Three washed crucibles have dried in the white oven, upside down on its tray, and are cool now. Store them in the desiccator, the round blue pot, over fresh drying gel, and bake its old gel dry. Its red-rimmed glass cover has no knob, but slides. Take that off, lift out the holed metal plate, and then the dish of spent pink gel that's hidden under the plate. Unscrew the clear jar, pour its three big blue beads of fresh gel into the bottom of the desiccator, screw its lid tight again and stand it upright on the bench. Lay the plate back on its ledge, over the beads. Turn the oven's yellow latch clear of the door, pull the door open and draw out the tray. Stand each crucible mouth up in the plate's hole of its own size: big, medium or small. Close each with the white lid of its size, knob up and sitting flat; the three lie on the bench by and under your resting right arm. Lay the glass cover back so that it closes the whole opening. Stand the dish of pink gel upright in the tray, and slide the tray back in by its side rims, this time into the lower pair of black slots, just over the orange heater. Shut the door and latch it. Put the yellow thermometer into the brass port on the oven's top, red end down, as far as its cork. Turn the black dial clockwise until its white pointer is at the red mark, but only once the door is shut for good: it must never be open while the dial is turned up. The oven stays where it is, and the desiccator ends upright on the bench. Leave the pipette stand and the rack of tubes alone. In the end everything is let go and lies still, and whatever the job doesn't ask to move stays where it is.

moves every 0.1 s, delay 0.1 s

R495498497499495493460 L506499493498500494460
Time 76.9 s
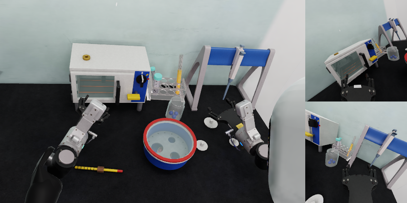C544 R586654420463507593585461536072e640632285 L476655406523507597588540477072e448636263

R489496494498489487460 L511499485496501487460
R483489492497482479460 L520498473493501478470
R479487490496478473460 L524498465491501472489
R478484490497477471471 L530497460490502469500
R478484490497476472488 L530498459489502468500
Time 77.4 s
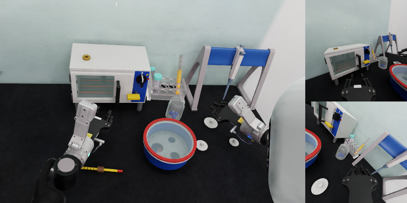C544 R578652415445529578554441560006e648623291 L485654395527509596596504473031e449638253

R478485490496476471500 L531497458490502467500
R479485491497477471500 L530498457490502466500
R477488491497476472500 L530500457489502466500
R477491492496476472500 L530501458489501467500
R476495492496476472500 L530502458489501467500
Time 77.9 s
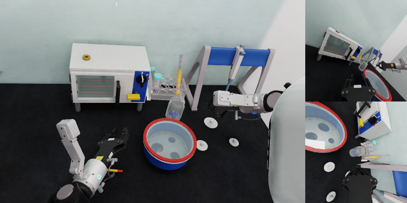C544 R567649408442567546488437576000e647609309 L500652374536509593578443476031e455639235

R475497492497476472500 L530503458489502466500
R476501491496476472500 L529503458489502467500
R476502490496476472500 L529504458489501467500
R477503491496477472500e449462534 L528504460489501468500
R477504491496477472500e446444531 L527504462490501470500
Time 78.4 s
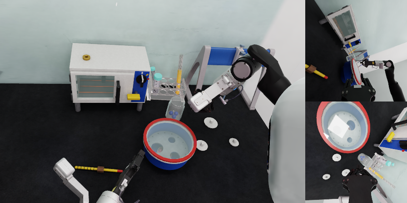C544 R556651401470594518430466562000e628597329 L514653353542503591529405490031e465637217

R486502496498482477500 L521503472493501478500
R494499500500487482500 L515503480494501485500
R498500500500494491500 L507501490497501493500
R500498502501498496500 L503500496
R502499502
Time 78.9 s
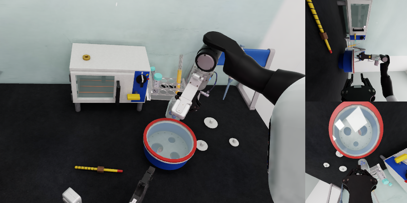C544 R549653399496599510410492544000e609580338 L522654343544500590501400500031e471633208

hold
hold
hold
R501508499
R503517498499500500500
R502518495
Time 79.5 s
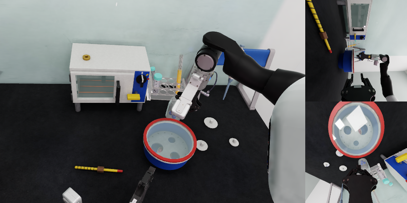C544 R550654399496599510410492543000e609579338 L522654343544500590500400500031e471633208

R501513493e499492501
R498506492e500485501
R501500494
R497499490
R493500485
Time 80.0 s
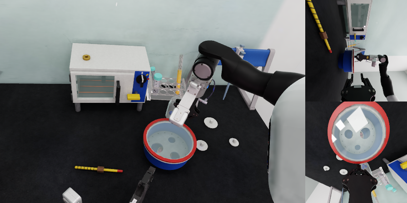C544 R549658395496600509410493544000e610577338 L522654343544500590500400500031e471633208

R492501484e499484500
R493500485e497480500
R500499494
R499500498
R500489501
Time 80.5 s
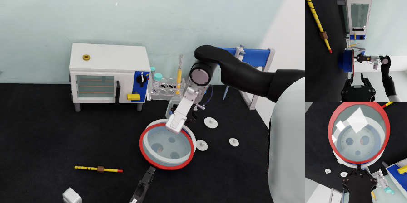C544 R546659389496600509410493544000e611571338 L522654343544500590500400500031e471633208

R500478502
R500473503
R500475503e497476498
R500485502e495480498
R502494504
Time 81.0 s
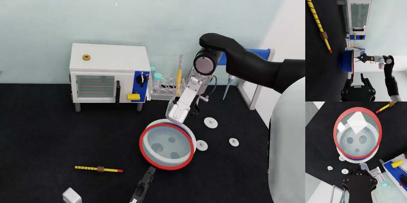C544 R546649390496600508411493544000e611566337 L522654343544500590500400500031e471633208

hold
hold
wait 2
L506505508
L511510516
L513511520
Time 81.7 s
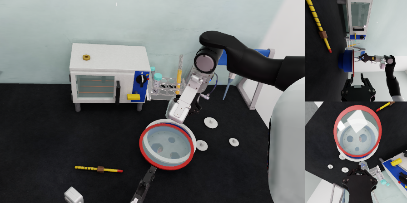C544 R547649390496600509410493544000e610564337 L524655344545500589500400500031e472635210

L511508520
L509504519
L508501518
L505500511
L501500505
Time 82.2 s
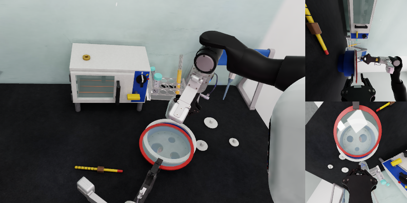C544 R546649390496600509410493544000e610564337 L529657353545500589500400500031e476641217

L500502501
L500502501
L500502501
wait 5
L500500500500500500469
L500500500500500500469
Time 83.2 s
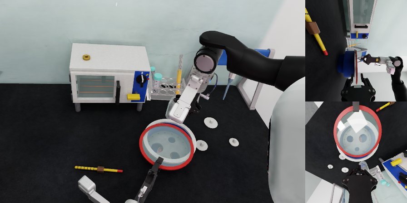C544 R546649390496600509410493544000e610564337 L529658353544500590500400500025e476641218

L500500500500500500481
hold
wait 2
L498493500
L497486499
L485483493
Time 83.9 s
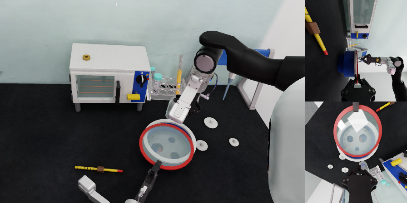C544 R546649390496600509410493544000e610564337 L529657353544501590501400501005e475640217

L474483488
L457483481
L448479476
L455483479
L468488484
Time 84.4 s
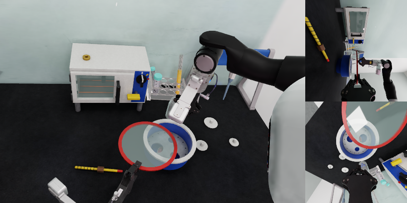C544 R546649390496600509410493544000e610564337 L511649346544500590500400501005e467633209

L484492492
L494495497
L501496499
L500496500
L500496500
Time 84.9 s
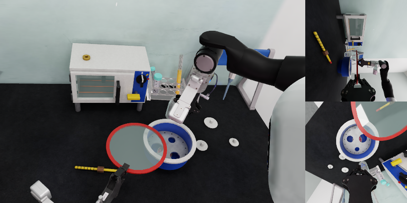C544 R546649390496600509410493544000e610564337 L505648343544501590501400501005e463628206

L501496500
L500496500
L500496500
L500496500
L500496500
L500496500
L501497500
L501498500
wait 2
R500500500499500500540 L491491507500497499496
R500500500499500500540 L481484514500494499496
R501500501500501499538 L467472525501491500496
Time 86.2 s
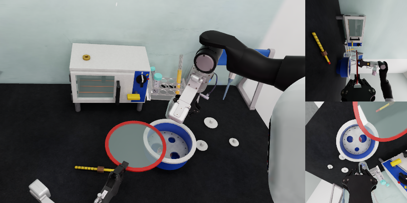C544 R546648390496600509410493544019e610563337 L503645344542501591500400501005e463629207

R501500500500500499518e494487498 L460466532501489501496
R496502488499500499507e493483498 L458461539502487501496
R494500479498500498500 L462461542502487500496
R486508464496499498500 L474465548502487500496
R483515456495499497500 L485470553502488500496
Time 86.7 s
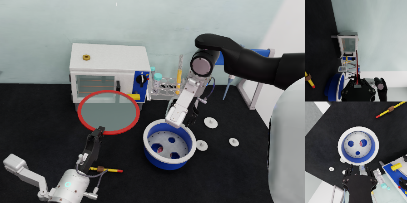C544 R544650383497600505410495544047e608560337 L484631362522502598500400502005e464637219

R485517462495498498500e486494499 L500481559502492500496
R490517473496499499500e487494499 L506488564502494500496
R499508491 L511495566501497500496
R500502498 L513498567
L513501564
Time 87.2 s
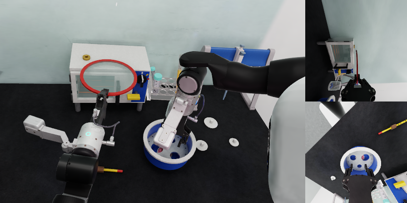C544 R538657370500600499410500543047e603558337 L485625393510500599500400500005e469647249

Re495492498 L512502561
Re494490498 L509502544
R502498503 L507503529
R501498502 L504507515
L502510507
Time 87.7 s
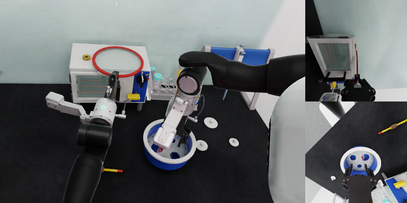C544 R538657370500600499410500543047e602556336 L490627414510500599500400500005e474646271

L500507503
L500503501
L501502501
L500503501
L500503501
L500502501
L500502501
L500502501
L500503501
L500503501
L500502500
L500502500
L500503500
R500513501501499500500 L500503500499500500520
R500525501 L500502500499500500520
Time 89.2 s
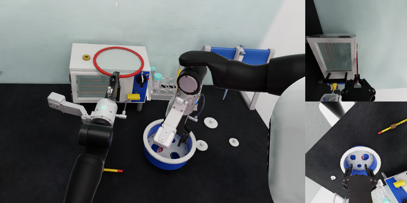C544 R538657370499600500410500543047e602556336 L490629416510499599500400499006e474646271

R501529498 L500503500499500500516
R501525498 L500502500
R501519499 L499502485
R501515499 L498502469
R501510499 L498509470498500505500
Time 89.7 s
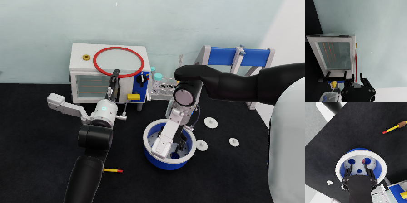C544 R538667370500600500409499543047e600562337 L490628412511499599500400499024e473646269

R501508499 L499512479498501509500
R500508500 L504518491497504520500
R500508500 L509524498496507530500
R501507499 L510527502495508535500
R501507499 L510528504495508538500
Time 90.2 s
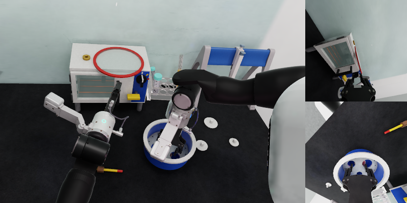C544 R538670370500600500410499543047e599564338 L492634405516506598533406501024e465645263

R501505500e502508501 L510528504495509539500
R501503500e502507501 L510528504495509538500
L509527504495508538500
L509527504495508538500
L509525504495508538500
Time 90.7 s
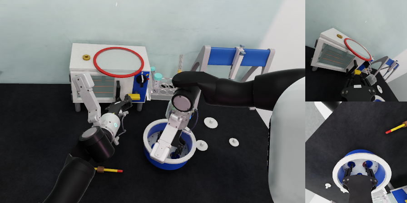C544 R538672370500600500409500542047e599565338 L498648407520527594586450496024e453638271

L508525504496508537500
L507519503497506529500
L504516502497504522500
L501508502499502511500
L500503501
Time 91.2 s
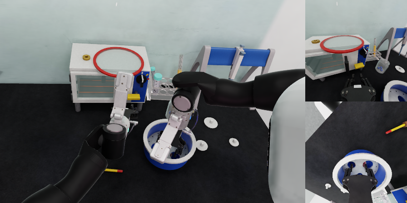C544 R538672370500600500409500542047e600565338 L502657408513540591599498486024e451632280

L498502500
L498502500
L498502500
L498502500
L498502500
L498502500
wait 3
R500500500500499500460 L499501500500500500476
R500500500500499500460 L500501500500500500476
R499500499499500500465 L500501500499500500487
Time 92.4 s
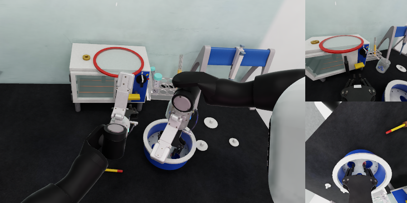C544 R538672370500600500409500542033e600566338 L502657408512540591599500487007e451632280

R500500500500500500469
R499500500500500500469
R499500499500500500469
L501502508
L502505515
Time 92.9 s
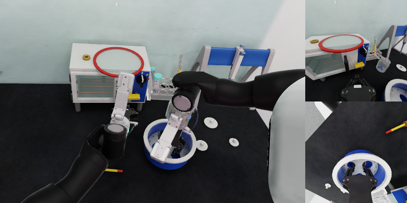C544 R538672370500600500409500542032e600566338 L502658408512541590599500487000e451632281

R500494499 L504507518
R500488499 L504507519
R499483501 L504507519
R498482502 L503506518
R499475501 L502499510
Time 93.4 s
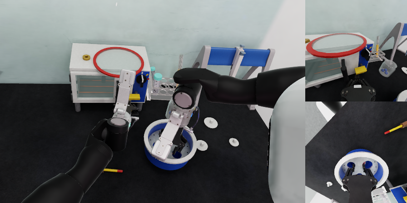C544 R538668370500600500409500542032e600563338 L503662417512541590599500487000e456632286

R499467501 L501492503
R498466503 L497487500
R498470502 L495483500
R499483501 L497480501
R499493501e495489497 L500476503
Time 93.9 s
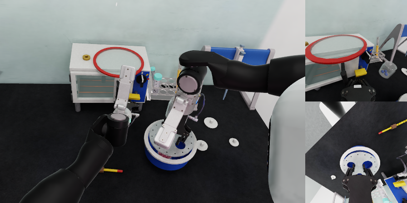C544 R538655370500600500410500543032e602556336 L503659418513542590599500486000e457631288

R499498500e493491497 L507475504
R501498502 L512478505
R500498501 L510486503
R499498501 L506492501
L500492488
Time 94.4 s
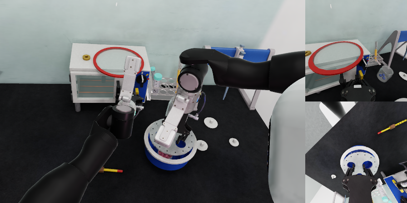C544 R538654370500600500410500543032e602554336 L505652419512541590599500487000e457630289

L497487476
L492489473501497500500
L489492475502494500500
L485498479503487500500
L479502483504481500500
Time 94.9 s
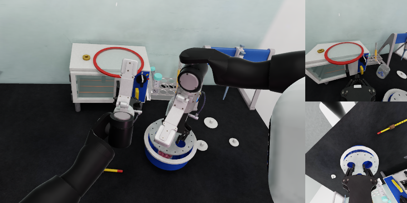C544 R538654370500600500409500542032e601554335 L500647409504539592600501495000e454633283

Re496496499 L485504487504483499500
Re496496499 L489503490503487499500
L495501494502493499500
L500501498
hold
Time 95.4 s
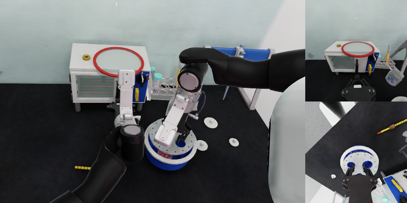C544 R538654370500600500409500542032e601552335 L493648405483534592598500518000e460638279

hold
hold
R510500492500504500490 L500499500500500500536
R520500483499508500490 L501499500500500500536
R536500471499514501490 L501500500500500500528
R544500463499519502490 L500500500500500500509
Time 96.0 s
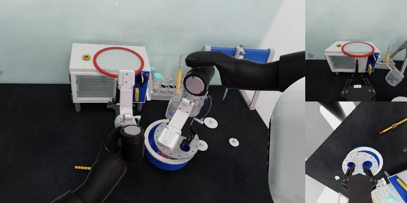C544 R543654365499600500414499550032e607550334 L493648405483534593598500518030e460638279

R551500458498520502490 L499502505
R550499457498520502490 L498504511
R543504462498518501490e556509481 L497504515
R535510468499514501490e547518484 L497503515
R521526477499509502490 L498504514
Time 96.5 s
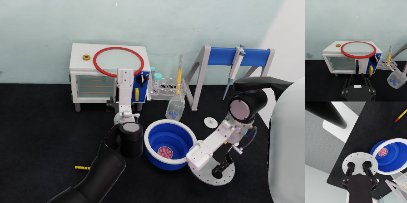C544 R566655347496600499436498577032e633549326 L492649409483534592598500518035e461638281

R513538484499505501490 L498504514
R508547490498503500490 L499502509
R504551494e498539511 L500499503
R502541496e498535509 L502499501
R499529495
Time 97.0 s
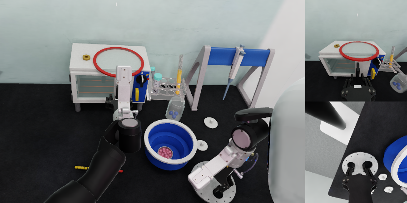C544 R571674342495600499442498581032e638561327 L491651413483534592598500518035e462637284

R499519498
R500514498
R500508498
R500504498e502508500
R500502498e503508499
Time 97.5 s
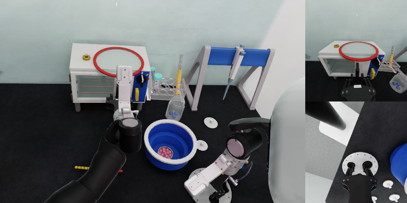C544 R571682342495600499442498581032e637568329 L492651413483534592598500518035e462637284

R500502498
R500501498
R500501498
R500501498
R500501498
R500501498
R500501498
R500501498
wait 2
R501501499500500499514 L500500500500500500474
R501501499500500499512 L500500500500500500474
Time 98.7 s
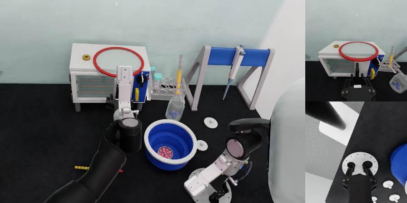C544 R571682342495600499442498582032e638569328 L492651413483534592598500518031e462637284

R500501499500499500510 L500500500500500500483
R501501498
R501501498
R501501498
R502501498 L500500500500500500506
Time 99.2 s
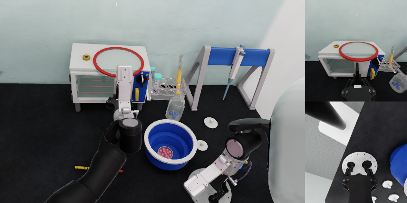C544 R570682342495600499442497581042e638569328 L492651413483534592598500518014e461637283

R502490498 L497500485500504500500
R502479498 L494500471500508500500
R500461502 L488500460500511500500
R499449504 L482500455500512500500
R493448510502497500500 L474501455499512501500
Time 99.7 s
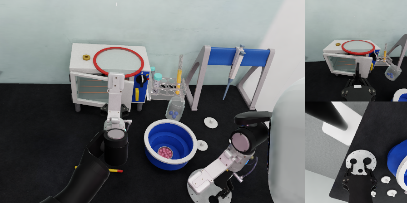C544 R571672340495600497441499581042e639564327 L489650402495534594600499505014e450634272

R489452515502494500500e499480495 L469501457499512501500
R477467525502486500500e481486508 L463501462500511501500
R467481536502480500500 L459501466500511501500
R458492545502474498500 L453502472499511502500
R452497551503470498500 L450502477499511503500
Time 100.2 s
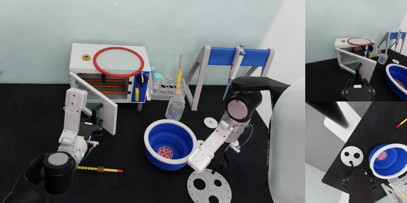C544 R561655351497600497423499564042e632556329 L475650383518533592598498481014e428616251

R452501548502471498500 L447502484500511502500
R455501546502473498500 L445503490500510502500
R466501535502480499500e451503506 L449503496499508503500
R476501525501487500500e463500502 L454502501499506502500
R492500515501494499500 L460501504500505501500
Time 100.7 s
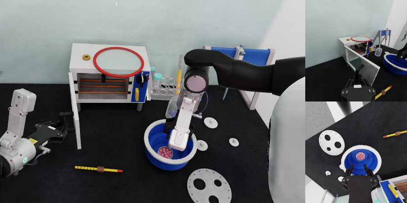C544 R540656372499600499402500522042e605558337 L454651376538534586592499460014e419596246

R498499506 L463500506500505501500
L468500508500505501500
L471499510500504500500
Re495493498 L482499507
Re495493498 L491499504
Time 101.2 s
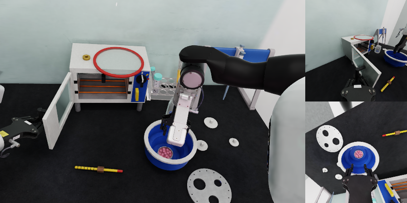C544 R539656374500600499402500519042e601558337 L439651379547534582587500450014e421601249

R501498503 L499499501
R500498502
R500498501
R500498501
R500498502
R500498502
R500498501
hold
R500498501
R500498502
R500498502
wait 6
R500500500500500500521 L500499501500500500518
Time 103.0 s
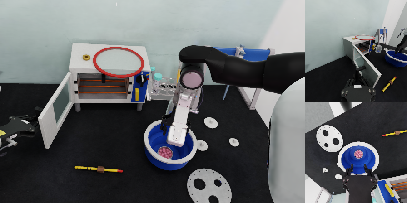C544 R539655374500600500402500519042e600556336 L438651379546534582587500451014e421602250

R500500500500500500521 L500499501500500500518
R500500500500500500514 L500500500500500500513
hold
hold
hold
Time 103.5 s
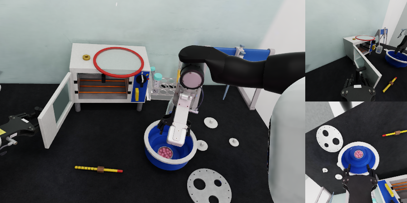C544 R539655374500600500402500519063e600557336 L438651380546534582587500451031e421601250

hold
R500514499
R499527498
R500538496 L495497486
R500540496 L490492473
R501536497 L496498456
R501531497 L507507445
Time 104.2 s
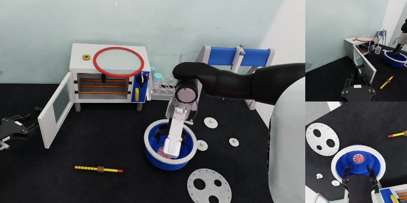C544 R538669374500600500402500519063e598564338 L435647373545531584588500452031e419591248

R501524498e501523502 L521518445495501502500
R501520498e503522502 L525521449494498503500
R499511497 L538506471497491501500
R499504499 L549497490498486500500
L561491507498483499500
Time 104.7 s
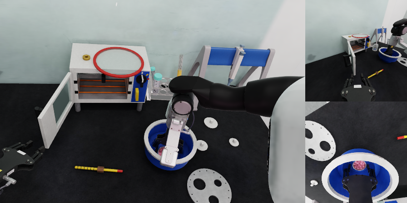C544 R538678373500600500402500519063e597571338 L446650354535535587593501462031e420561256

L565490518498481498500e490541482
L558486536500483498500e490613452
L546483551502484497500
L526481567503484497500e539662492
L524479580503486496500e553633536
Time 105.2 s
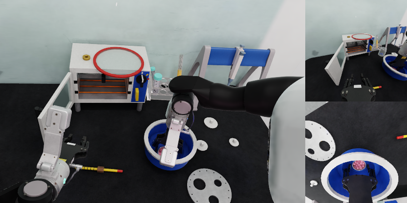C544 R538678373500600500402500519063e597572338 L469649366508540591599503490031e420592248

L523478585504489496500e554589566
L519480578503492498500
Re503505500 L513487570501492499500
Re504505500 L512488569501492499500
L510491554501494500500
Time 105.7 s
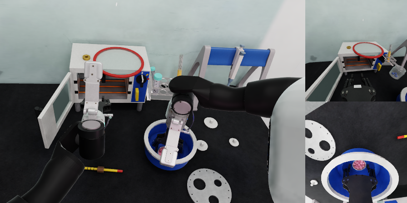C544 R538678374500600500402500519063e597572338 L477643403492538592600500509031e443630272

L507493540500496500500
L503497521
L501497507
hold
hold
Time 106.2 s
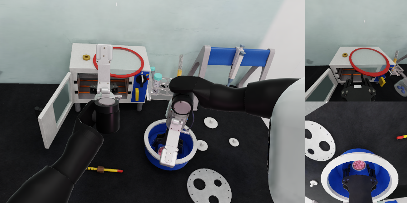C544 R538678373500600500402500519063e598573338 L479641417487538592599499514031e453630286

hold
R500500500500500500460 L499503508
R500500500500500500460 L498506516
R500500500500500500460 L497508521
R500500500500500500460 L497508521
R500492500500500500460 L497507520
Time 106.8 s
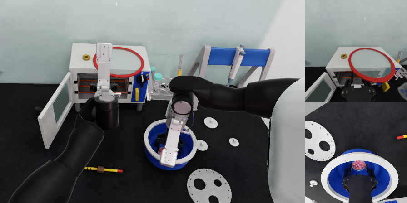C544 R538678373500600500402500519054e598573338 L478644423487538592599500514031e455629289

R500483500 L498506519
R499475501 L499503511
R499473502 L500500504
R498460501
R498448501
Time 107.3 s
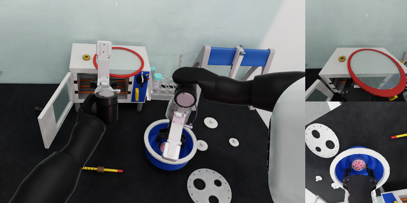C544 R539669373501600499402501519054e600568338 L477646428487538592599500514031e457627293

R497451503
R498461503
R499479501e499481496
R499492501e497488497
hold
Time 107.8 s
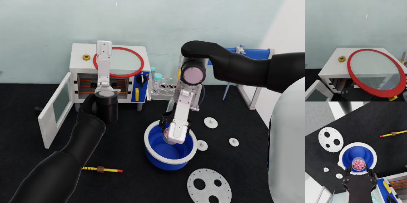C544 R538652373500600499402500520054e603557337 L478646428487538592599500514031e457627293

hold
hold
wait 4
R496500485 L500500500500500500469
R492500471 L500500500500500500469
R488499452 L500500500500500500481
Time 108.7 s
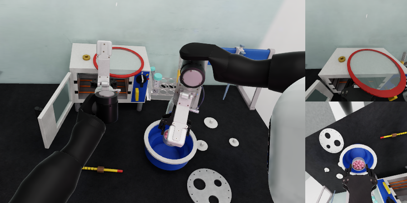C544 R537652369500600500402500519054e602555336 L478646428487538592599500514017e457627293

R485498442e498481494 L500500500500500500487
R485502440e493484495 L502500490500500500487
R488507446 L503500480500500500487
R491522460 L504500473
R493533472 L504500471
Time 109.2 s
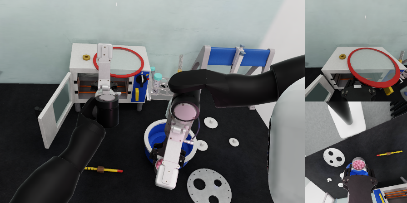C544 R530654343500600500402500520054e600551335 L479646423487538592599500514014e455629290

R499547485 L505500466
R501553492 L506500460
R502543497e496536507 L506500458
R502530498e501532505 L507500458
R499519498 L507500457
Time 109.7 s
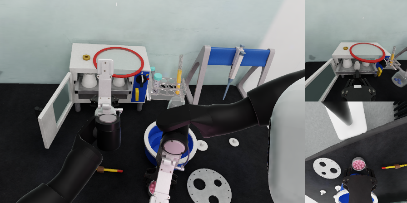C544 R529675338500600501402500518054e595562337 L481646405487538592599500514014e450633277

R499514499 L507500457
R500508500 L506500463
R501504499 L505499469
Re505509501 L501496483
Re505509501 L500497494
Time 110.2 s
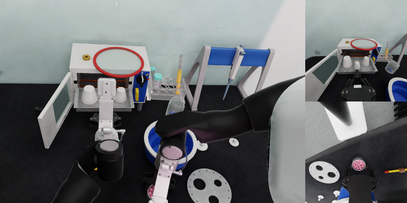C544 R529679338500600500402500519054e595567338 L484646387487539591599500514014e445634265

L498497500
L498496500
L498496500
L499496500e503503498
L499496500e503503498
L500497500
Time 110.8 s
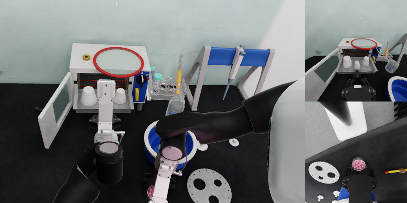C544 R529679338500600500402500519054e596569338 L484646387487539591599500514014e445634263

L500496500
L500496500
L499496500
L499496500
L499496500
R500500500500500500518 L501510493
R500500500500500500518 L502524485501499500490
R500500500500500500516 L504542479
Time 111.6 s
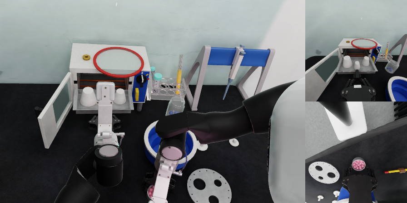C544 R529679338500600500402500519061e596569338 L484648385487537592599500515014e446635261

L503550478
R500485500e507498500 L501553483
R500471500e511489500 L501552488
R498453500 L500542494
R498441501 L500533497
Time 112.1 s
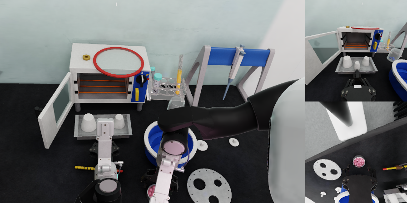C544 R530672337501600499402501519070e600567338 L485672378487538592599500515014e447636254

R499440507501503503500 L500521500
R501446511500507506500 L500515499
R508462523498516511500 L500506500
R513474533496522516500e552492490 L500502500
R519487540494528520500e560505487
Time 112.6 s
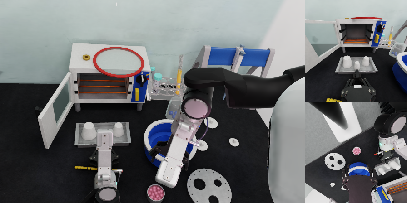C544 R531648343488599497407490535070e614557335 L485680377486538592599500515014e449638253

R521494544494530521500
R523501543492531522500
R521501543492531522500
R522500543492532522500
R521500543493532522500
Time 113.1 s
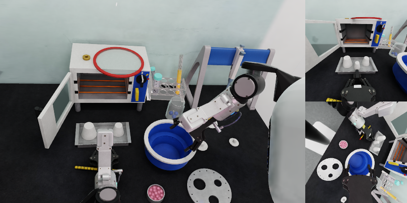C544 R541645366450587504448467579070e641566326 L485680377486538592599500515014e449638253

R522501544493531522500
R522501543492531522500
R522501543492531522500
R522502543493531521500
R520511543493531521500e508530488
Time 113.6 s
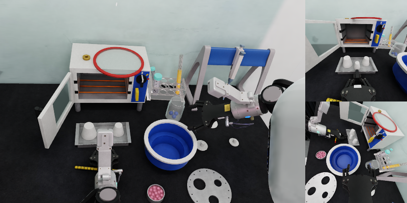C544 R552644389428563531514470594070e653578316 L485680377486538592599500515014e449638253

R517519542493530522500e501533492
R513535536493528521500
R508546533493526518500
R502542521494518513500
R500532513496512509500
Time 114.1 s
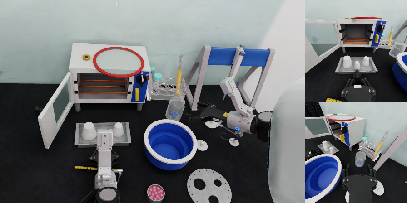C544 R559656409433542561565494575070e652593314 L485680377486538592599500515014e449638253

R499515507498506504500
R498506501
R499499501
R499498501
R498498501
R498498501
R498498501
R499498501
R498498500
R499499500
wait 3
R493506506 L500500500501499500540
R487513512500499501500 L500500500501499500540
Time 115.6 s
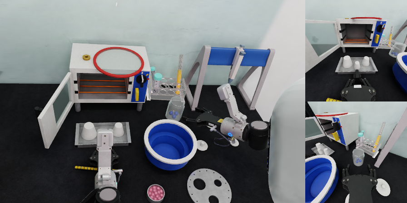C544 R559663412436540566571500570070e648599316 L485680377486537592599500515017e449638253

R483516513 L500500500500500500540
R485517514 L499499500500500500532
R485514514 L501492489500500500518
R485511514 L503485478500500500509
R486509514 L504470480
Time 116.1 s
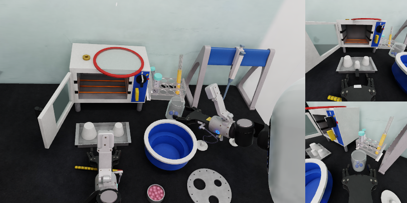C544 R552670419435539565571500571070e638604321 L485678375486537592599500516070e448637252

R486508512 L503457486
R492505507 L504442492501502501500
R497502502 L506438494501503502500
L517442497500509506500
L528448498499514509500
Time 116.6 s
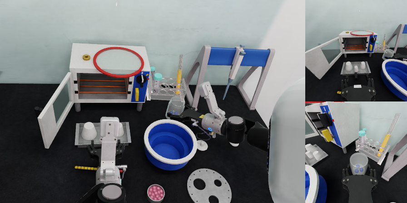C544 R548672423435539565571500571070e631606324 L488656368488539591599504511071e442633251

L540457499497521514500
L551464500496526518500
L554467501496528520500
L556467501496529520500
L556466501497529520500
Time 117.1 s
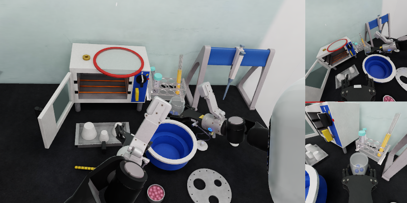C544 R548672423435539565571500571070e631606324 L511640367513548587589532468071e439626267

L556466501497529519500
L550469502497526518500e496436574
L544469504498524518500e496414571
L529474506501517515500
L520479506502512510500
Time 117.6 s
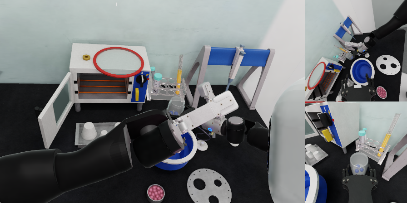C544 R547672423435539565571500571070e631606324 L537628365534563570551550430071e440605297

L511492501500506505500e503472514
L502494502e501486505
L500498501
hold
hold
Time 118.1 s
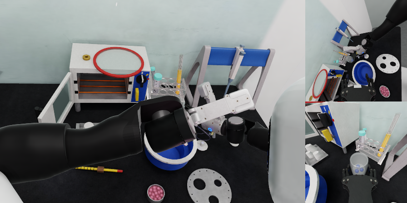C544 R547672423435539565571500571070e631606324 L541625366534565568542554427071e442593304

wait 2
R500500500500499500460
R500500500500499500460
R500500500501500500460
R500500500501500500460
R500500500500500499460
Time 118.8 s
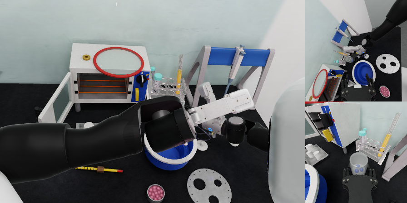C544 R547672423434539565570500571064e631606324 L541625366535565568542554427071e442593304

R500492500
R501484499
R503473500
R503466501
R503451500
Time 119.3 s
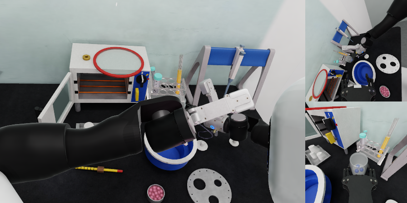C544 R548667422435541564570500571064e635603323 L541625366535565568542554427071e442593304

R504438497502500500490
R504440490507499498490
R502450483511497496490
R499471467517495490490e524492483
R498483458522495486490e523497481
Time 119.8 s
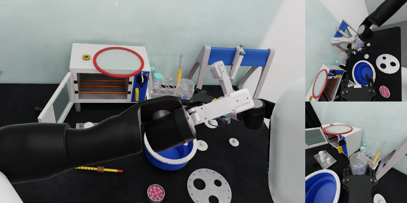C544 R549643416435537567568488572064e647593319 L541625366535565568542554427071e442593304

R494492445525494485490
R494495440528493483490
R494498441525492484490
R496499447523493485490
R498499462517496489490
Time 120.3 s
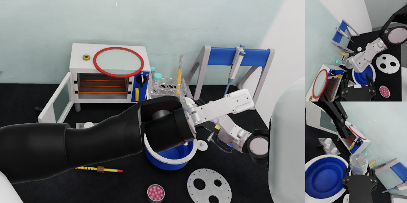C544 R547638390436522574548437560064e656592310 L541625366535565568542554427071e442593304

R498500472511497493490
R500499487506499496490
R501500495
hold
hold
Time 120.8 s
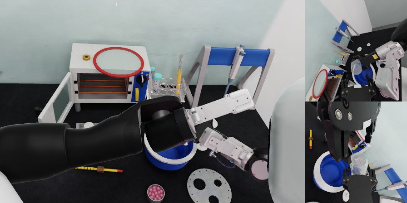C544 R546638381436518574540425552064e658591308 L541625366535565568542554427071e442593304

hold
hold
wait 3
L502507506
L504514513500501500500
L504519515e502485506
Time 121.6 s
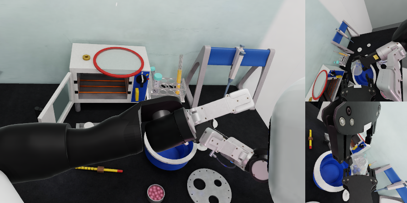C544 R546638381436518575540425552064e658591308 L542626368536564568542554427071e442593304

L503516514e503483507
L502513514
L503513513
L502509507
L500504502e501493502
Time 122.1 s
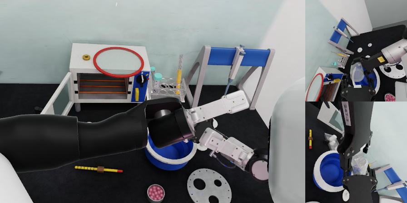C544 R546638381436518575540425552064e658591308 L544632374536564568541554427071e444589307

L499502500e500493501
L498501502
L499502501
L499502501
L499502501
L498502501
L498502501
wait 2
L499501501500500500460
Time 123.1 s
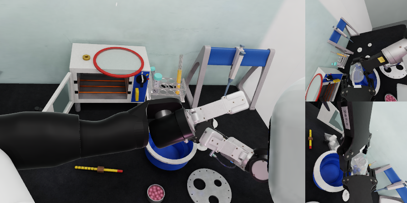C544 R546638381436518575540425552064e658591308 L545633374536565567541554427071e445587307

L499500500500500500460
L499500500500500500460
L500500500500500500460
L500500500499500500460
L500500500493488488490
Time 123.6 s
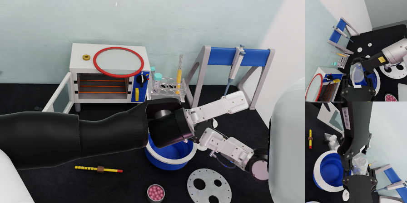C544 R546638381436518575540425552064e658591308 L544633374536565567541554427059e445589307

L499500500487476475490
L500501501485471470460
L500502500484471470460e506532493
L501502500485472470460e506525493
L500501500485472470490
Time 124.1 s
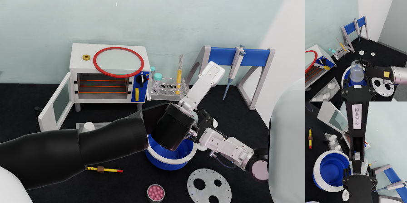C544 R546638381436518575540424552064e658591308 L544633374535565567584509447055e447603304

L500501500485472470490
L500501500485472470490
L500501500485472470490
L500501500484472470490e509516495
L500501499484472470490e508513496
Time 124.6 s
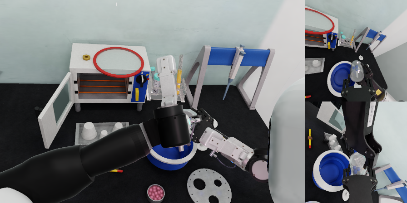C544 R547638381436518575540424552064e658591308 L544633374536564568587451500055e452615300

L500501500485472471490
L500502500491484484490
L500502499497496496490
L498498496
L496494492
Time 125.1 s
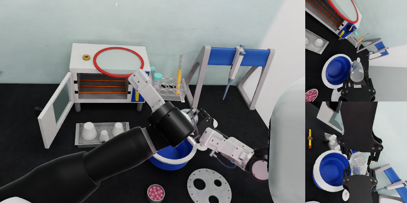C544 R546638381436518575540425552064e658591308 L544632374535565567564431533055e454620299

L495491489e485483503
R501501502 L495490489e483479504
R501501502 L492484484
L489478478
L489475476
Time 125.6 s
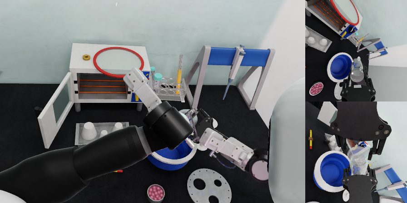C544 R546638380436518574540425552064e658591308 L541627368535566567564431534055e449614299

L489475477e481476498
L493485487e486481500
L497493498
L501500499
hold
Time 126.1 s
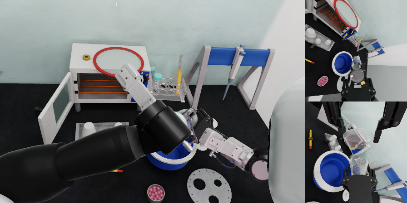C544 R546638381436518575540425552064e658591308 L537620361535565567564431534055e444608299

hold
R499500503507498494490
R499500507514495488490
R498502510521493481490
R498502513526492476490
R497502512528492475490
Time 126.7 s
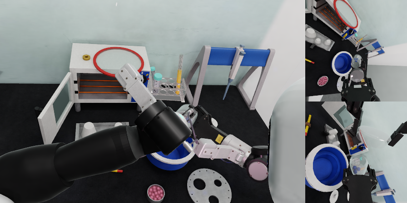C544 R545638384433513573518408534064e656590311 L537620361535565567564431533055e444608299

R498502512528493475490
R496503507528494474490
R496502504529495474490
R494503499529496475490e490496511
R494504496528497475490e488496512
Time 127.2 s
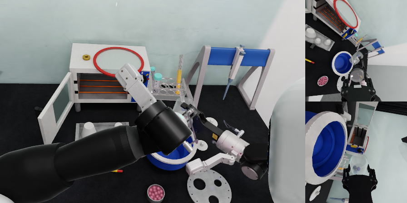C544 R543638387430508571471406481064e651586318 L537620361535565567564431533055e444608299

R493504492528498476490
R492503491529498476490
R490503489528498475490
R490503489529499475490e470484522
R492502490523499481490e477491514
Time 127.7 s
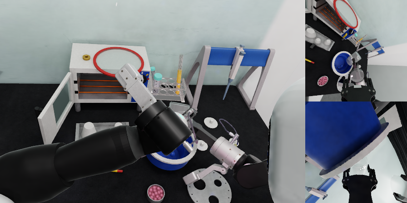C544 R539639383430502571437450440064e641581326 L537620361535565567564431533055e444608299

R496503493517500485490
R498502497508500492490
R500499500502499498490e500500500
R502500501e505503497
R503500502
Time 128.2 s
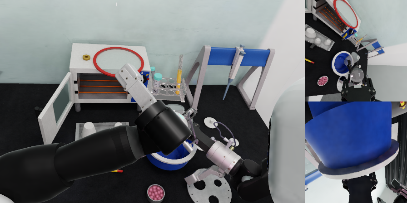C544 R536639381429500570432474431064e634578330 L537620361535565567564431533055e444608299

R504500503493501506490
R506500506485502512490
R510499509477503519490e537526474
R511498510473502524490e539529469
R515497512471504525490
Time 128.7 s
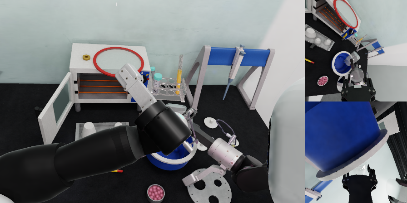C544 R538640383429504571440444443064e643584324 L537620361535565567564431533055e444608299

R512497511471503524490
R510496507472503525490
R510498504472505526490
R508499499472506525490
R506499496472505525490
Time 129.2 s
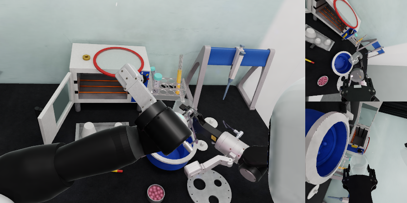C544 R543639387431509572475404488064e653591314 L537620361535565567564431533055e444608299

R505498493472506525490
R505498491472507525490
R503498488473507525490
R504499489473507525490e508511484
R503499491479505520490e507509486
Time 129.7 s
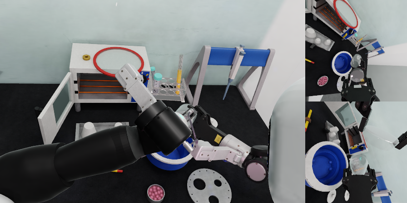C544 R545638383435515574523410538064e657595307 L537620361535565567564431533055e444608299

R503499493484504514490
R501500496492502507490
R500499498
hold
hold
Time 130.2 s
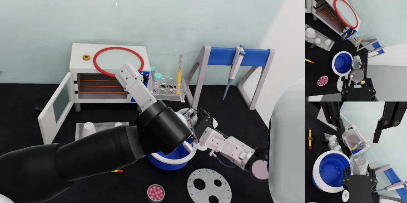C544 R546638381435517574540424552064e659597304 L537620361535565567564431533055e444608299

hold
L505510511
L511521522
L511527524
L511525522e509501507
L508518517e505497506
L504512513
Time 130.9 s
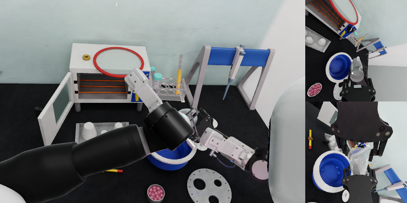C544 R546638381435517574540424552064e659597304 L543629370536565567564430533055e448610301

L503509511
L504510510
L503507505
L501503501
L500502500506513513490
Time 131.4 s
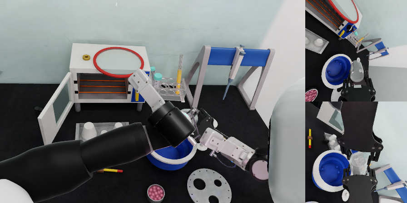C544 R547638381436517575540424552064e659597304 L545633374535565568564430533055e449609303

L500502500513525526490
R498498499 L499501500516529531490
R498498499 L499500500516530532490
R498498498 L499500500516530532490e492466508
R498498499 L499500500516530532490e494467507
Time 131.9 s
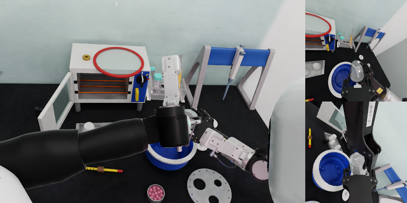C544 R547639381436518575540424552064e659597304 L545633375536565568593467482055e446600305

R498498499 L499500500516530532490
R498498499 L499500500516530531490
R498498499 L499500500515530532490
R498498499 L499500500515529532490
R498499499 L499500500516529532490
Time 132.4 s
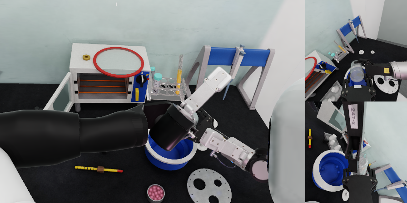C544 R547638381436517575540424552064e659597304 L545633375536565567568531434056e445585308

R498499499 L499500500516530532490
L499499500509517518490
L497499500503504505490
hold
hold
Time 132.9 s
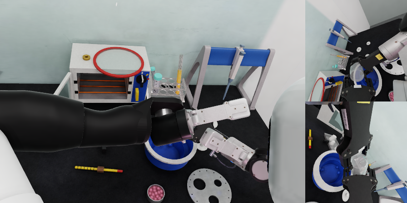C544 R546638381436517575540424552064e659597304 L545633374536565567531560426057e446574309

hold
hold
L499499501500499501516
L500499501500499501516
L500499501500500500514
R502501502
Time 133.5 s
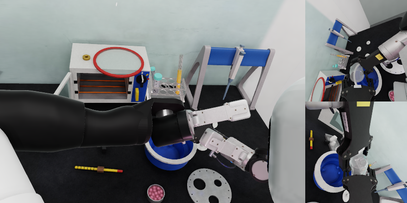C544 R546638380435517574540425552064e659597304 L545634374535565567530560426069e446574309

R502501502 L500498501
R502501501 L500499501
hold
L495490492
L490482483
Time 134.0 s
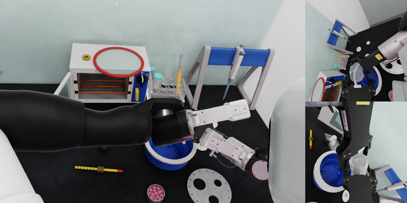C544 R546638381435517574540424552064e659597304 L544633373535565567530560426071e445574308

R502504512494502504490 L487482487499496498500
R502507524488503507490 L484489494498494496500
R503510542480505512490 L477501506496488493500
R503511555474507517490 L470512515493482490500e490508491
R505511564471508519490 L461520523489476487500e490512491
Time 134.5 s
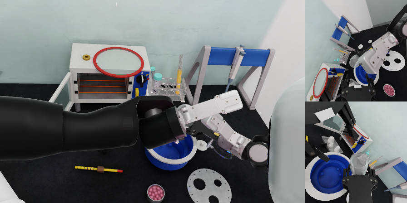C544 R547643392436526572552446566064e655599307 L535630371531566568544554428071e439575303

R505512567470508520490 L452523528488472486500
R505517560475507517490 L450527530488470484500
R503523550480506513490 L451530529488471484500
R500538532488504507490 L453537527488473486500
R497545519495502503490e470524506 L455542526489474487500
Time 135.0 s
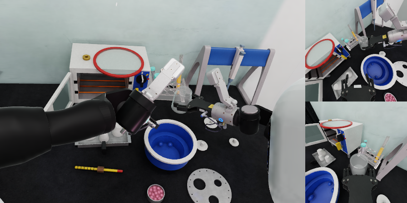C544 R549654420434538565569496572064e642605317 L513644384517575564584523451071e435582299

R496545506497500501490e476523501 L462546521491477489500
R497537502 L467546518492480490500
R499523502 L477537512493486492500
R499517499 L483526510496490495500e504517500
R499510498 L493512506498495497500e503512500
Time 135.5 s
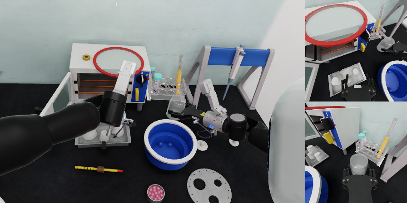C544 R548670424434539565570500571064e632612319 L496664394510581557598502480071e437590299

R499506497 L499505501
R499502498
R499502498
R499502498
R499502498
R499502498
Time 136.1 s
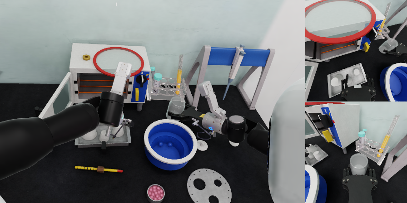C544 R548671424434539565570500571064e631613319 L495666394510582557599500483071e437593299

R499502498
R499501499
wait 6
R500501499500500500514 L500508503500500500476
R500501499500500500508 L500517506500500500476
R500501499500500500507 L501521506500500500484
R500501500 L501519505
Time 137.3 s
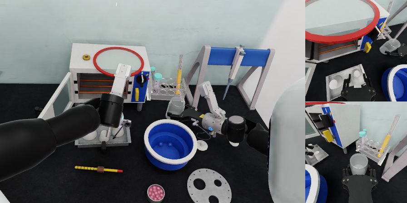C544 R547671423434539564570500572069e632613319 L495669396510582557599500483049e439594300

R510496491 L501516504
R519490482 L500514504
R526481480 L500509502
R523473481 L500504500
R519459484
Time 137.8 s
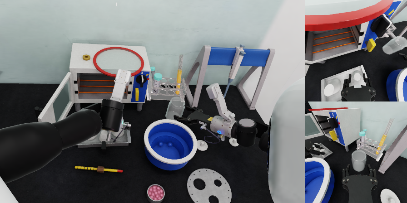C544 R554666416434539564569500572070e642610314 L496676398510582557599500484048e441597302

R516450485500500499500
R517455482501495495500
R519465478501491491500
R526484466500485484500
R529494455500480479500
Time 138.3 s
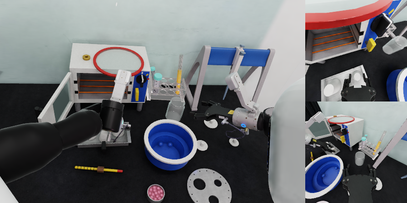C544 R563650404432547556561494579070e656597306 L496676398510582557599500483048e441597302

R535500450500478476500
R535500448499476475500
R529505449499476474500
R522508451500475474500
R508516451499475475500
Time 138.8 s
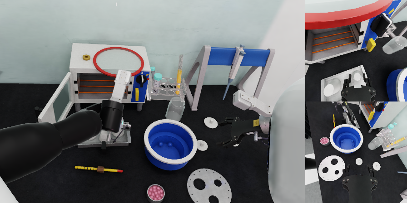C544 R578653376443578526515479597070e664585300 L496676398510582557599500483048e441597302

R499522454499475475500e491503515
R487529453498474475500e482509527
R481532454498475476500
R481532456498476477500
R483529460499477479500
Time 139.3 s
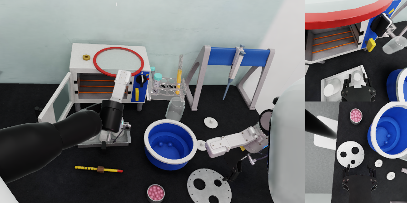C544 R576667352479598504463488592070e657586310 L496676398510582557599500483048e441597302

R487521471499483484500
R491514479499488489500
R496506493500494495500e485490514
R499502499e494490507
R502499505
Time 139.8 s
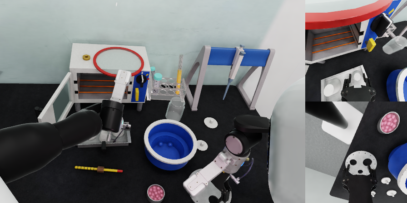C544 R571676340500600499441501581070e645586323 L496676398510582557599500483048e441597302

R500499502
R500499502
R500499502
R500499502
R499499502
R499499502
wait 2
R500502502501500500477
R500505502500499500477
R500508501500499500485
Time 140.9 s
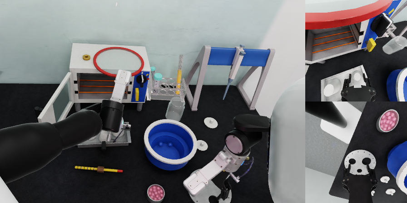C544 R571676341500600500441500581057e645585323 L496676398510582557599500483048e441597302

R500511500e496496504
R501510498e495494505
R502506500
R501506501
R500507500
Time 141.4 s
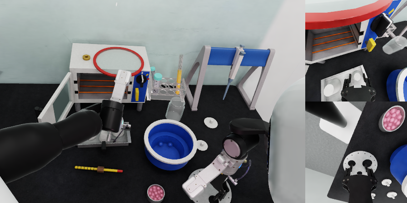C544 R571680342500600500441500580048e643584324 L496676398510582557599500483048e441597302

R500505499
R500502498
hold
hold
R500501499500500500460
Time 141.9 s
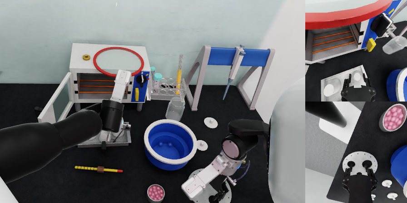C544 R571681342500600500441500580048e643585324 L496676398510582557599500483048e441597302

R500501499500500500460
R501501500500500500464
R501501500500500500468
R500501499500500500468
R500501499500500500468
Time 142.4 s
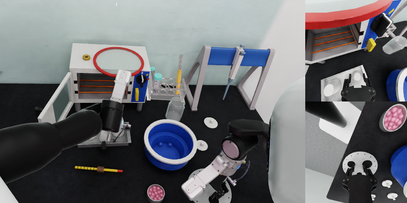C544 R571681342500600500441500580033e643584324 L496676398510582557599500483048e441597302

R500494500
R500487500
R500481501
R499478503
R497464504e501473502
R496450505e501464501
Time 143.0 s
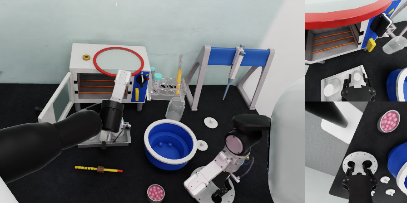C544 R571674341500600499441501580032e644581324 L496676398510582557599500483048e441597302

R495446510
R493449510
R481466519
R470482527e469478517
R459494535501501500490e453481523
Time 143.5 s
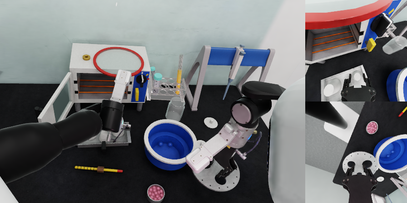C544 R565653346500600499441501581032e640568327 L496676398510582557599500483048e441597302

R453497545
R449500545
R449502542
R459502533500502501490e449495508
R469501524e459491503
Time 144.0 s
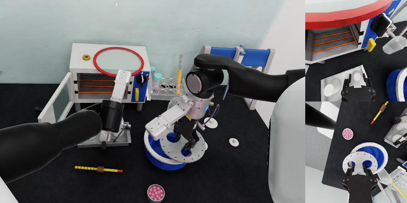C544 R542653366500600500441500581032e615565337 L496676398510582557599500483048e441597302

R488499516
R496498507
R500498502
R499498501
hold
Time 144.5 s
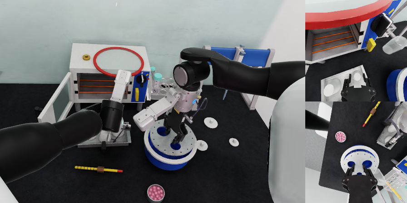C544 R537653371500600501442499582032e605563338 L496676398510582557599500483048e441597302

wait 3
R500503499
R500508498
R500510498
R501510498e496497500
R500510499e495495499
R501508502
R501512502
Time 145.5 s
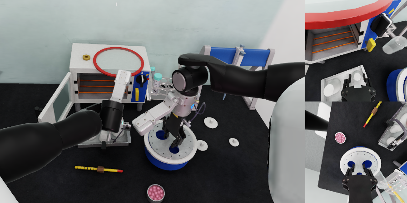C544 R536657370499600500442500582032e604563338 L496676398510582557599500483048e441597302

R501518500
R501522499
R500523499
R500520499
R501517498e495505500
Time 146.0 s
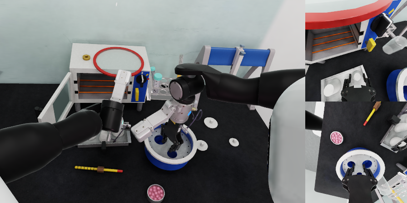C544 R536666371499600501443499582032e603567338 L496676398510582557599500483048e441597302

R501513499e496502500
R501510500
R500505500
R500503499
hold
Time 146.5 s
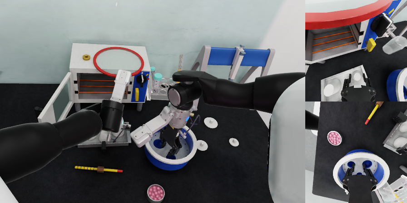C544 R537670371500600501442499582032e601569338 L496676398510582557599500483048e441597302

hold
R500502499
R500502499
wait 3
R500501500500500500514 L500500500500500500460
R500501500500500500511 L500500500500500500460
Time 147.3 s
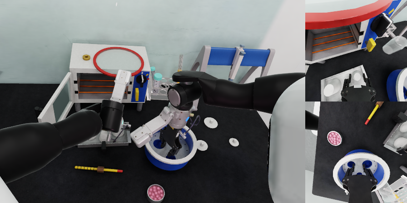C544 R536671371500600501443499582032e601569338 L496676398510582557599500483042e441597302

R500500500500500500509 L500500500500500500465
L500500500500500500466
L500500500500500500466
L500500500500500500466
hold
R501488500 L500491500
R501476500 L500482500
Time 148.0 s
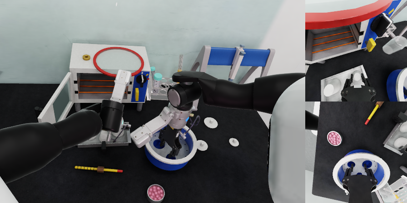C544 R536670370500600500442500582042e601568338 L496676398510582556599500483035e441596302

R500458502 L500466502
R499447502 L501456502
R500446502499503508500 L507455498501500493490
R502452500497505514500 L512460494500500487490
R508466499494509524500 L518468486497499476490
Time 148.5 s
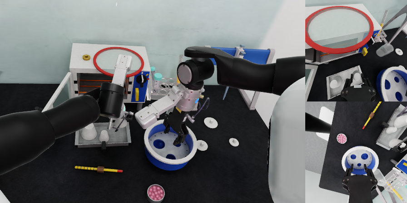C544 R537650370493600498444498583042e610560336 L498660396515582556598493484035e437592299

R509477497492511532500e574515484 L526473481497499468490
R515487496490513534500e577529476 L526478477496498465490e481512469
R514490494490514535500 L528480474495499464490e484516469
R513491494489514536500 L528480475495498463490
R515492494489513535500 L527481475495498464490
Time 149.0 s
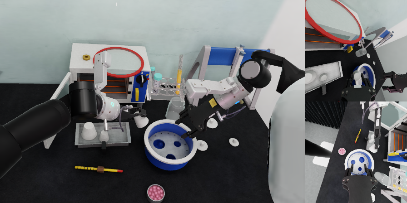C544 R541639368438578493469484594042e642569325 L513646385560563550577437487035e429594287

R515492495489514535500 L528482474495498464490
R515493495489514535500 L528482474495499464490
R516494495489513534500 L527483474495499465490
R516495496488513533500 L526484476495499466490e505529484
R514498497491511526500 L521489481495499475490e507528487
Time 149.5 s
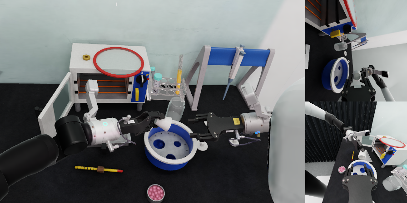C544 R547632366402522502500491600042e658584310 L527634373586517548522402495034e426601277

R510501497493508519500 L516494485496500482490
R505501499496504509500 L508495493499500490490
R502503499e501507496 L502499498
Re501505497
hold
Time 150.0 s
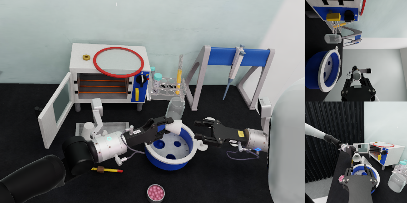C544 R550631365401500511511500599042e660591306 L533631368588500548500400500034e428609274

hold
hold
hold
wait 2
R488499497500499500517
R476499495500499500517
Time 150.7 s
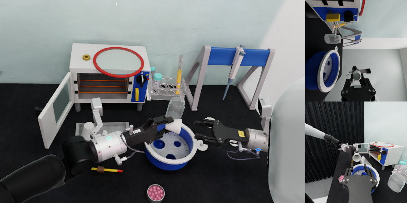C544 R550632365401501511511500599045e659591306 L533631368588499548500400500034e428609274

R473497495500499500511
R477498497
R480498500
R481498500
R489498501
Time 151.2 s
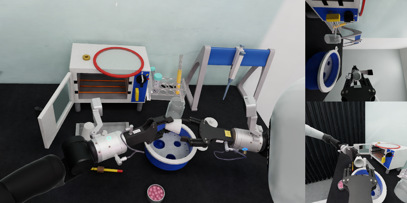C544 R539631364401501510510501599058e656593309 L533631368588499548500400500034e428609274

R496499500
hold
hold
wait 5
R500500500500500500460
R500499500500500500460
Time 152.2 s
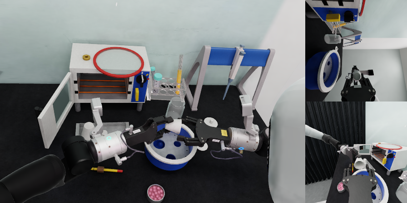C544 R537631364401501510510500599053e655594310 L533631368588499548500400500034e428609274

R500500500500500500460
R499500498500499501460
R499499498500499501460
R499499498500500500460
R499499498
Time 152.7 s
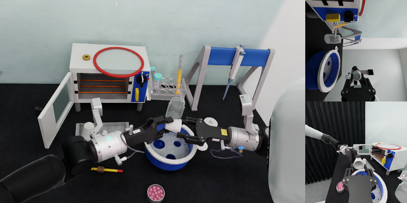C544 R537631365401501511511500599043e655594311 L533631368588499548499400500034e428609274

R499500497
R500500498
R500500498
R500500498
R500500498
R500500498
R499500498
R499500498
R499500498
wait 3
L500501500500500501515
L500501500500500501515
L500500500500500500513
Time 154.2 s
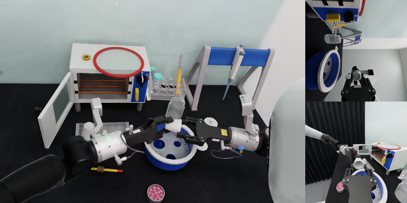C544 R537631364401501510510500599043e655594310 L533631368588500548500400500040e428609274

R502500503
R502500503
R501500503
R501500503
R513501502501499499490 L488501493500500501500
R524501501502498498490 L476502487
R521504504507495493490 L472508492500500509500
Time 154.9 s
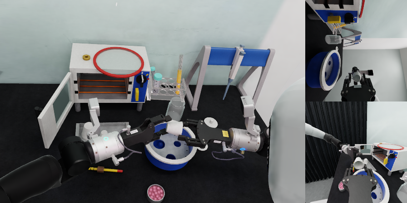C544 R539631362400501507507499600043e655593311 L529631367587500549500400499048e427607273

R510505503512490489490 L474513499501500516500
R502506505517484485490 L472517509503500525500e494490493
R499507505520480482490 L469523514504500532500e497493498
R498506507522479481490 L468523518504500534500
R498506507522478481490 L468523518504500536500
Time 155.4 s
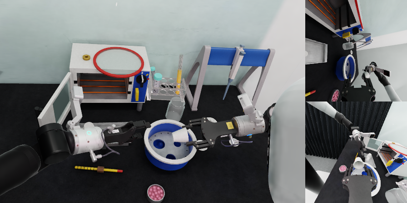C544 R543637361405528484476476594043e652588316 L514643369580535549542409497048e423601269

R497506507521478480490 L468522520504500536500
R496506507522479480490 L470523518504501535500
R496505506522479481490 L471524518504501535500
R496505505521478481490 L469525518504500535500
R496506504521478481490 L472524517503501534500
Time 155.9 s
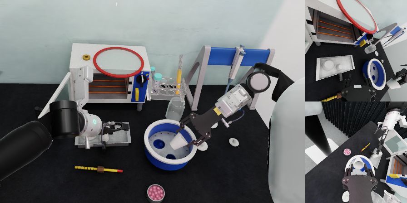C544 R542643362435569468431463562043e639578328 L495657379541573554589456492048e425600277

R496506504521478481490 L473524516502501533500
R497506503521478481490 L482518513502501524500
R496506503521477481490 L489513509501501516500e511510512
R496506502521477480490e461464508 L494507504501500508500e506508505
R496506502521478481490e458461504 L500503500
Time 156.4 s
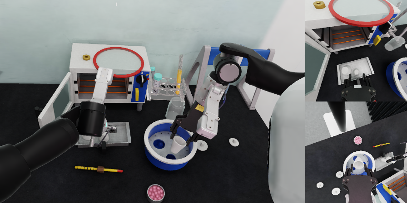C544 R542648363477595481403480515043e623568335 L484667386506582557600499490048e431603286

R499504504517482484490
R499503503512488489490
R499501502507494495490
Re493489498
R500498503e495490498
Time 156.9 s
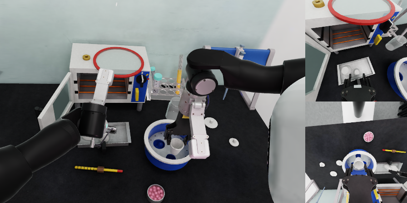C544 R541651364500600500401500489043e610558336 L484667386506582557600500490048e431604286

R500497503
R499498502
R499498501
R499498501
R499498502
R499498502
R499498502
R499498502
R499498502
R499498502
R499499501
hold
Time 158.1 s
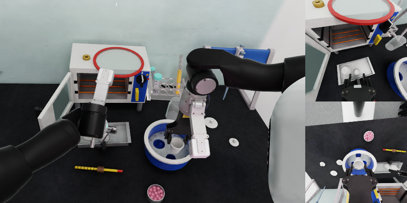C544 R541650364500600501401500489043e609556336 L484667386506582557600500490048e431604286

hold
R499509502 L501509503500500500494
R499518504 L501517506500500500494
R500523502 L501522505
R501523499e493504501 L500520505
R500518499e493500500 L500517504
R502513500 L500516504
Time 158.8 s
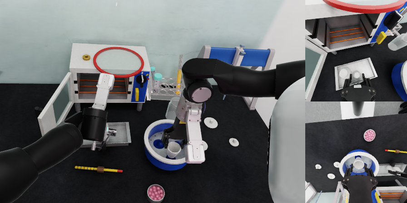C544 R540659365499600500401499489043e607558336 L484674389506581558600500490043e433606288

R500508501 L501510502
R501508500 L501505500
R500508499 L500502499
R500507499
R500508499
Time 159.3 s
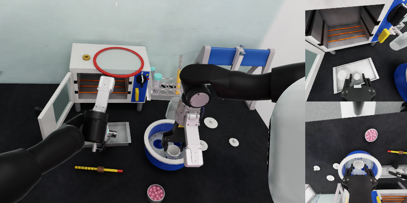C544 R541662365499600501401499490043e605559337 L484677390506581558600500490043e435607288

R500509500
R500510499
R500510499
R500506500
R500503500
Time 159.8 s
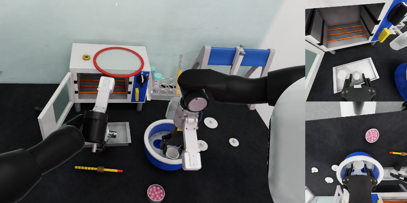C544 R541666365499600501401499490043e605561337 L484677390506582558600500490043e435607288

hold
hold
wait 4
R500501500500500501514 L500500500500500500460
R500501500500500501506 L500500500500500500460
R501501500500500500505 L500500500500500500470
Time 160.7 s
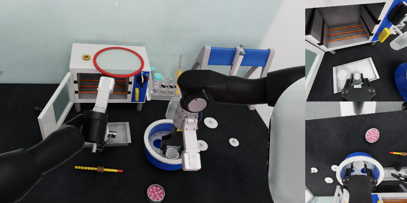C544 R540666365499600501401499489047e605561337 L484677390506582557600500490029e435607288

R501500499 L500499500500500500472
L500499500500500500472
L500500500500500500472
R501488499 L501491500
R501477499 L501482500
R499461502 L501465502
R499453502500500502500 L502454503
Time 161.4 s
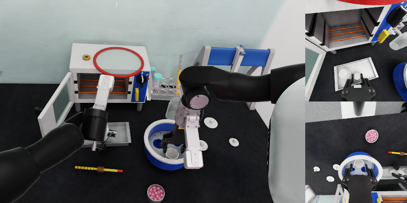C544 R541661365500600500401500490050e606559337 L484674389505582556600500491028e434606288

R499455503496505507500 L509453501501500493490
R501462502491511510500 L516458498500501487490
R504475503485517515500e527495494 L526466492499501477490
R504483503481521520500e532505495 L536471488499500468490
R509490505480524520500 L538476484498499465490
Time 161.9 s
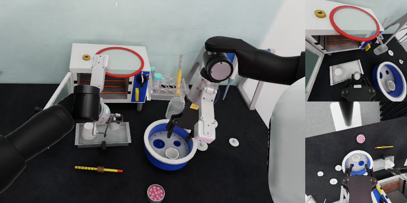C544 R541644364480597484402481509050e616554334 L493655386528579554596473490028e430602285

R508493503479524520500 L538478482497500464490
R507493501479523520500 L539477482497500463490
R507492502479523521500 L538478482496500464490e499516481
R506492501479523521500 L540479481496500464490e503521483
R507493501478523521500 L541479481497500463490
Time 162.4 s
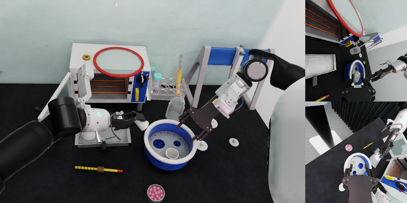C544 R544639364437571469428462558050e635564329 L514642377572547551558419494028e427605275

R507492501478523521500 L540481481497501465490
R508493501479523520500 L539482482496501466490
R507493500479523520500 L529487487497500474490
R507493499478523521500 L520492491497500482490e515526493
R508493499478522521500 L510495496499500491490e511519493
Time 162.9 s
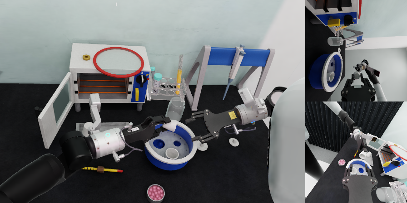C544 R546634365406530484475473593050e649576320 L532632369587504549505400499028e431616270

R508493499479522520500 L504498499500500497490
R506495499483518516500
R504496498488513512500e511514484 L500498500
R502497500494506506500 Le504506497
R502498500498502502500 Le504506497
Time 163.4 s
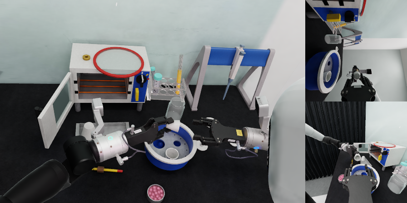C544 R549632365400501510510499600050e657584311 L533632369587500549500400500028e433620269

R501497501 L501498500
R501498501
R500498501
R500498502
R500498501
R501498501
R501498501
R500498501
R500498502
R500498501
R501498501
R489497500
R476496499501499501500
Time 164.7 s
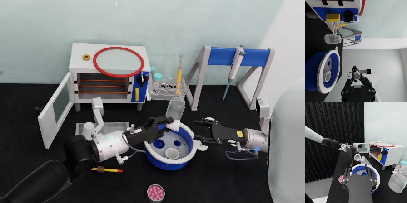C544 R549632365401501511511500599050e657585311 L533631369587500549500400500028e434621268

R473495497
R477496500
R481497501
R482497501
R489497501
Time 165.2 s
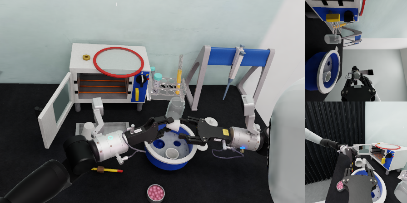C544 R537631365400500510510500600050e653586315 L533631369587500549500400500028e434621268

R496497501
R500498502
R500498502
R500498501
R500498501
R500498501
R500498501
R500498501
R500498501
R500498501
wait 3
R500499500500500500460
R500500500500500500460
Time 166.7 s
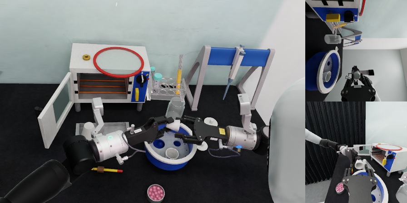C544 R535631365400500510510500600043e652587317 L533631369587500549500400500028e434621268

R500500500500500500463
R500500499500499500466
R500500500500500500466
R500500499500500500466
hold
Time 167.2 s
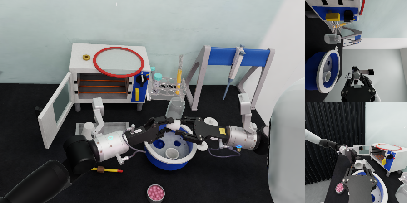C544 R536631365401500510510500599034e652587316 L534631368588500548500400500028e434621268

hold
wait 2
L500500500500500500526
L500500500500500500526
L500500500500500500523
L500500499500500500506
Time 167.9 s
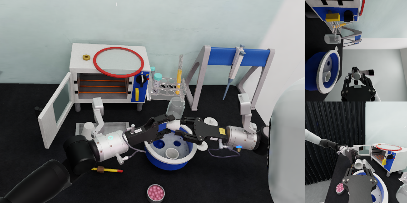C544 R535631365400500510510500600034e652586316 L533631369587500549500400500050e434621268

hold
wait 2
R512501500500499498490 L487501493
R523502500501499497490 L474502487500500502500
R521505505503497489490 L468508493499499510500
R512509507505494481490 L469512501499499516500e488485490
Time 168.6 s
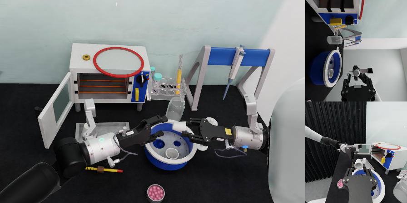C544 R541632364400505508507499600034e654584315 L527632366587503549504400500053e430617265

R505508512508491474490 L464517511501498525500e491485497
R503511514509489469490 L459522517501497532500
R501508515510488468490 L455521521501497535500
R501509515511488467490e477475520 L455520522501497536500
R501509515511488467490e471476522 L455522522501497536500
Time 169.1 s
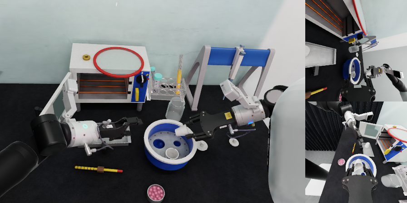C544 R545641369417555494485488598034e649572320 L506645373571546553554416502053e426609266

R499507515510488468490 L455522522501498536500
R499508515510488468490 L457522522500498536500
R501511514510488467490 L457522522501497536500
R502512514510488467490 L461521521501498534500
R501511514510488467490 L464522518500498532500e516510525
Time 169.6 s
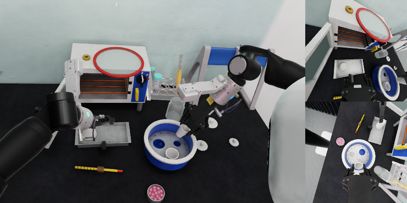C544 R547647376465594493456491590034e628559331 L481658384523579557595469505053e428608276

R501509511508491474490 L474516514499498523500
R500506508506493481490 L484513509499499515500
R501503505503497491490 L491505506500500508500
R498500502 L499502501
R501500502 L499500501
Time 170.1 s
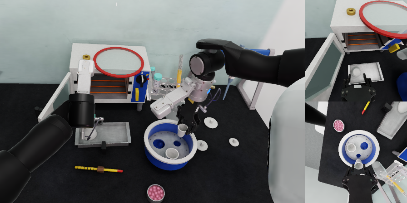C544 R547651379500600500443500583034e606553335 L471664390496582557600500507053e433611283

R500500501
hold
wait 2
R500512499 L500509503
R501523498 L500518506
R502528497 L500521505
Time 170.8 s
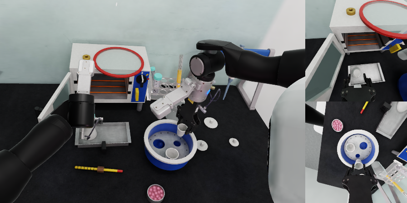C544 R547653380499600501444499583034e606554336 L470666391496582558600500507053e434611284

R501524497 L500520503
R500518499 L500517503
R500514499 L500516503
R500510499 L500510502
R500508499 L500505500
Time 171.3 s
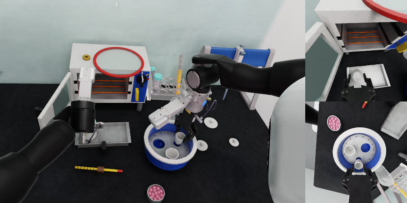C544 R548662380499600500444500583034e605559337 L470673393496582557600500507053e436613285

R500507499
R499507499
R499508499
R500508499
R500508499
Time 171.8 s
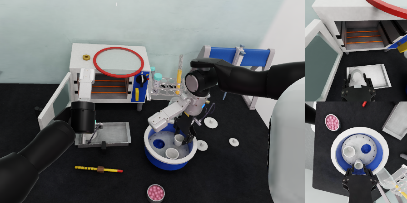C544 R548665380499600500444500583034e605561337 L470674393496582557600500507053e436614285

R500507499
R500505499
R500503499e502506501
R500502499e502505501
hold
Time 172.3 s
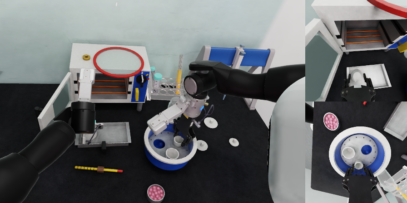C544 R548667380500600500444500583034e604563338 L470674393496582557600500507053e436614285

hold
hold
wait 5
R500501499500500500514 L500500500500500500460
R500501499500500500506 L500500500500500500460
L500500500500500500460
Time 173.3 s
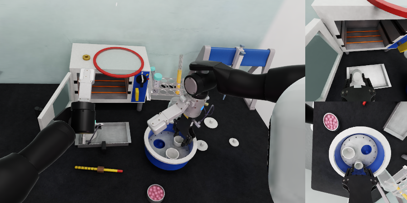C544 R548668379500600500444500583038e605563338 L470674393496582557600500507041e436614285

L500500500500500500460
L500500500500500500460
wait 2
R500488501 L500491500
R500476501 L500482500
R500461501 L501464501
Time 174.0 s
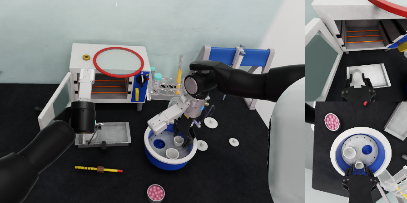C544 R548665379500600500444500583040e606562337 L470673393496582556600500507041e436613285

R499453501 L501453502
R499456499498503509500 L510453500502501493490
R499463496496506517500 L518460497502501487490
R503474493494509526500 L530468490501502477490
R501481489492511533500 L543474485501503469490
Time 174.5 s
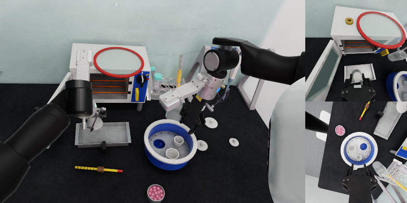C544 R548646378483598496450494586040e618555333 L477655391509582556599485506041e433610284

R505487487490513535500 L546478481501503465490
R504490486490513535500 L549480479500503463490
R505490487490512534500 L548480479499503464490
R505490486490512534500 L549481479499503463490
R505491487490513534500 L550481479500503463490e507524478
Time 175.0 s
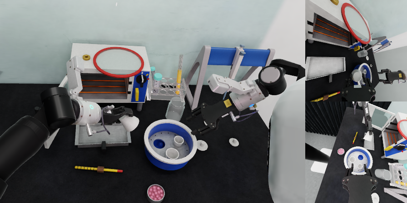C544 R549638372426567493477484596040e648568321 L503643381562558554568427501041e430612273

R506492487489512534500 L549482477499503463490e514530480
R507492487490512534500 L550482478499503464490
R507494488490513533500 L546484480499503466490
R505497489491510526500 L535487485499503474490
R503500491493506518500e503523491 L524492490499501482490
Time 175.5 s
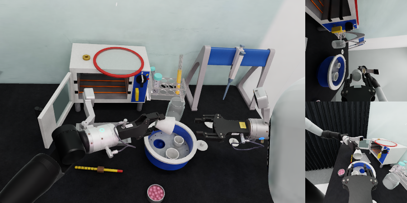C544 R551631366401512507506495600040e659582309 L528633370587510549512401499041e436625265

R502499496497503509500e501514494 L512495495500501491490e513514495
R502501498499501503500 L504500497e508508497
L499498501
hold
hold
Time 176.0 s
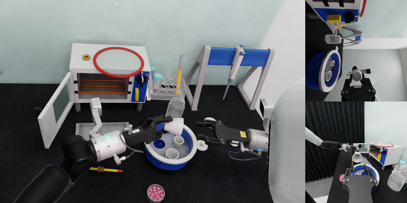C544 R551631365401500510510500599040e659588307 L532632368588500548500400500041e441630264

R500499500500500500529
R500500500500500500529
R500500501500500500519
hold
hold
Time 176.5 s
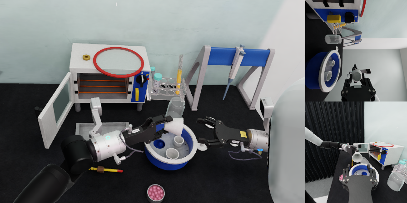C544 R552631365401500511511500599068e659588307 L532632368588500548500400500041e441630264

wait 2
R487499498
R475499496
R473499495
R478499497
R481499500
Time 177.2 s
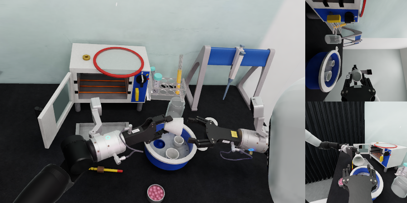C544 R543631364401500511511500599068e657589310 L532631368588500548500400500041e441630264

R482499500
R489499500
R496499500
hold
hold
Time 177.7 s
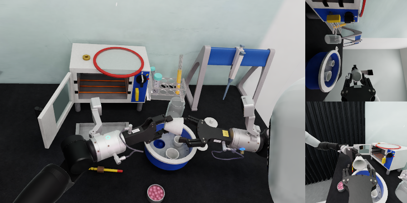C544 R538631364401500510510501599068e654590313 L532631368588500548500400500041e441630264

R500499501501499499460
R500499501500499499460
R500499500500500500460
R499500499500500500460
R499500499500500500460
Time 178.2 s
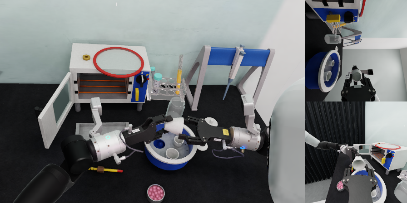C544 R538631365401501510510500599053e654589313 L532631368588500548500400500041e441630264

R500500498500500500460
hold
hold
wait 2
L500501500500500501529
L499501500499500501529
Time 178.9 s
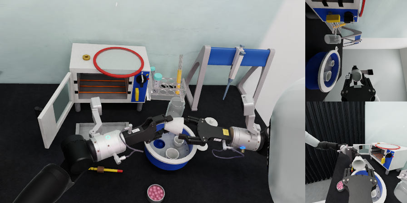C544 R538631365401501511511500599053e655589313 L532631368588500548500400500042e441630264

L499501500499500500526
L500500500500500500508
hold
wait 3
R510501500500500499490 L488501493
R521501500500499498490 L477502486500500501500
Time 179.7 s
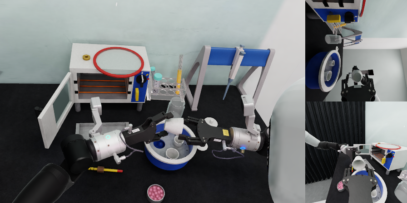C544 R538631364400501510510500600053e655589312 L531631368588500548500400500068e440629263

R516504504500499490490 L479510483501500509500
R506506507501499483490 L488515483501501516500
R495505508503497475490 L498522481502503525500e488487492
R491509511502496469490 L503529479504504532500e490488496
R487506512503495467490 L506529477505504534500
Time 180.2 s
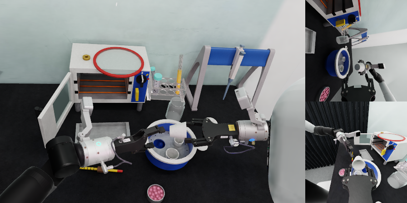C544 R543637366406532506506498600053e656581312 L525640360585525546529405497068e433623258

R486506512504495466490 L507530476504504535500
R485506512504495467490e464477532 L508528476504505535500
R486507513503495466490e453477535 L508528477504505535500
R485507513502495466490 L510527477505505534500
R484506514503494466490 L512527476504506534500
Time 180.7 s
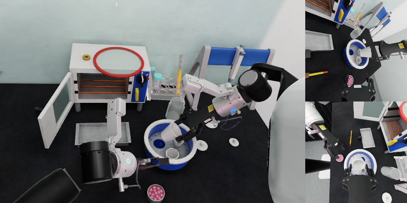C544 R538644371443582500495496600053e639569327 L526657349555570546582444487068e433621265

R487509513503495466490 L512527476503506533500
R488509513503495467490 L513525478504506532500
R490507511503496474490 L512520482503505524500
R493505510503498481490 L508515488502504518500
R498502507501500490490 L494507500503502513500e501440560
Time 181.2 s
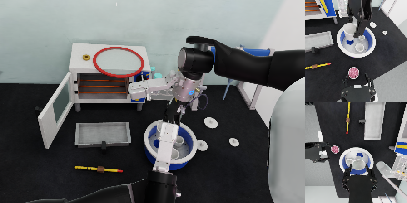C544 R532649376494600499485500599053e602557336 L532670337518587547597491479068e443622285

R499500504 L491501506503501508500e502469526
R501499503 L495500504
hold
hold
hold
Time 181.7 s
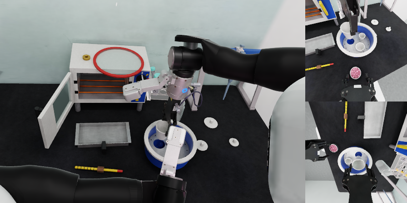C544 R532649378499600500485500599053e595557336 L530671338511587549597500477068e444608299

hold
R500507501 L498509502
R500515501501500499490 L497517503
R500521500 L497520502
R500522498 L498518501e501495504
R501519499 L499515502e502493507
R501515499 L500511504
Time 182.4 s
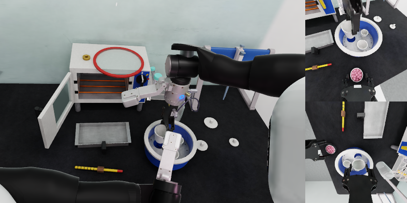C544 R532656378500600501485499599053e594560337 L529679339511587548598500478068e444608299

R500511499 L500506503
R500508499 L500502500
R500507499e503510502 L501501499
R500508500e503511502 Le501490507
R498510498 Le502488508
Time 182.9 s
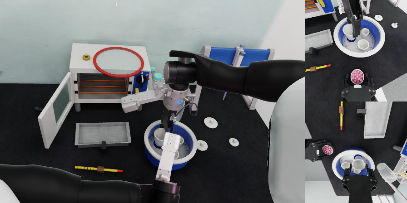C544 R532660378501600502484499599053e594564337 L529681340511587549598500478068e445607300

R499510499
R499511499
R499512498
R499508499 Le501493505
R500504499 Le501493504
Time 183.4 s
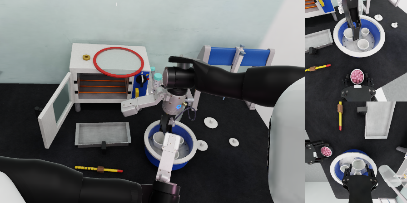C544 R532665378500600501485499599053e594567338 L529681340511587549598500478068e445604302

hold
hold
hold
R500501499500500500514 L500500500500501500460
R500501500500500501506 L500500500500501500460
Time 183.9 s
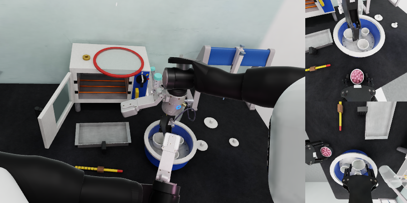C544 R532665378500600501485499599053e594568338 L529681340511587549597500478063e446603303

R500501500500500500505 L499500500500500500460
L499500500500500500460
L499500500500500500460
L499500500500500500460
R500490499
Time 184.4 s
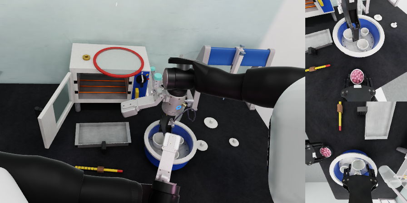C544 R532665378500600501485499599060e594567338 L529681340512587548597500477054e445602303

R500479499
R500464501 L496494502
R500455502 L492488504500499500490e495484503
R505460504501505504500 L485482509501498500490e490478500
R512469505502509506500 L479480512501498500490
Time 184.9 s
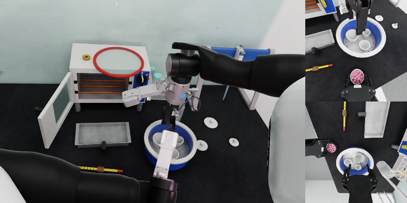C544 R533652378500600500486500599060e598561337 L527678341511587548598500478054e443599302

R527486508503517509500 L465475519501496500490
R535496509504523513500 L455469526501495500490
R547507508504528516500 L451473539501494500490
R549512506504530517500 L453479546502493500490
R550523506503531517500e572550468 L454489554502492500490
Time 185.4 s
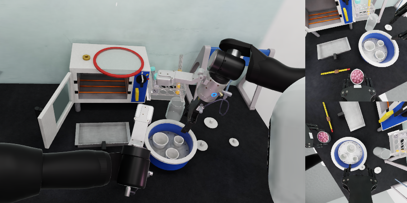C544 R550648383482598513526492596060e626567333 L508667353508587548599500484054e432588295

R548532507503530517500e561542461 L459495557501492500490
R544541506503526514500 L461500560501492501490
R538547504502522512500 L465502561501493500490
R526541499501515508500 L470505555500493500490
R519532498500510505500 L472506549501494501490
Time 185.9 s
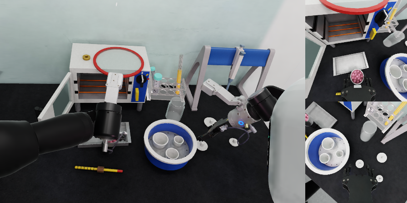C544 R571665387468589532567498574060e651586317 L489667381502587549600500497054e433586296

R507513500500505503500 L484513531501497500490e511511511
R504505500 L492520515e508515506
L500517502
L500506500
hold
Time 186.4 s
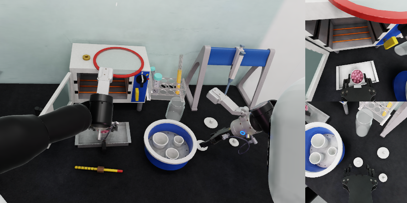C544 R574671387467588534572500569060e654589314 L483673392499587550600500501054e437589300

hold
hold
R498507500500500500468 L500509501
R497514501500500500468 L500519501
R496516500500499500479 L501521499
R497515499499499500495 L501517498
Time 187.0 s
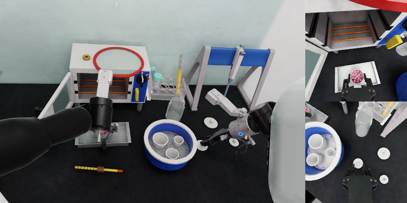C544 R574674388467588534572500569030e653591314 L483677393500586551600500501054e438591300

R497512500 L500509499
R498511501 L500504499
R499507500
R499504499
hold
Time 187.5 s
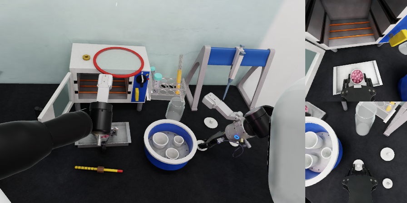C544 R573678388467588534572500569028e651592316 L483680392500586550600500501054e438592301

hold
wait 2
R500501499500500500472 L500501500500499500515
R500500499500500500472 L500500500500499500515
R500500499500500500484 L500500499500500500513
R500500499500500500489
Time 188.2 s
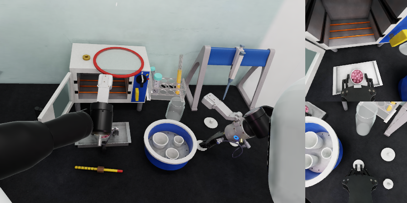C544 R572679388467588534572501569011e651592316 L483680392499586550600500501065e438592301

R501500500500500500489
R501500500500500500489
hold
R500491499 L501489498
R500482499 L501479496
R497467500 L501468494
R496458500 L500464492
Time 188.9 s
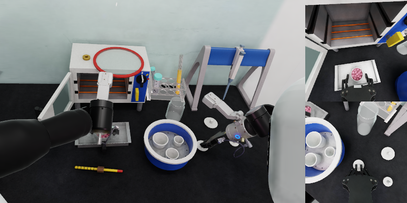C544 R572675387467589532572501570011e652591315 L483676390499587550600500501067e437591299

R490446494 L501474489507499501500
R487439490 L503486486513497501500
R473449477 L506504474520496501500
R464463466 L506515467527495503500
R455483453 L509524458526496502500
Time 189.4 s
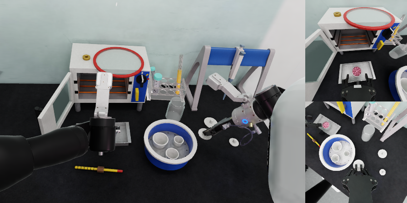C544 R565652379468589533573501568011e653586315 L483666385493569572600502508067e431591291

R451492451 L510525458525496502500e505540486
R459500457 L507522467519496502500e508537491
R469502465 L507522474511498500500
R486502483 L501511488505499500500
R495501493 L499507495
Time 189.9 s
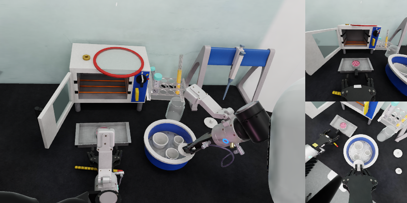C544 R546649360467588534572500569011e647588321 L486673371487538592599500514067e432606286

hold
hold
hold
R491507510 L500500500500499500465
R482514520 L500500500500499500465
R484520515 L500500501500500500476
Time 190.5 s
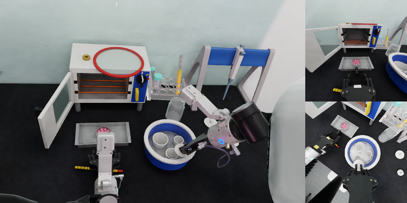C544 R543651362467588534572500569011e644589322 L486674370487538592599500514048e433607286

R491523508 L499500501500500500493
R496519502 L498506508
R498513500 L497511515
R499508500 L497513518e507511501
R499506499 L497514517e507512500
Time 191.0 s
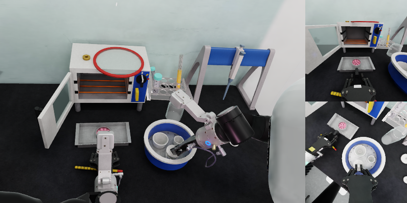C544 R540660366467588534572500569011e640593325 L486677374487538592599500514033e434608287

R499505499 L498510509
R499504499 L499503503
R499503499
R499503500
R499502500
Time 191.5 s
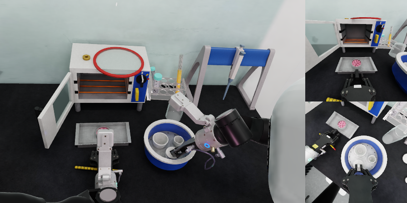C544 R540662366467588534572500569011e640593324 L485680377487538592599500514033e435611287

hold
hold
hold
R499500500500500500516 L500500500500500500468
R499500499500500500516 L500500500500500500468
R500500499500500500513 L500500500500500500480
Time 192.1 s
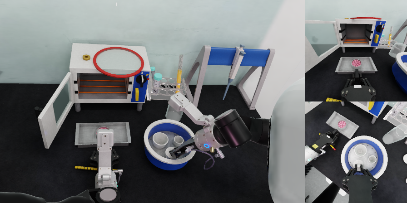C544 R540662366467588534572500569018e639594324 L485680377487538592599500514017e435611287

L500500500500500500487
L500500500500500500487
L500500500500500500487
hold
R502490499 L500492501
R503480497 L500483501
R503465500 L500469504
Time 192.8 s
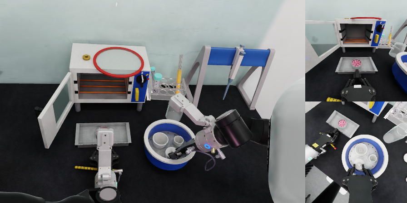C544 R540661364467589533572501569025e640593324 L485679377487539591599500514014e435610287

R503457501 L500458508502499500490
R513462508 L500451514502498500490
R522471513 L501450518502497499490
R540487521 L500462525502496499490e502498505
R552498527 L500477529502496500490e508505509
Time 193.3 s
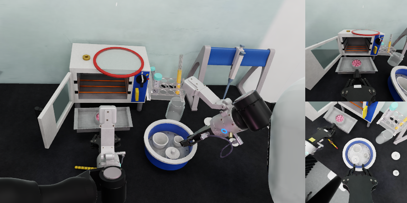C544 R548646366467588533571501570025e647586321 L485660382483539591598501518014e432603287

R563506531 L499491517501497500490
R563509529 L500496506
R563511529 L500496502
R562513529 L500496502
R560521528 L499496502
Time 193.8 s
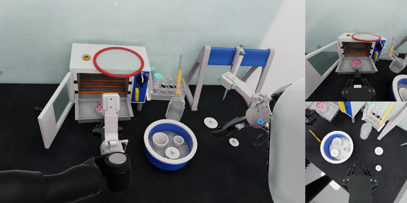C544 R577649380466588534571500571025e660583307 L485657387481539590598501521014e434605289

R558529526 L500496502
R553538523 L500496502
R549543521 L500496502
R537538514 L500496502
R526530510 L500496502
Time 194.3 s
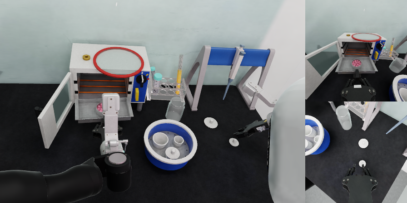C544 R604665392467588534572500570025e663583303 L485657387481539590598501521014e434605289

R512515505 L500497502
R504505501 L500498501e500504497
Le500504497
hold
hold
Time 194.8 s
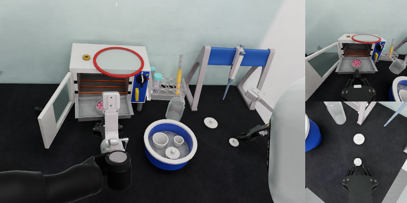C544 R608671394467588534572500569025e662585304 L485656388480538591598500521014e434605289

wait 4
R498507500 L499500504
R496514501 L498500508501501500490
R496517500 L498500510
R497515499 L498498510
R498513500 L499498509
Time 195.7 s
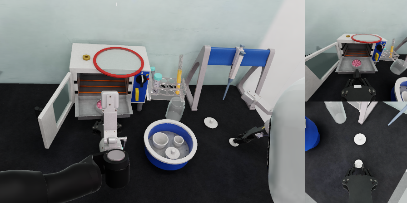C544 R607675395467588534572500570025e661586305 L484657390481537591598500520014e434606289

R499511501 L499498508
R500507500 L499499508
R501503500 L500499508
L501499507
L503499507
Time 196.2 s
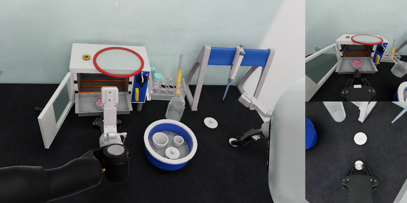C544 R606678395467588534572500570025e660588306 L484657394481537591598500520014e435606290

L499499509500502500490
L495499510500505500490e495499494
L493498513501504500490e496500494
L494499514501502499490
L494499524
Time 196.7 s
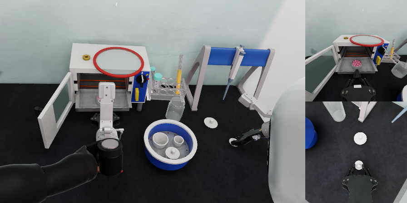C544 R606679395467588534572500570025e660588306 L482657399486537592599500515014e435606290

L494499533
L493498541
L493498544
L494498538
L496498531
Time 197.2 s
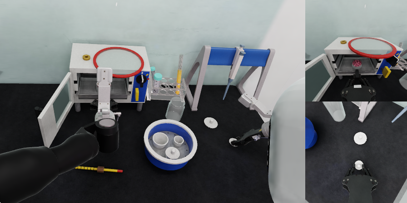C544 R606679395467588534572500569025e660588306 L480657416487537592599500514014e441606297

L496499523
L498499518
L498499516
L498498516
L499498510
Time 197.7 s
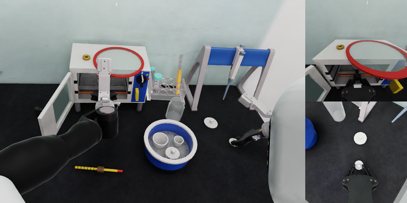C544 R606679395467588534572500569025e660588306 L478657427487537592599500514014e446606302

L500499504
L500499501
hold
hold
R500500500500500499474 L500499500500500500514
R500500500500500499474 L500499500500500500513
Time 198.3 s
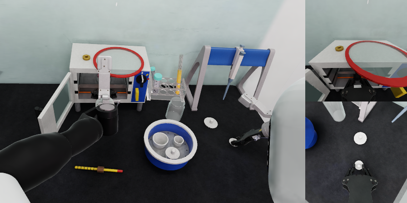C544 R606679395467588534572500569020e660588306 L478657428486537592599500515014e447606303

R499500499500500500486 L500499500500500500511
R499500499500500500489
R500500499500500500489
R500500500500500500489
hold
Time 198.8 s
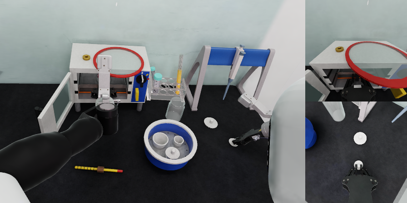C544 R606679395468588534572500569011e660588306 L478656428486537592599500515026e446606302

R499492499 L503495485
R498484498 L505489471
R496474500 L501488456499504500500
R495468502 L496491446499508500500
R490456500 L486494436499510501500
R486445498 L485495431498512500500
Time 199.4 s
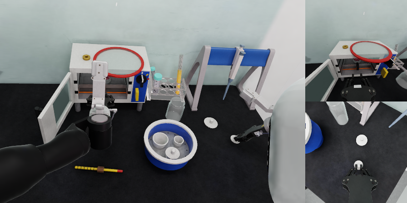C544 R604670393468589533572501569011e661585305 L477650409493537593600500508026e434601289

R474447494 L481495429498512500500
R465455490 L481493430499512501500e472470428
R452472483 L480495429498512501500
R443482480 L479495429498512500500
R439494475 L469495438498514501500
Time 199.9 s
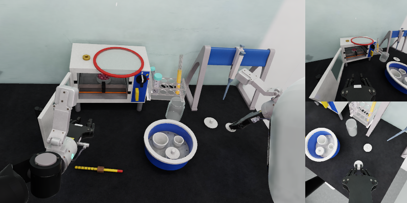C544 R588651388468588534573500568011e661582306 L470646375515538591599500483026e418586257

R439499475 L460497445497516502500
R439501475 L444498466498517502500
R441501475 L434501484498518502500
R454500480 L441500498499513502500
R465501485e482498517 L454499505500509502500
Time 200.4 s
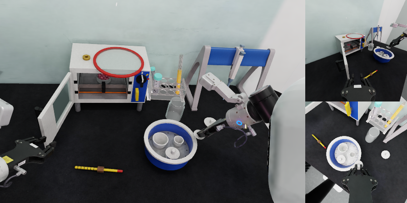C544 R558650376468588534573500569011e651588317 L449645355544542579587499452026e419571236

R483500493e491495509 L478499505500504501500
R495498499 L490499504
R501498502
R500498502
R500498502
R501498502
R500498501
R500498501
R500498501
R500498501
R500498501
R500498501
hold
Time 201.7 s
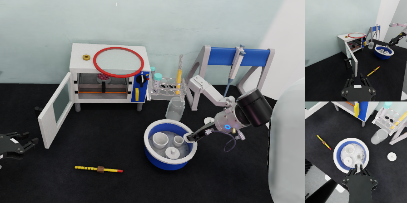C544 R552651373468588534572500569011e647587320 L440644356548542577585500447026e418573238

hold
hold
hold
R492506511 L498500515500500500474
R484512521 L496500531500500500474
R485519516 L502499535501500500485
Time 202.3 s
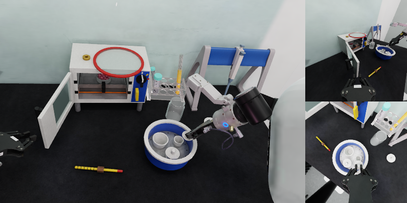C544 R550652377467588535572499569011e646588322 L439645360548543577585500447008e418574240

R492524508 L507499532
R497521502 L525499518500497500500
R499515498 L540499506500494500500
R499510498e500498501 L556499499500492499500
R499509498e500497501 L560502499499490499500
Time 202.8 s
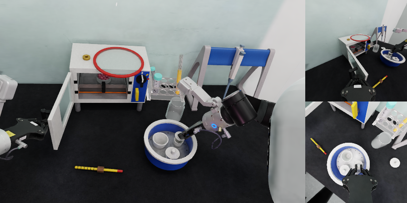C544 R547660380468588534572500569011e641591324 L449644372540542581589502455000e417579247

R499506500 L562502504499489498500
R499505500 L562502510500489498500
R499504499 L560502518500489498500
R499504498 L558502523499489498500
R499504498 L554499531500489499500
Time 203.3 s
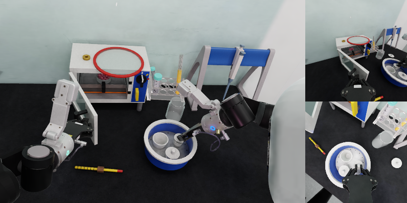C544 R547661381468588535572499569011e641590325 L474645378518542589598501479000e419587259

R499503498 L550497537501489499500
R499503499 L542498543500489498500e535542559
R499502499 L536498547500488498500e542538556
R499502498 L527501550500487498500
R499502498 L522501552500487499500
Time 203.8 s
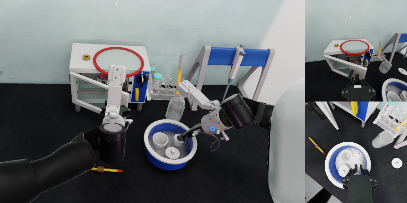C544 R547662381468588534572499569011e640591325 L494645399498542591600500502000e434605288

R499502498 L513498545500489500500
R499502498 L508499535500492500500
R499502498e500495501 L503500525500494500500
R499502499e500495501 L501499519500495500500
L500499513501496500500
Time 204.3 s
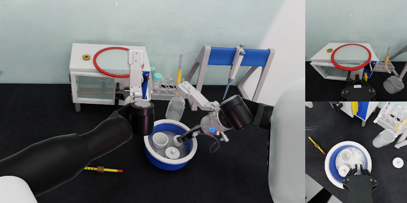C544 R547663380468588534572500569011e640590325 L499645417483543589598501518000e451610304

L499499510e510504504
L499500505
L499502501
R500500500 L500500500
L500500500
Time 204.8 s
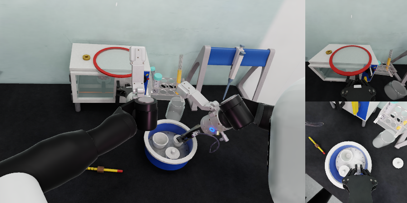C544 R547663380468588534572500569011e640590325 L499644420481542589598500521000e455610306

hold
hold
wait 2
R500500500500500500516 L502497490
R500500500500500500516 L504493480
R500500500500500500514 L512496481500506499500
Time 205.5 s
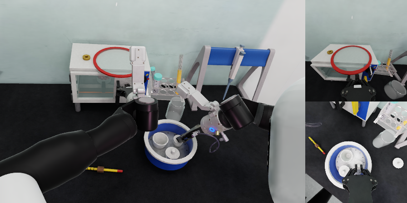C544 R547663380468588534572500569018e640589325 L499643418480542589598501521000e453610305

L516501486500510499500
R502490499 L522509492500516500500
R504480498 L529515496500522501500
R503466499 L522515498500518501500
R503459499 L515512498500514501500
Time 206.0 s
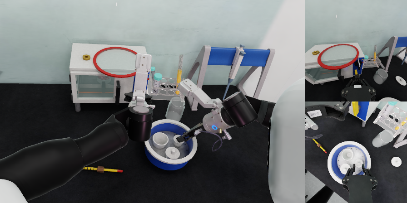C544 R548658379468589533572500569026e642588325 L510645413505541591600499495000e447609301

R509464508 L507507499500507501500
R516472516 L499503500
R531488530
R541499541e513489491
R549509546e511490493
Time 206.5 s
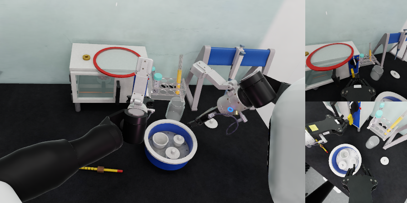C544 R556646386467588533571500570026e646582323 L513647413513541590599500486000e446609300

R551513547
R549522544
R547528542
R541538537
R536544533
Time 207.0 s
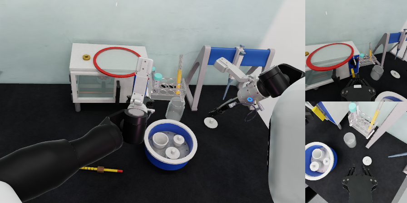C544 R580656409467588534572500570026e647580322 L513647413513541590599500486000e446609300

R526541521
R520534514
R508518507
R503508501
hold
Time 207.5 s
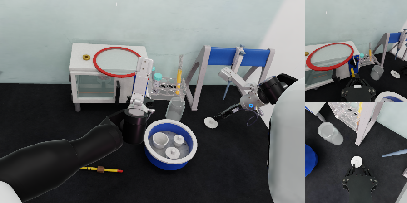C544 R591671417468588534572500569026e641585325 L513647413513541590599500486000e446609301

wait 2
R496508499 L501503508
R492514498 L502506516501500499500
R492516498 L502508519
R493514499 L502509519
R496511501 L498504511
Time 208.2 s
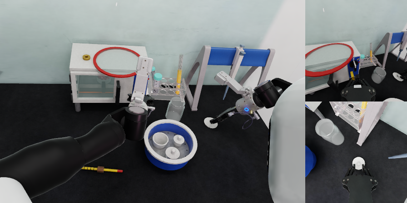C544 R588676417468588534572500569026e640587326 L514650419513540591599500486000e449609302

R497510501 L494500503
R499506501 L490498499
R499503500 L490496498
L487497499
L486498499
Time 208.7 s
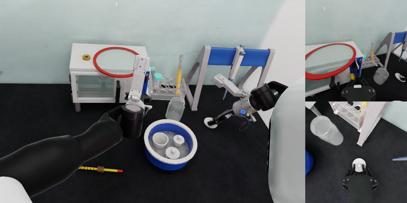C544 R587679417468588534572500569026e638589327 L511650420513540591599500486000e449609302

L484502498
L483505498
L486510498
L488514498
L492511498
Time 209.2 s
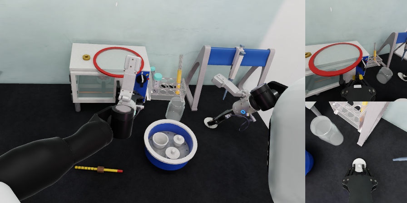C544 R587679417468588534572500569026e638589327 L505651419513539591599500486000e445608300

L495507498
L498495490
L497487482
L496479473
L495474468500500498500
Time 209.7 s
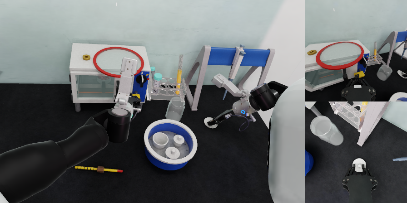C544 R587679417468588534572500569026e638589327 L503649414512540591599500486000e441608296

L495476474501498489500e482501476
L494481482502496481500e486506475
L491487490502494472500
L490488496503493467500
L488489499503492466500
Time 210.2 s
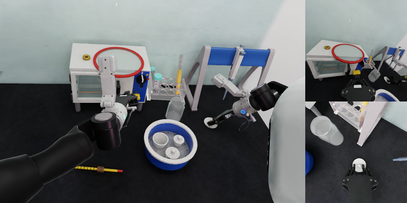C544 R587679417468588534572500569026e638589327 L500638405519533593595469492000e434608286

L488490498503492465500
L488490499503491465500
L488491499503491466500
L489490499504492466500
L489490498504492465500e511525483
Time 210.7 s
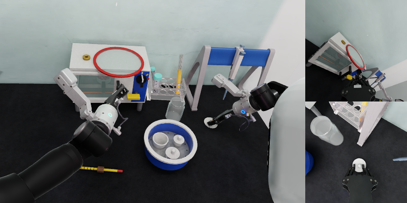C544 R587679417468588534572500569026e638589327 L495632405520514597557418500000e434615278

L488491499503492465500e514528484
L488492499503492466500
L490493499502493474500
L492496499501495480500
L496497499501497490500e513516492
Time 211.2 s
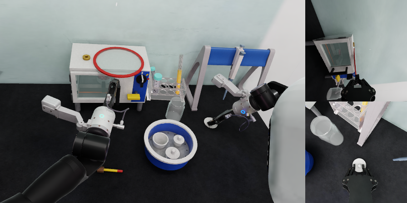C544 R587679417468588534572500569026e638589327 L490627405512501599505400500000e439626272

L498499499500499497500e509511494
hold
hold
hold
hold
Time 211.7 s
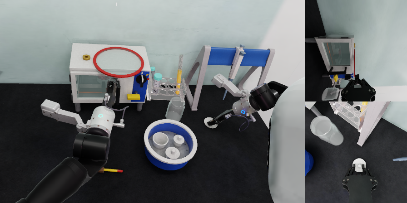C544 R587679417468588534572500569026e638589327 L489626405510500599500400500000e442630270

R500500500499500500473 L500500500500500500526
R500500500499500500473 L500500500500500500526
R501499501500500500485 L500500500500500500520
R501498501501500500489 L500500500500500500505
R501499501501500500489
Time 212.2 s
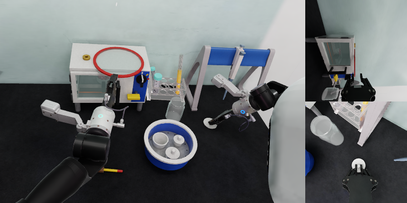C544 R587679417467588533572501569011e637589327 L489626405510500599500400500025e442630270

R501499501500500500489
R502499501
R502499501 L498504508
R502499501 L497507516
R501490500 L496505519
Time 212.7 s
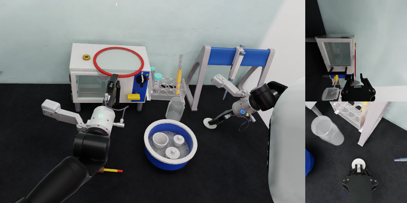C544 R586679417467588533572501570011e638588327 L489627407511500599500400500025e443630271

R500481499 L498503519e517510510
R496469500 L500501518e518511510
R493461499 L499501517
R487446495 L499500510
R483436491 L498498504
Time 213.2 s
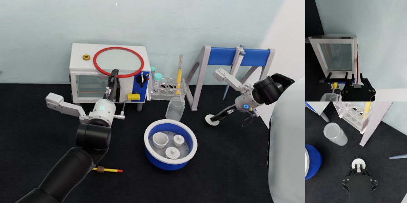C544 R585669414468589532572501569011e641584326 L489629415511500599499400500025e450633276

R470442481503500502490
R462455471 Le506505499
R453475459 Le507505499
R449487457 L499502500
R447497452 L499502500
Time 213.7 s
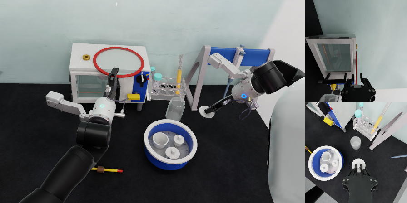C544 R568649400468588534573500568011e646580323 L489628416511500599499400500025e451634276

R445498452
R445499453
R447499454
R458499463e479500513
R468499472e482499511
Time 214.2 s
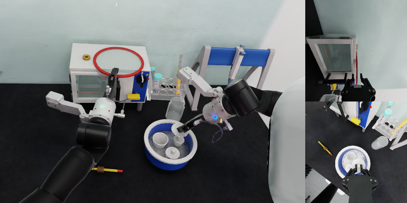C544 R542649377467588534573501569012e639584327 L489628416511500599499400500025e451634276

R485497489
R494496497
R500497502
R500497502
R500497502
R500497502
R500497502
R500497502
R500498502
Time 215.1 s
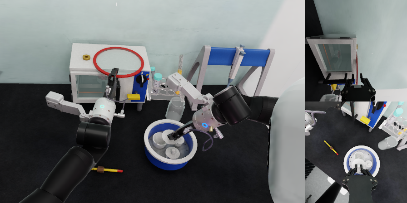C544 R536650372467588534572501569012e635585329 L489628416511500599500400500025e451634276

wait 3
R491505511
R483512521
R485520516
R491525507
R496522501
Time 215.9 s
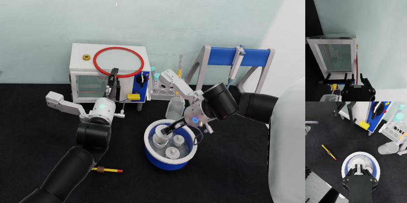C544 R531654379467588535572500569012e630586331 L489628416511500599500400500025e451634276

R499515498
R500511498
R500509498
R499508498
R499507498
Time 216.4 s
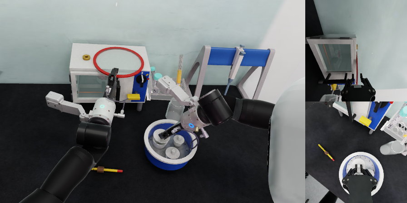C544 R531659379467588534573500569012e628589332 L489628416511500599500400500025e451634276

R499506498
R500505498
R499504498
R499503498
R499503498
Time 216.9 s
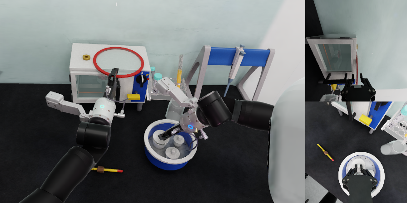C544 R531660379467588534572500569012e628590331 L489628416511500599500400500025e451634276

R500503498
R500503498
R500503498
R499502498
R499502498
R500502498
R500502498
R500502498
R500502498
R500502498
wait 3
R500500500500500499516 L500500500500500500474
R500500500500500499516 L500500500500500500474
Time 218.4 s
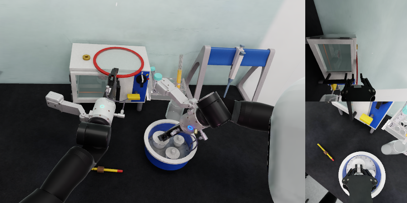C544 R531661379467588534572500569012e628590331 L489628416511500599500400500020e451634276

R499500500500500500513 L500500500500500500485
hold
hold
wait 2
R502490500 L500493497
R503480498 L499487495
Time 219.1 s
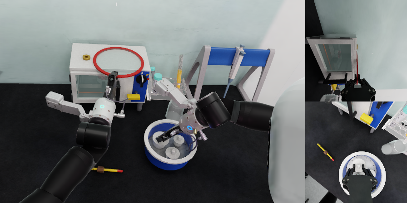C544 R531661378468588534572500569026e628589332 L489628416510500599500400500005e451634275

R503465499 L498487476
R503458499 L496488459
R512461505503500502500 L496492442
R522467508505501503500 L495493433e481495440
R542480515508504505500 L500495431e484491438
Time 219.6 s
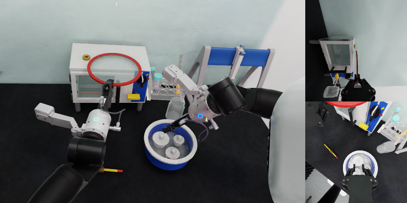C544 R535646378467588535573500569026e634584329 L487625397510501599499400501005e443632261

R553488518510506508500 L503498434501502500496
R564497519510507509500 L520506445501506500496
R563498517510506509500 L534515456500508501496
R563499517509507508500 L550523464500512500496
R562499517509507508500 L558525468500514500496e511506485
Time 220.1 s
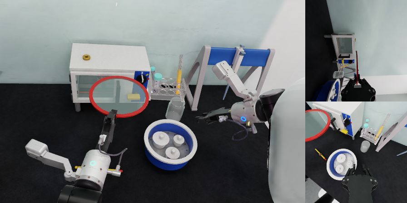C544 R563641387459574554579499561026e657583311 L495628370518500598500400500005e438628239

R549500513507505506500 L560527469500514500496e514510489
R537503508504504504500 L559528470499513499496
R518502504502502502500 L555533475499512499496
R508503501 L549536481500511499496
L531535493500506499496
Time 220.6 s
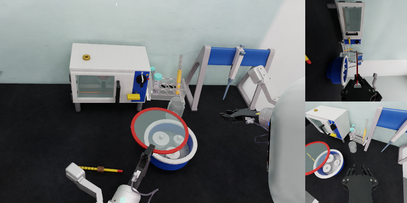C544 R581640392457564564583500556026e667581296 L523644355540501592501400501005e444632235

L516530502
L506515504
L504502502
L502494501
L502495501
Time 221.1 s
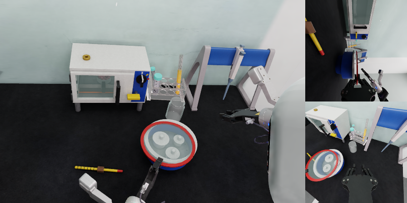C544 R581640392457564564583500556026e667581296 L529655355543501590500400501005e449636236

L502495501
L502495501
L502496500
L502496500
L501496500
L501496500
L501496501
L501496501
L501496500
L502502501
L503508501
L503510501
L503507501
L502504500
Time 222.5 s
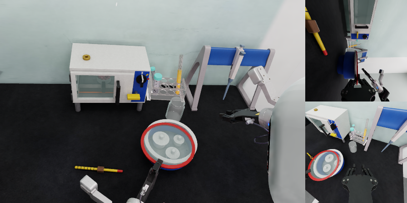C544 R581640392457564564583500556026e667581296 L530658355543500590500400500005e450637236

L501503499
L501503499
L501503499
L501503499
L501503499
L501503499
L501503499
L501503499
L501503499
L501502499
L501502499
L501502499
L501502499500501500520
L501502499500501500520
L500502500500500500515
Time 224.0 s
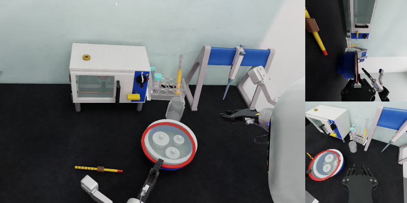C544 R581640392457564564583500556026e667581296 L530659355544500590500400500014e450637236

L499496501
L499495501
L500495501
L500495501
L495495492
L491495484
L491493484
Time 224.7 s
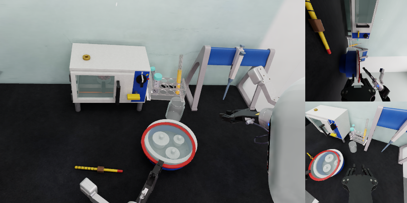C544 R581640392457564564583500556026e667581296 L529660352544500590500400500023e450636235

L493490489
L497485497
L499483503
L502486510
L504490514
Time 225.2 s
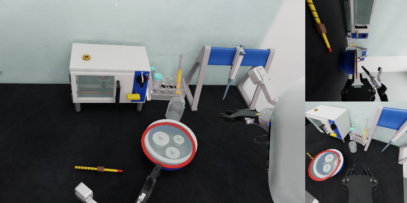C544 R581640392457564564583500556026e667581296 L528658349544501590500400501023e447633233

L506492516
L506494515
L503494510
L501494504
L501495501
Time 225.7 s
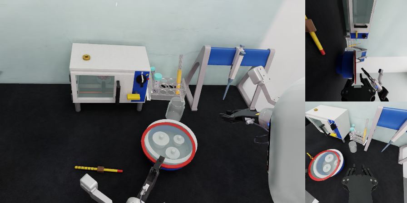C544 R581640392457564564583500556026e667581296 L530656354544500590500400500023e449636236

L500495501
L500495502
L500495502
L500495502
L499495501
L499495501
L500495501
L500495501
L499495501
L499495501
L500495501
L500495501
L494495491500501500500
L489495480
L491492483
L496488492
L501489505
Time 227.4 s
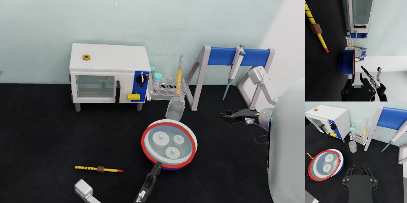C544 R581640392457564564583500556026e667581296 L528655349545501589501400501023e446633233

L504494513
L506495517
L507495517
L505495511
L502495504
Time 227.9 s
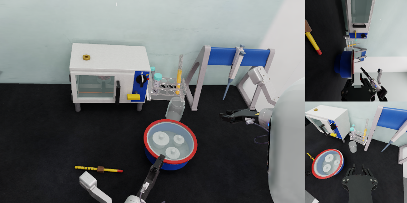C544 R581640392457564564583500556026e667581296 L530654354545501589500400501023e448635236

L500497501
L500497501
L500497501
L500496501
L500496501
L500497500
L500497500
L500497501
L500497501
L500497500
L500497500
L500497500
L500497500
L500497500
L500497500
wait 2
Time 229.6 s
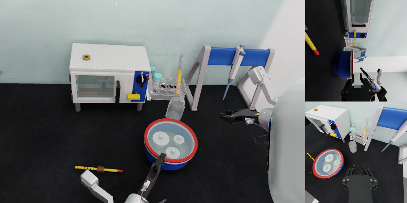C544 R581640392457564564583500556026e667581296 L530653355545501589500400500023e448635236

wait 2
L493501490501500501509
L487501479501501502509
L485506482503508508506
L485507491505513513500
L479510501509518520500
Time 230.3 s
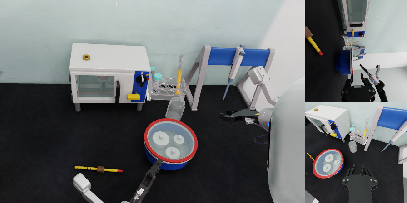C544 R581640392457564564583500556026e667581296 L526653349551500586506400496031e441629235

L477511505511523525500
L472512508512524527500
L472510509513525526500
L472511510513524526500
L471511510512524527500
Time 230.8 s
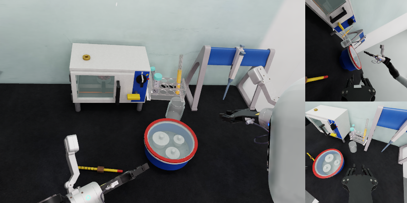C544 R581640392457564564583500556026e667581296 L516659349581513557539415465031e428616247

L472510510512524526500
L472508512513524526500
L473508511512524525500
L475507511512524525500
L475507511513523525500
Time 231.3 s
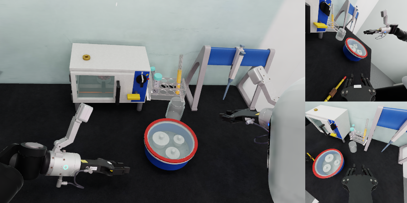C544 R581640392457564564583500556026e667581296 L503666351586546522546449427031e426610262

L476506511513524524500
L476507511512524524500
L476507511512524525500
L477506510512524525500
L478506509512524524500
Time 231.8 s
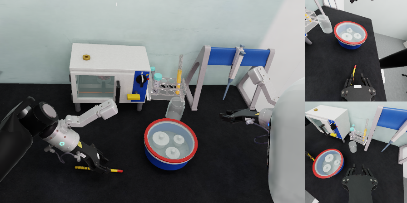C544 R581640392457564564583500556026e667581296 L490672354562579502521485403031e427606276

L484504507510519518500
L490502504507514513500e499483512
L495501502503507506500e499486508
L497499502501502502500
L498500502
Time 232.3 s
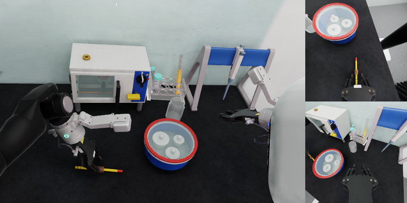C544 R581640392457564564583500556026e667581296 L484674356541591499497500400031e428600282

L499500502
L499500502
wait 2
L501508501
L502516502
L503519500499501500500
L502517499
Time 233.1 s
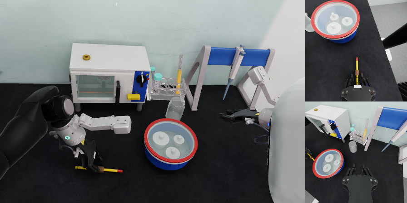C544 R581640392457564564583500556026e667581296 L484677357541591499497501400031e428601283

L501513500e501495505
L500512499e500493504
L498505501
L498502501
L498502500
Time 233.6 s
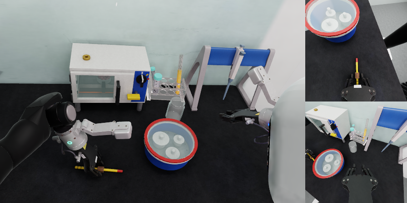C544 R581640392457564564583500556026e667581296 L485682357542591498496500400032e429600285

L498502500
L498502500
L498502500
L498502500
L498502500
L498502500
L498502500
L498502500
L498502500
L498502500
L498502500500500501468
L498502500500500501468
L498501500500500501480
L499501500500500500484
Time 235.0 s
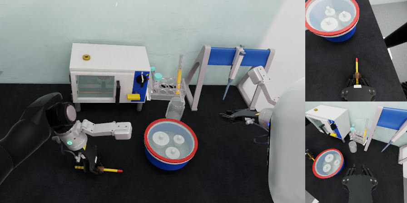C544 R581640392457564564583500556026e667581296 L485682356541591498496500400017e429600285

L499501500500499500484
L499501500500499500484
L499492500
L500483500
L501467502501501500490
L501456503
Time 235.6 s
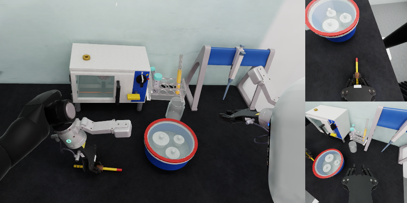C544 R581640392457564563583500556026e667581296 L485678356540591498497499400017e428598285

L497447512507506505490e494473502
L494443519512511509490e495469505
L491439528518517514490
L489439534522521517490
R485497504502503501500 L491439535523522517490
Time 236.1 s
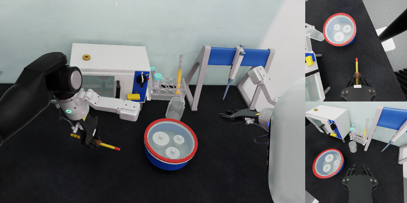C544 R581640392457564563583500556026e666582298 L481652365526596510476516404017e426586286

R470494508504506502500 L492438535523523517490e501469505
R447491510507508503500 L491438534523523518490e501467502
R436489514509511503500 L489438535523522519490
R426491512508511504500 L490445538523522518490
R428493514508512505500 L490451541523522517490
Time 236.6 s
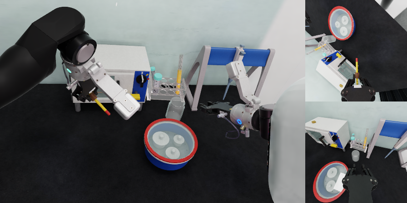C544 R561636399467555577591497541026e653589312 L475623383506590543433536435017e427574288

R428496514509512505500e426537539 L488464545522522518490
R428499515509512504500e418537530 L486475550522521518490e502493502
R429504514508513504500 L486486552521521518490e503498504
R432504515509513504500 L483490554521521518490
R447505510506509502500 L484494553519520517490
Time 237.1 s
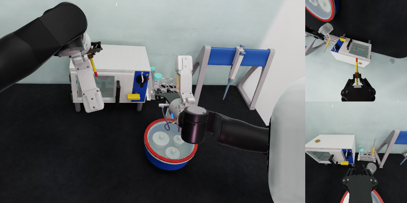C544 R526634408484538591598499517026e617604330 L469607410505564576404525485017e428572289

R462505507504507501500 L484497551518519516490
R483502505502504501500e473508495 L488498542515516513490
R494503500e491508495 L488501532512511510490
R502502501 L493507519507506506490
L496516509502503502490
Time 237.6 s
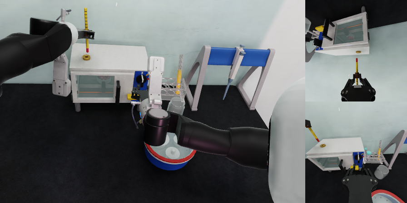C544 R513635411491533594600500510026e597608330 L463604431516542589402501518017e431574294

L500511504
L499505502
L500499501
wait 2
R499505509 L499500502
R498509517 L498501503
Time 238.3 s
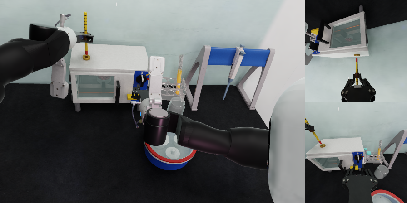C544 R513636411491533594600500510026e596608330 L463608433518542589402500520017e432575296

R498508517 L498503502
R497505514 L499505501
R497503512 L500506500
R498501512 L501506500
R498499507 L501506500
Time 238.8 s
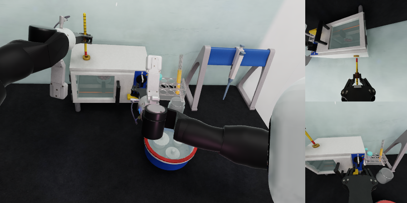C544 R512640419491534594600500509026e593608329 L462609434518542589402500520017e433575296

R499498502 L501506500
R498497500 L501508500
R498497500 L501510500
R498497500 L500516500
R498497500 L499522499
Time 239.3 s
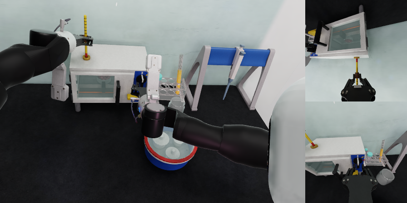C544 R512641420491534594600500509026e593608329 L463611434518540590402500520017e433577296

R498497500 L499530498
R498498500 L499527499
L499522499
L499519500
L499514500
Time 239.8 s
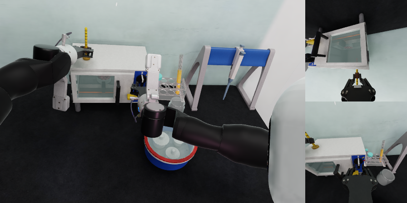C544 R512640420491533594600500509026e592608330 L463622434518541589402500520017e433580297

L499510500
L499504500
L499502500
hold
hold
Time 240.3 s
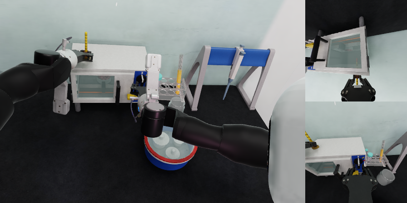C544 R512640420491533594600500509026e592608330 L463625434518542589402500520017e434581298

R500500500501500500481 L499501500501500500520
R500500500501500500481 L499500500501500500520
R500501499500500499488 L499501500500500500517
hold
hold
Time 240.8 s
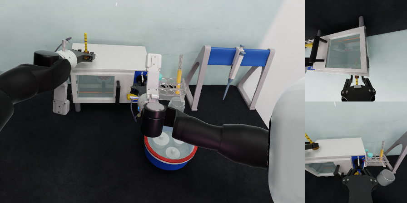C544 R512639420491533594600500509011e593608329 L462625434518541589402500520035e433581297

hold
R500501499500500500504
R500501499498501512500 L498492483
R500501499496501523500 L495485467
R500501499494501537490 L492479461
R500501499492501546490 L493480463
R500501499491501550504 L497486479
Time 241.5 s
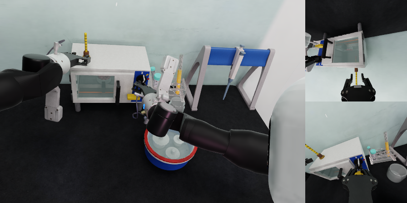C544 R511639420479532592591540507011e598614326 L460621422518542589402499520035e427579288

R500501499490502551500 L499492493
R501501499490502549490 L502496499
R501502499491501547490 L501497500
R501502499492501539490 L501497500
R501503499493501531490 L501497500
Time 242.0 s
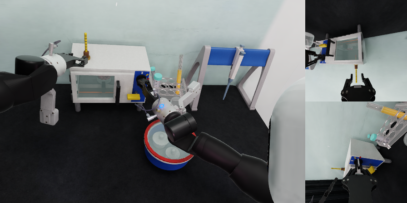C544 R511638420458516589527596495011e602629313 L459619418518541589402499520035e424578283

R501503499495500519490 L501497501
R501503499497500510490 L500497501
R501503499499500504490 L500497500
R501503499 L500497500
R501503499 L501497500
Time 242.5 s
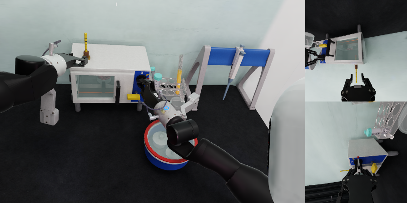C544 R511638420454509588502600490011e599634307 L459619418518541589402499520035e424578283

R501503499 L500497500
R501503499 L500497500
R501503499 L501497500
R501503499 L501497501
R501503499 L501497501
R501503499 L501497500
R501503499 L500497500
R501503499 L500497500
R501503499 L500497500
R501503499 L500497500
R501503499499500500515 L501497501
R501503499499500500515 L501498501
R501502500500500500513
R501502500
R502502500
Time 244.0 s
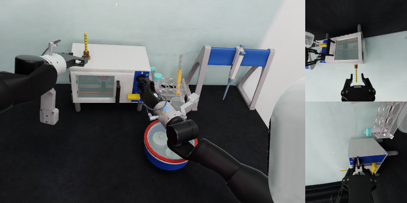C544 R510639420454510588502599490025e600634306 L459619418518541589402500520035e424578283

R501502500
hold
R509499486
R516497472
R519500467
R517500467
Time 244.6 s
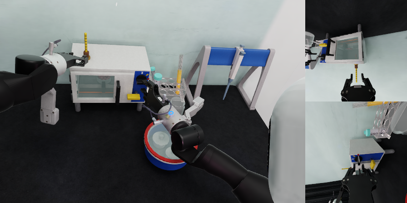C544 R514637413454509588501600490025e604636303 L459619418518541589402500520035e424578283

R510501480
R504502493
R502502499
R502502500
R502502500
R502502500
R502502500
R502502500
R502502500
hold
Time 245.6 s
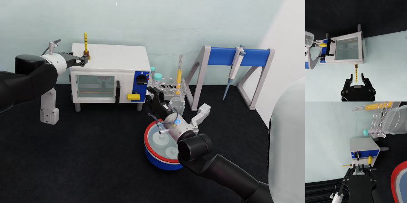C544 R517637407454509588501599490025e610638298 L459618418518541589402500520035e424578283

hold
hold
hold
hold
hold
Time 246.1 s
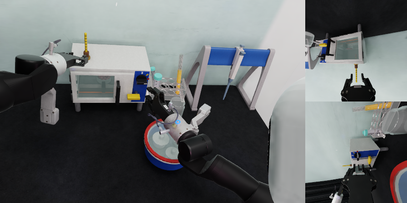C544 R518637407454510588502599490025e610638298 L459618418518541589402500520035e424578283

hold
hold
hold
hold
hold
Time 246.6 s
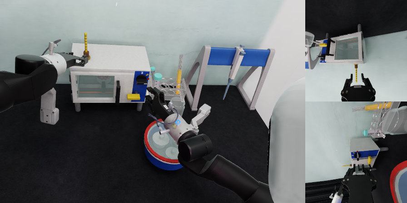C544 R518637407454510588502599490025e610638298 L459618418518541589402500520035e424578283

hold
hold
hold
hold
hold
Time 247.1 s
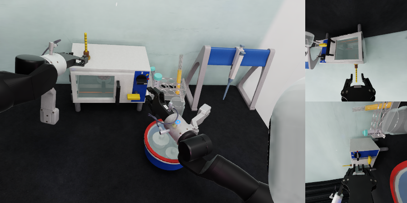C544 R518637407454510588502599490025e610638298 L459618418518541589402500520035e424578283

done
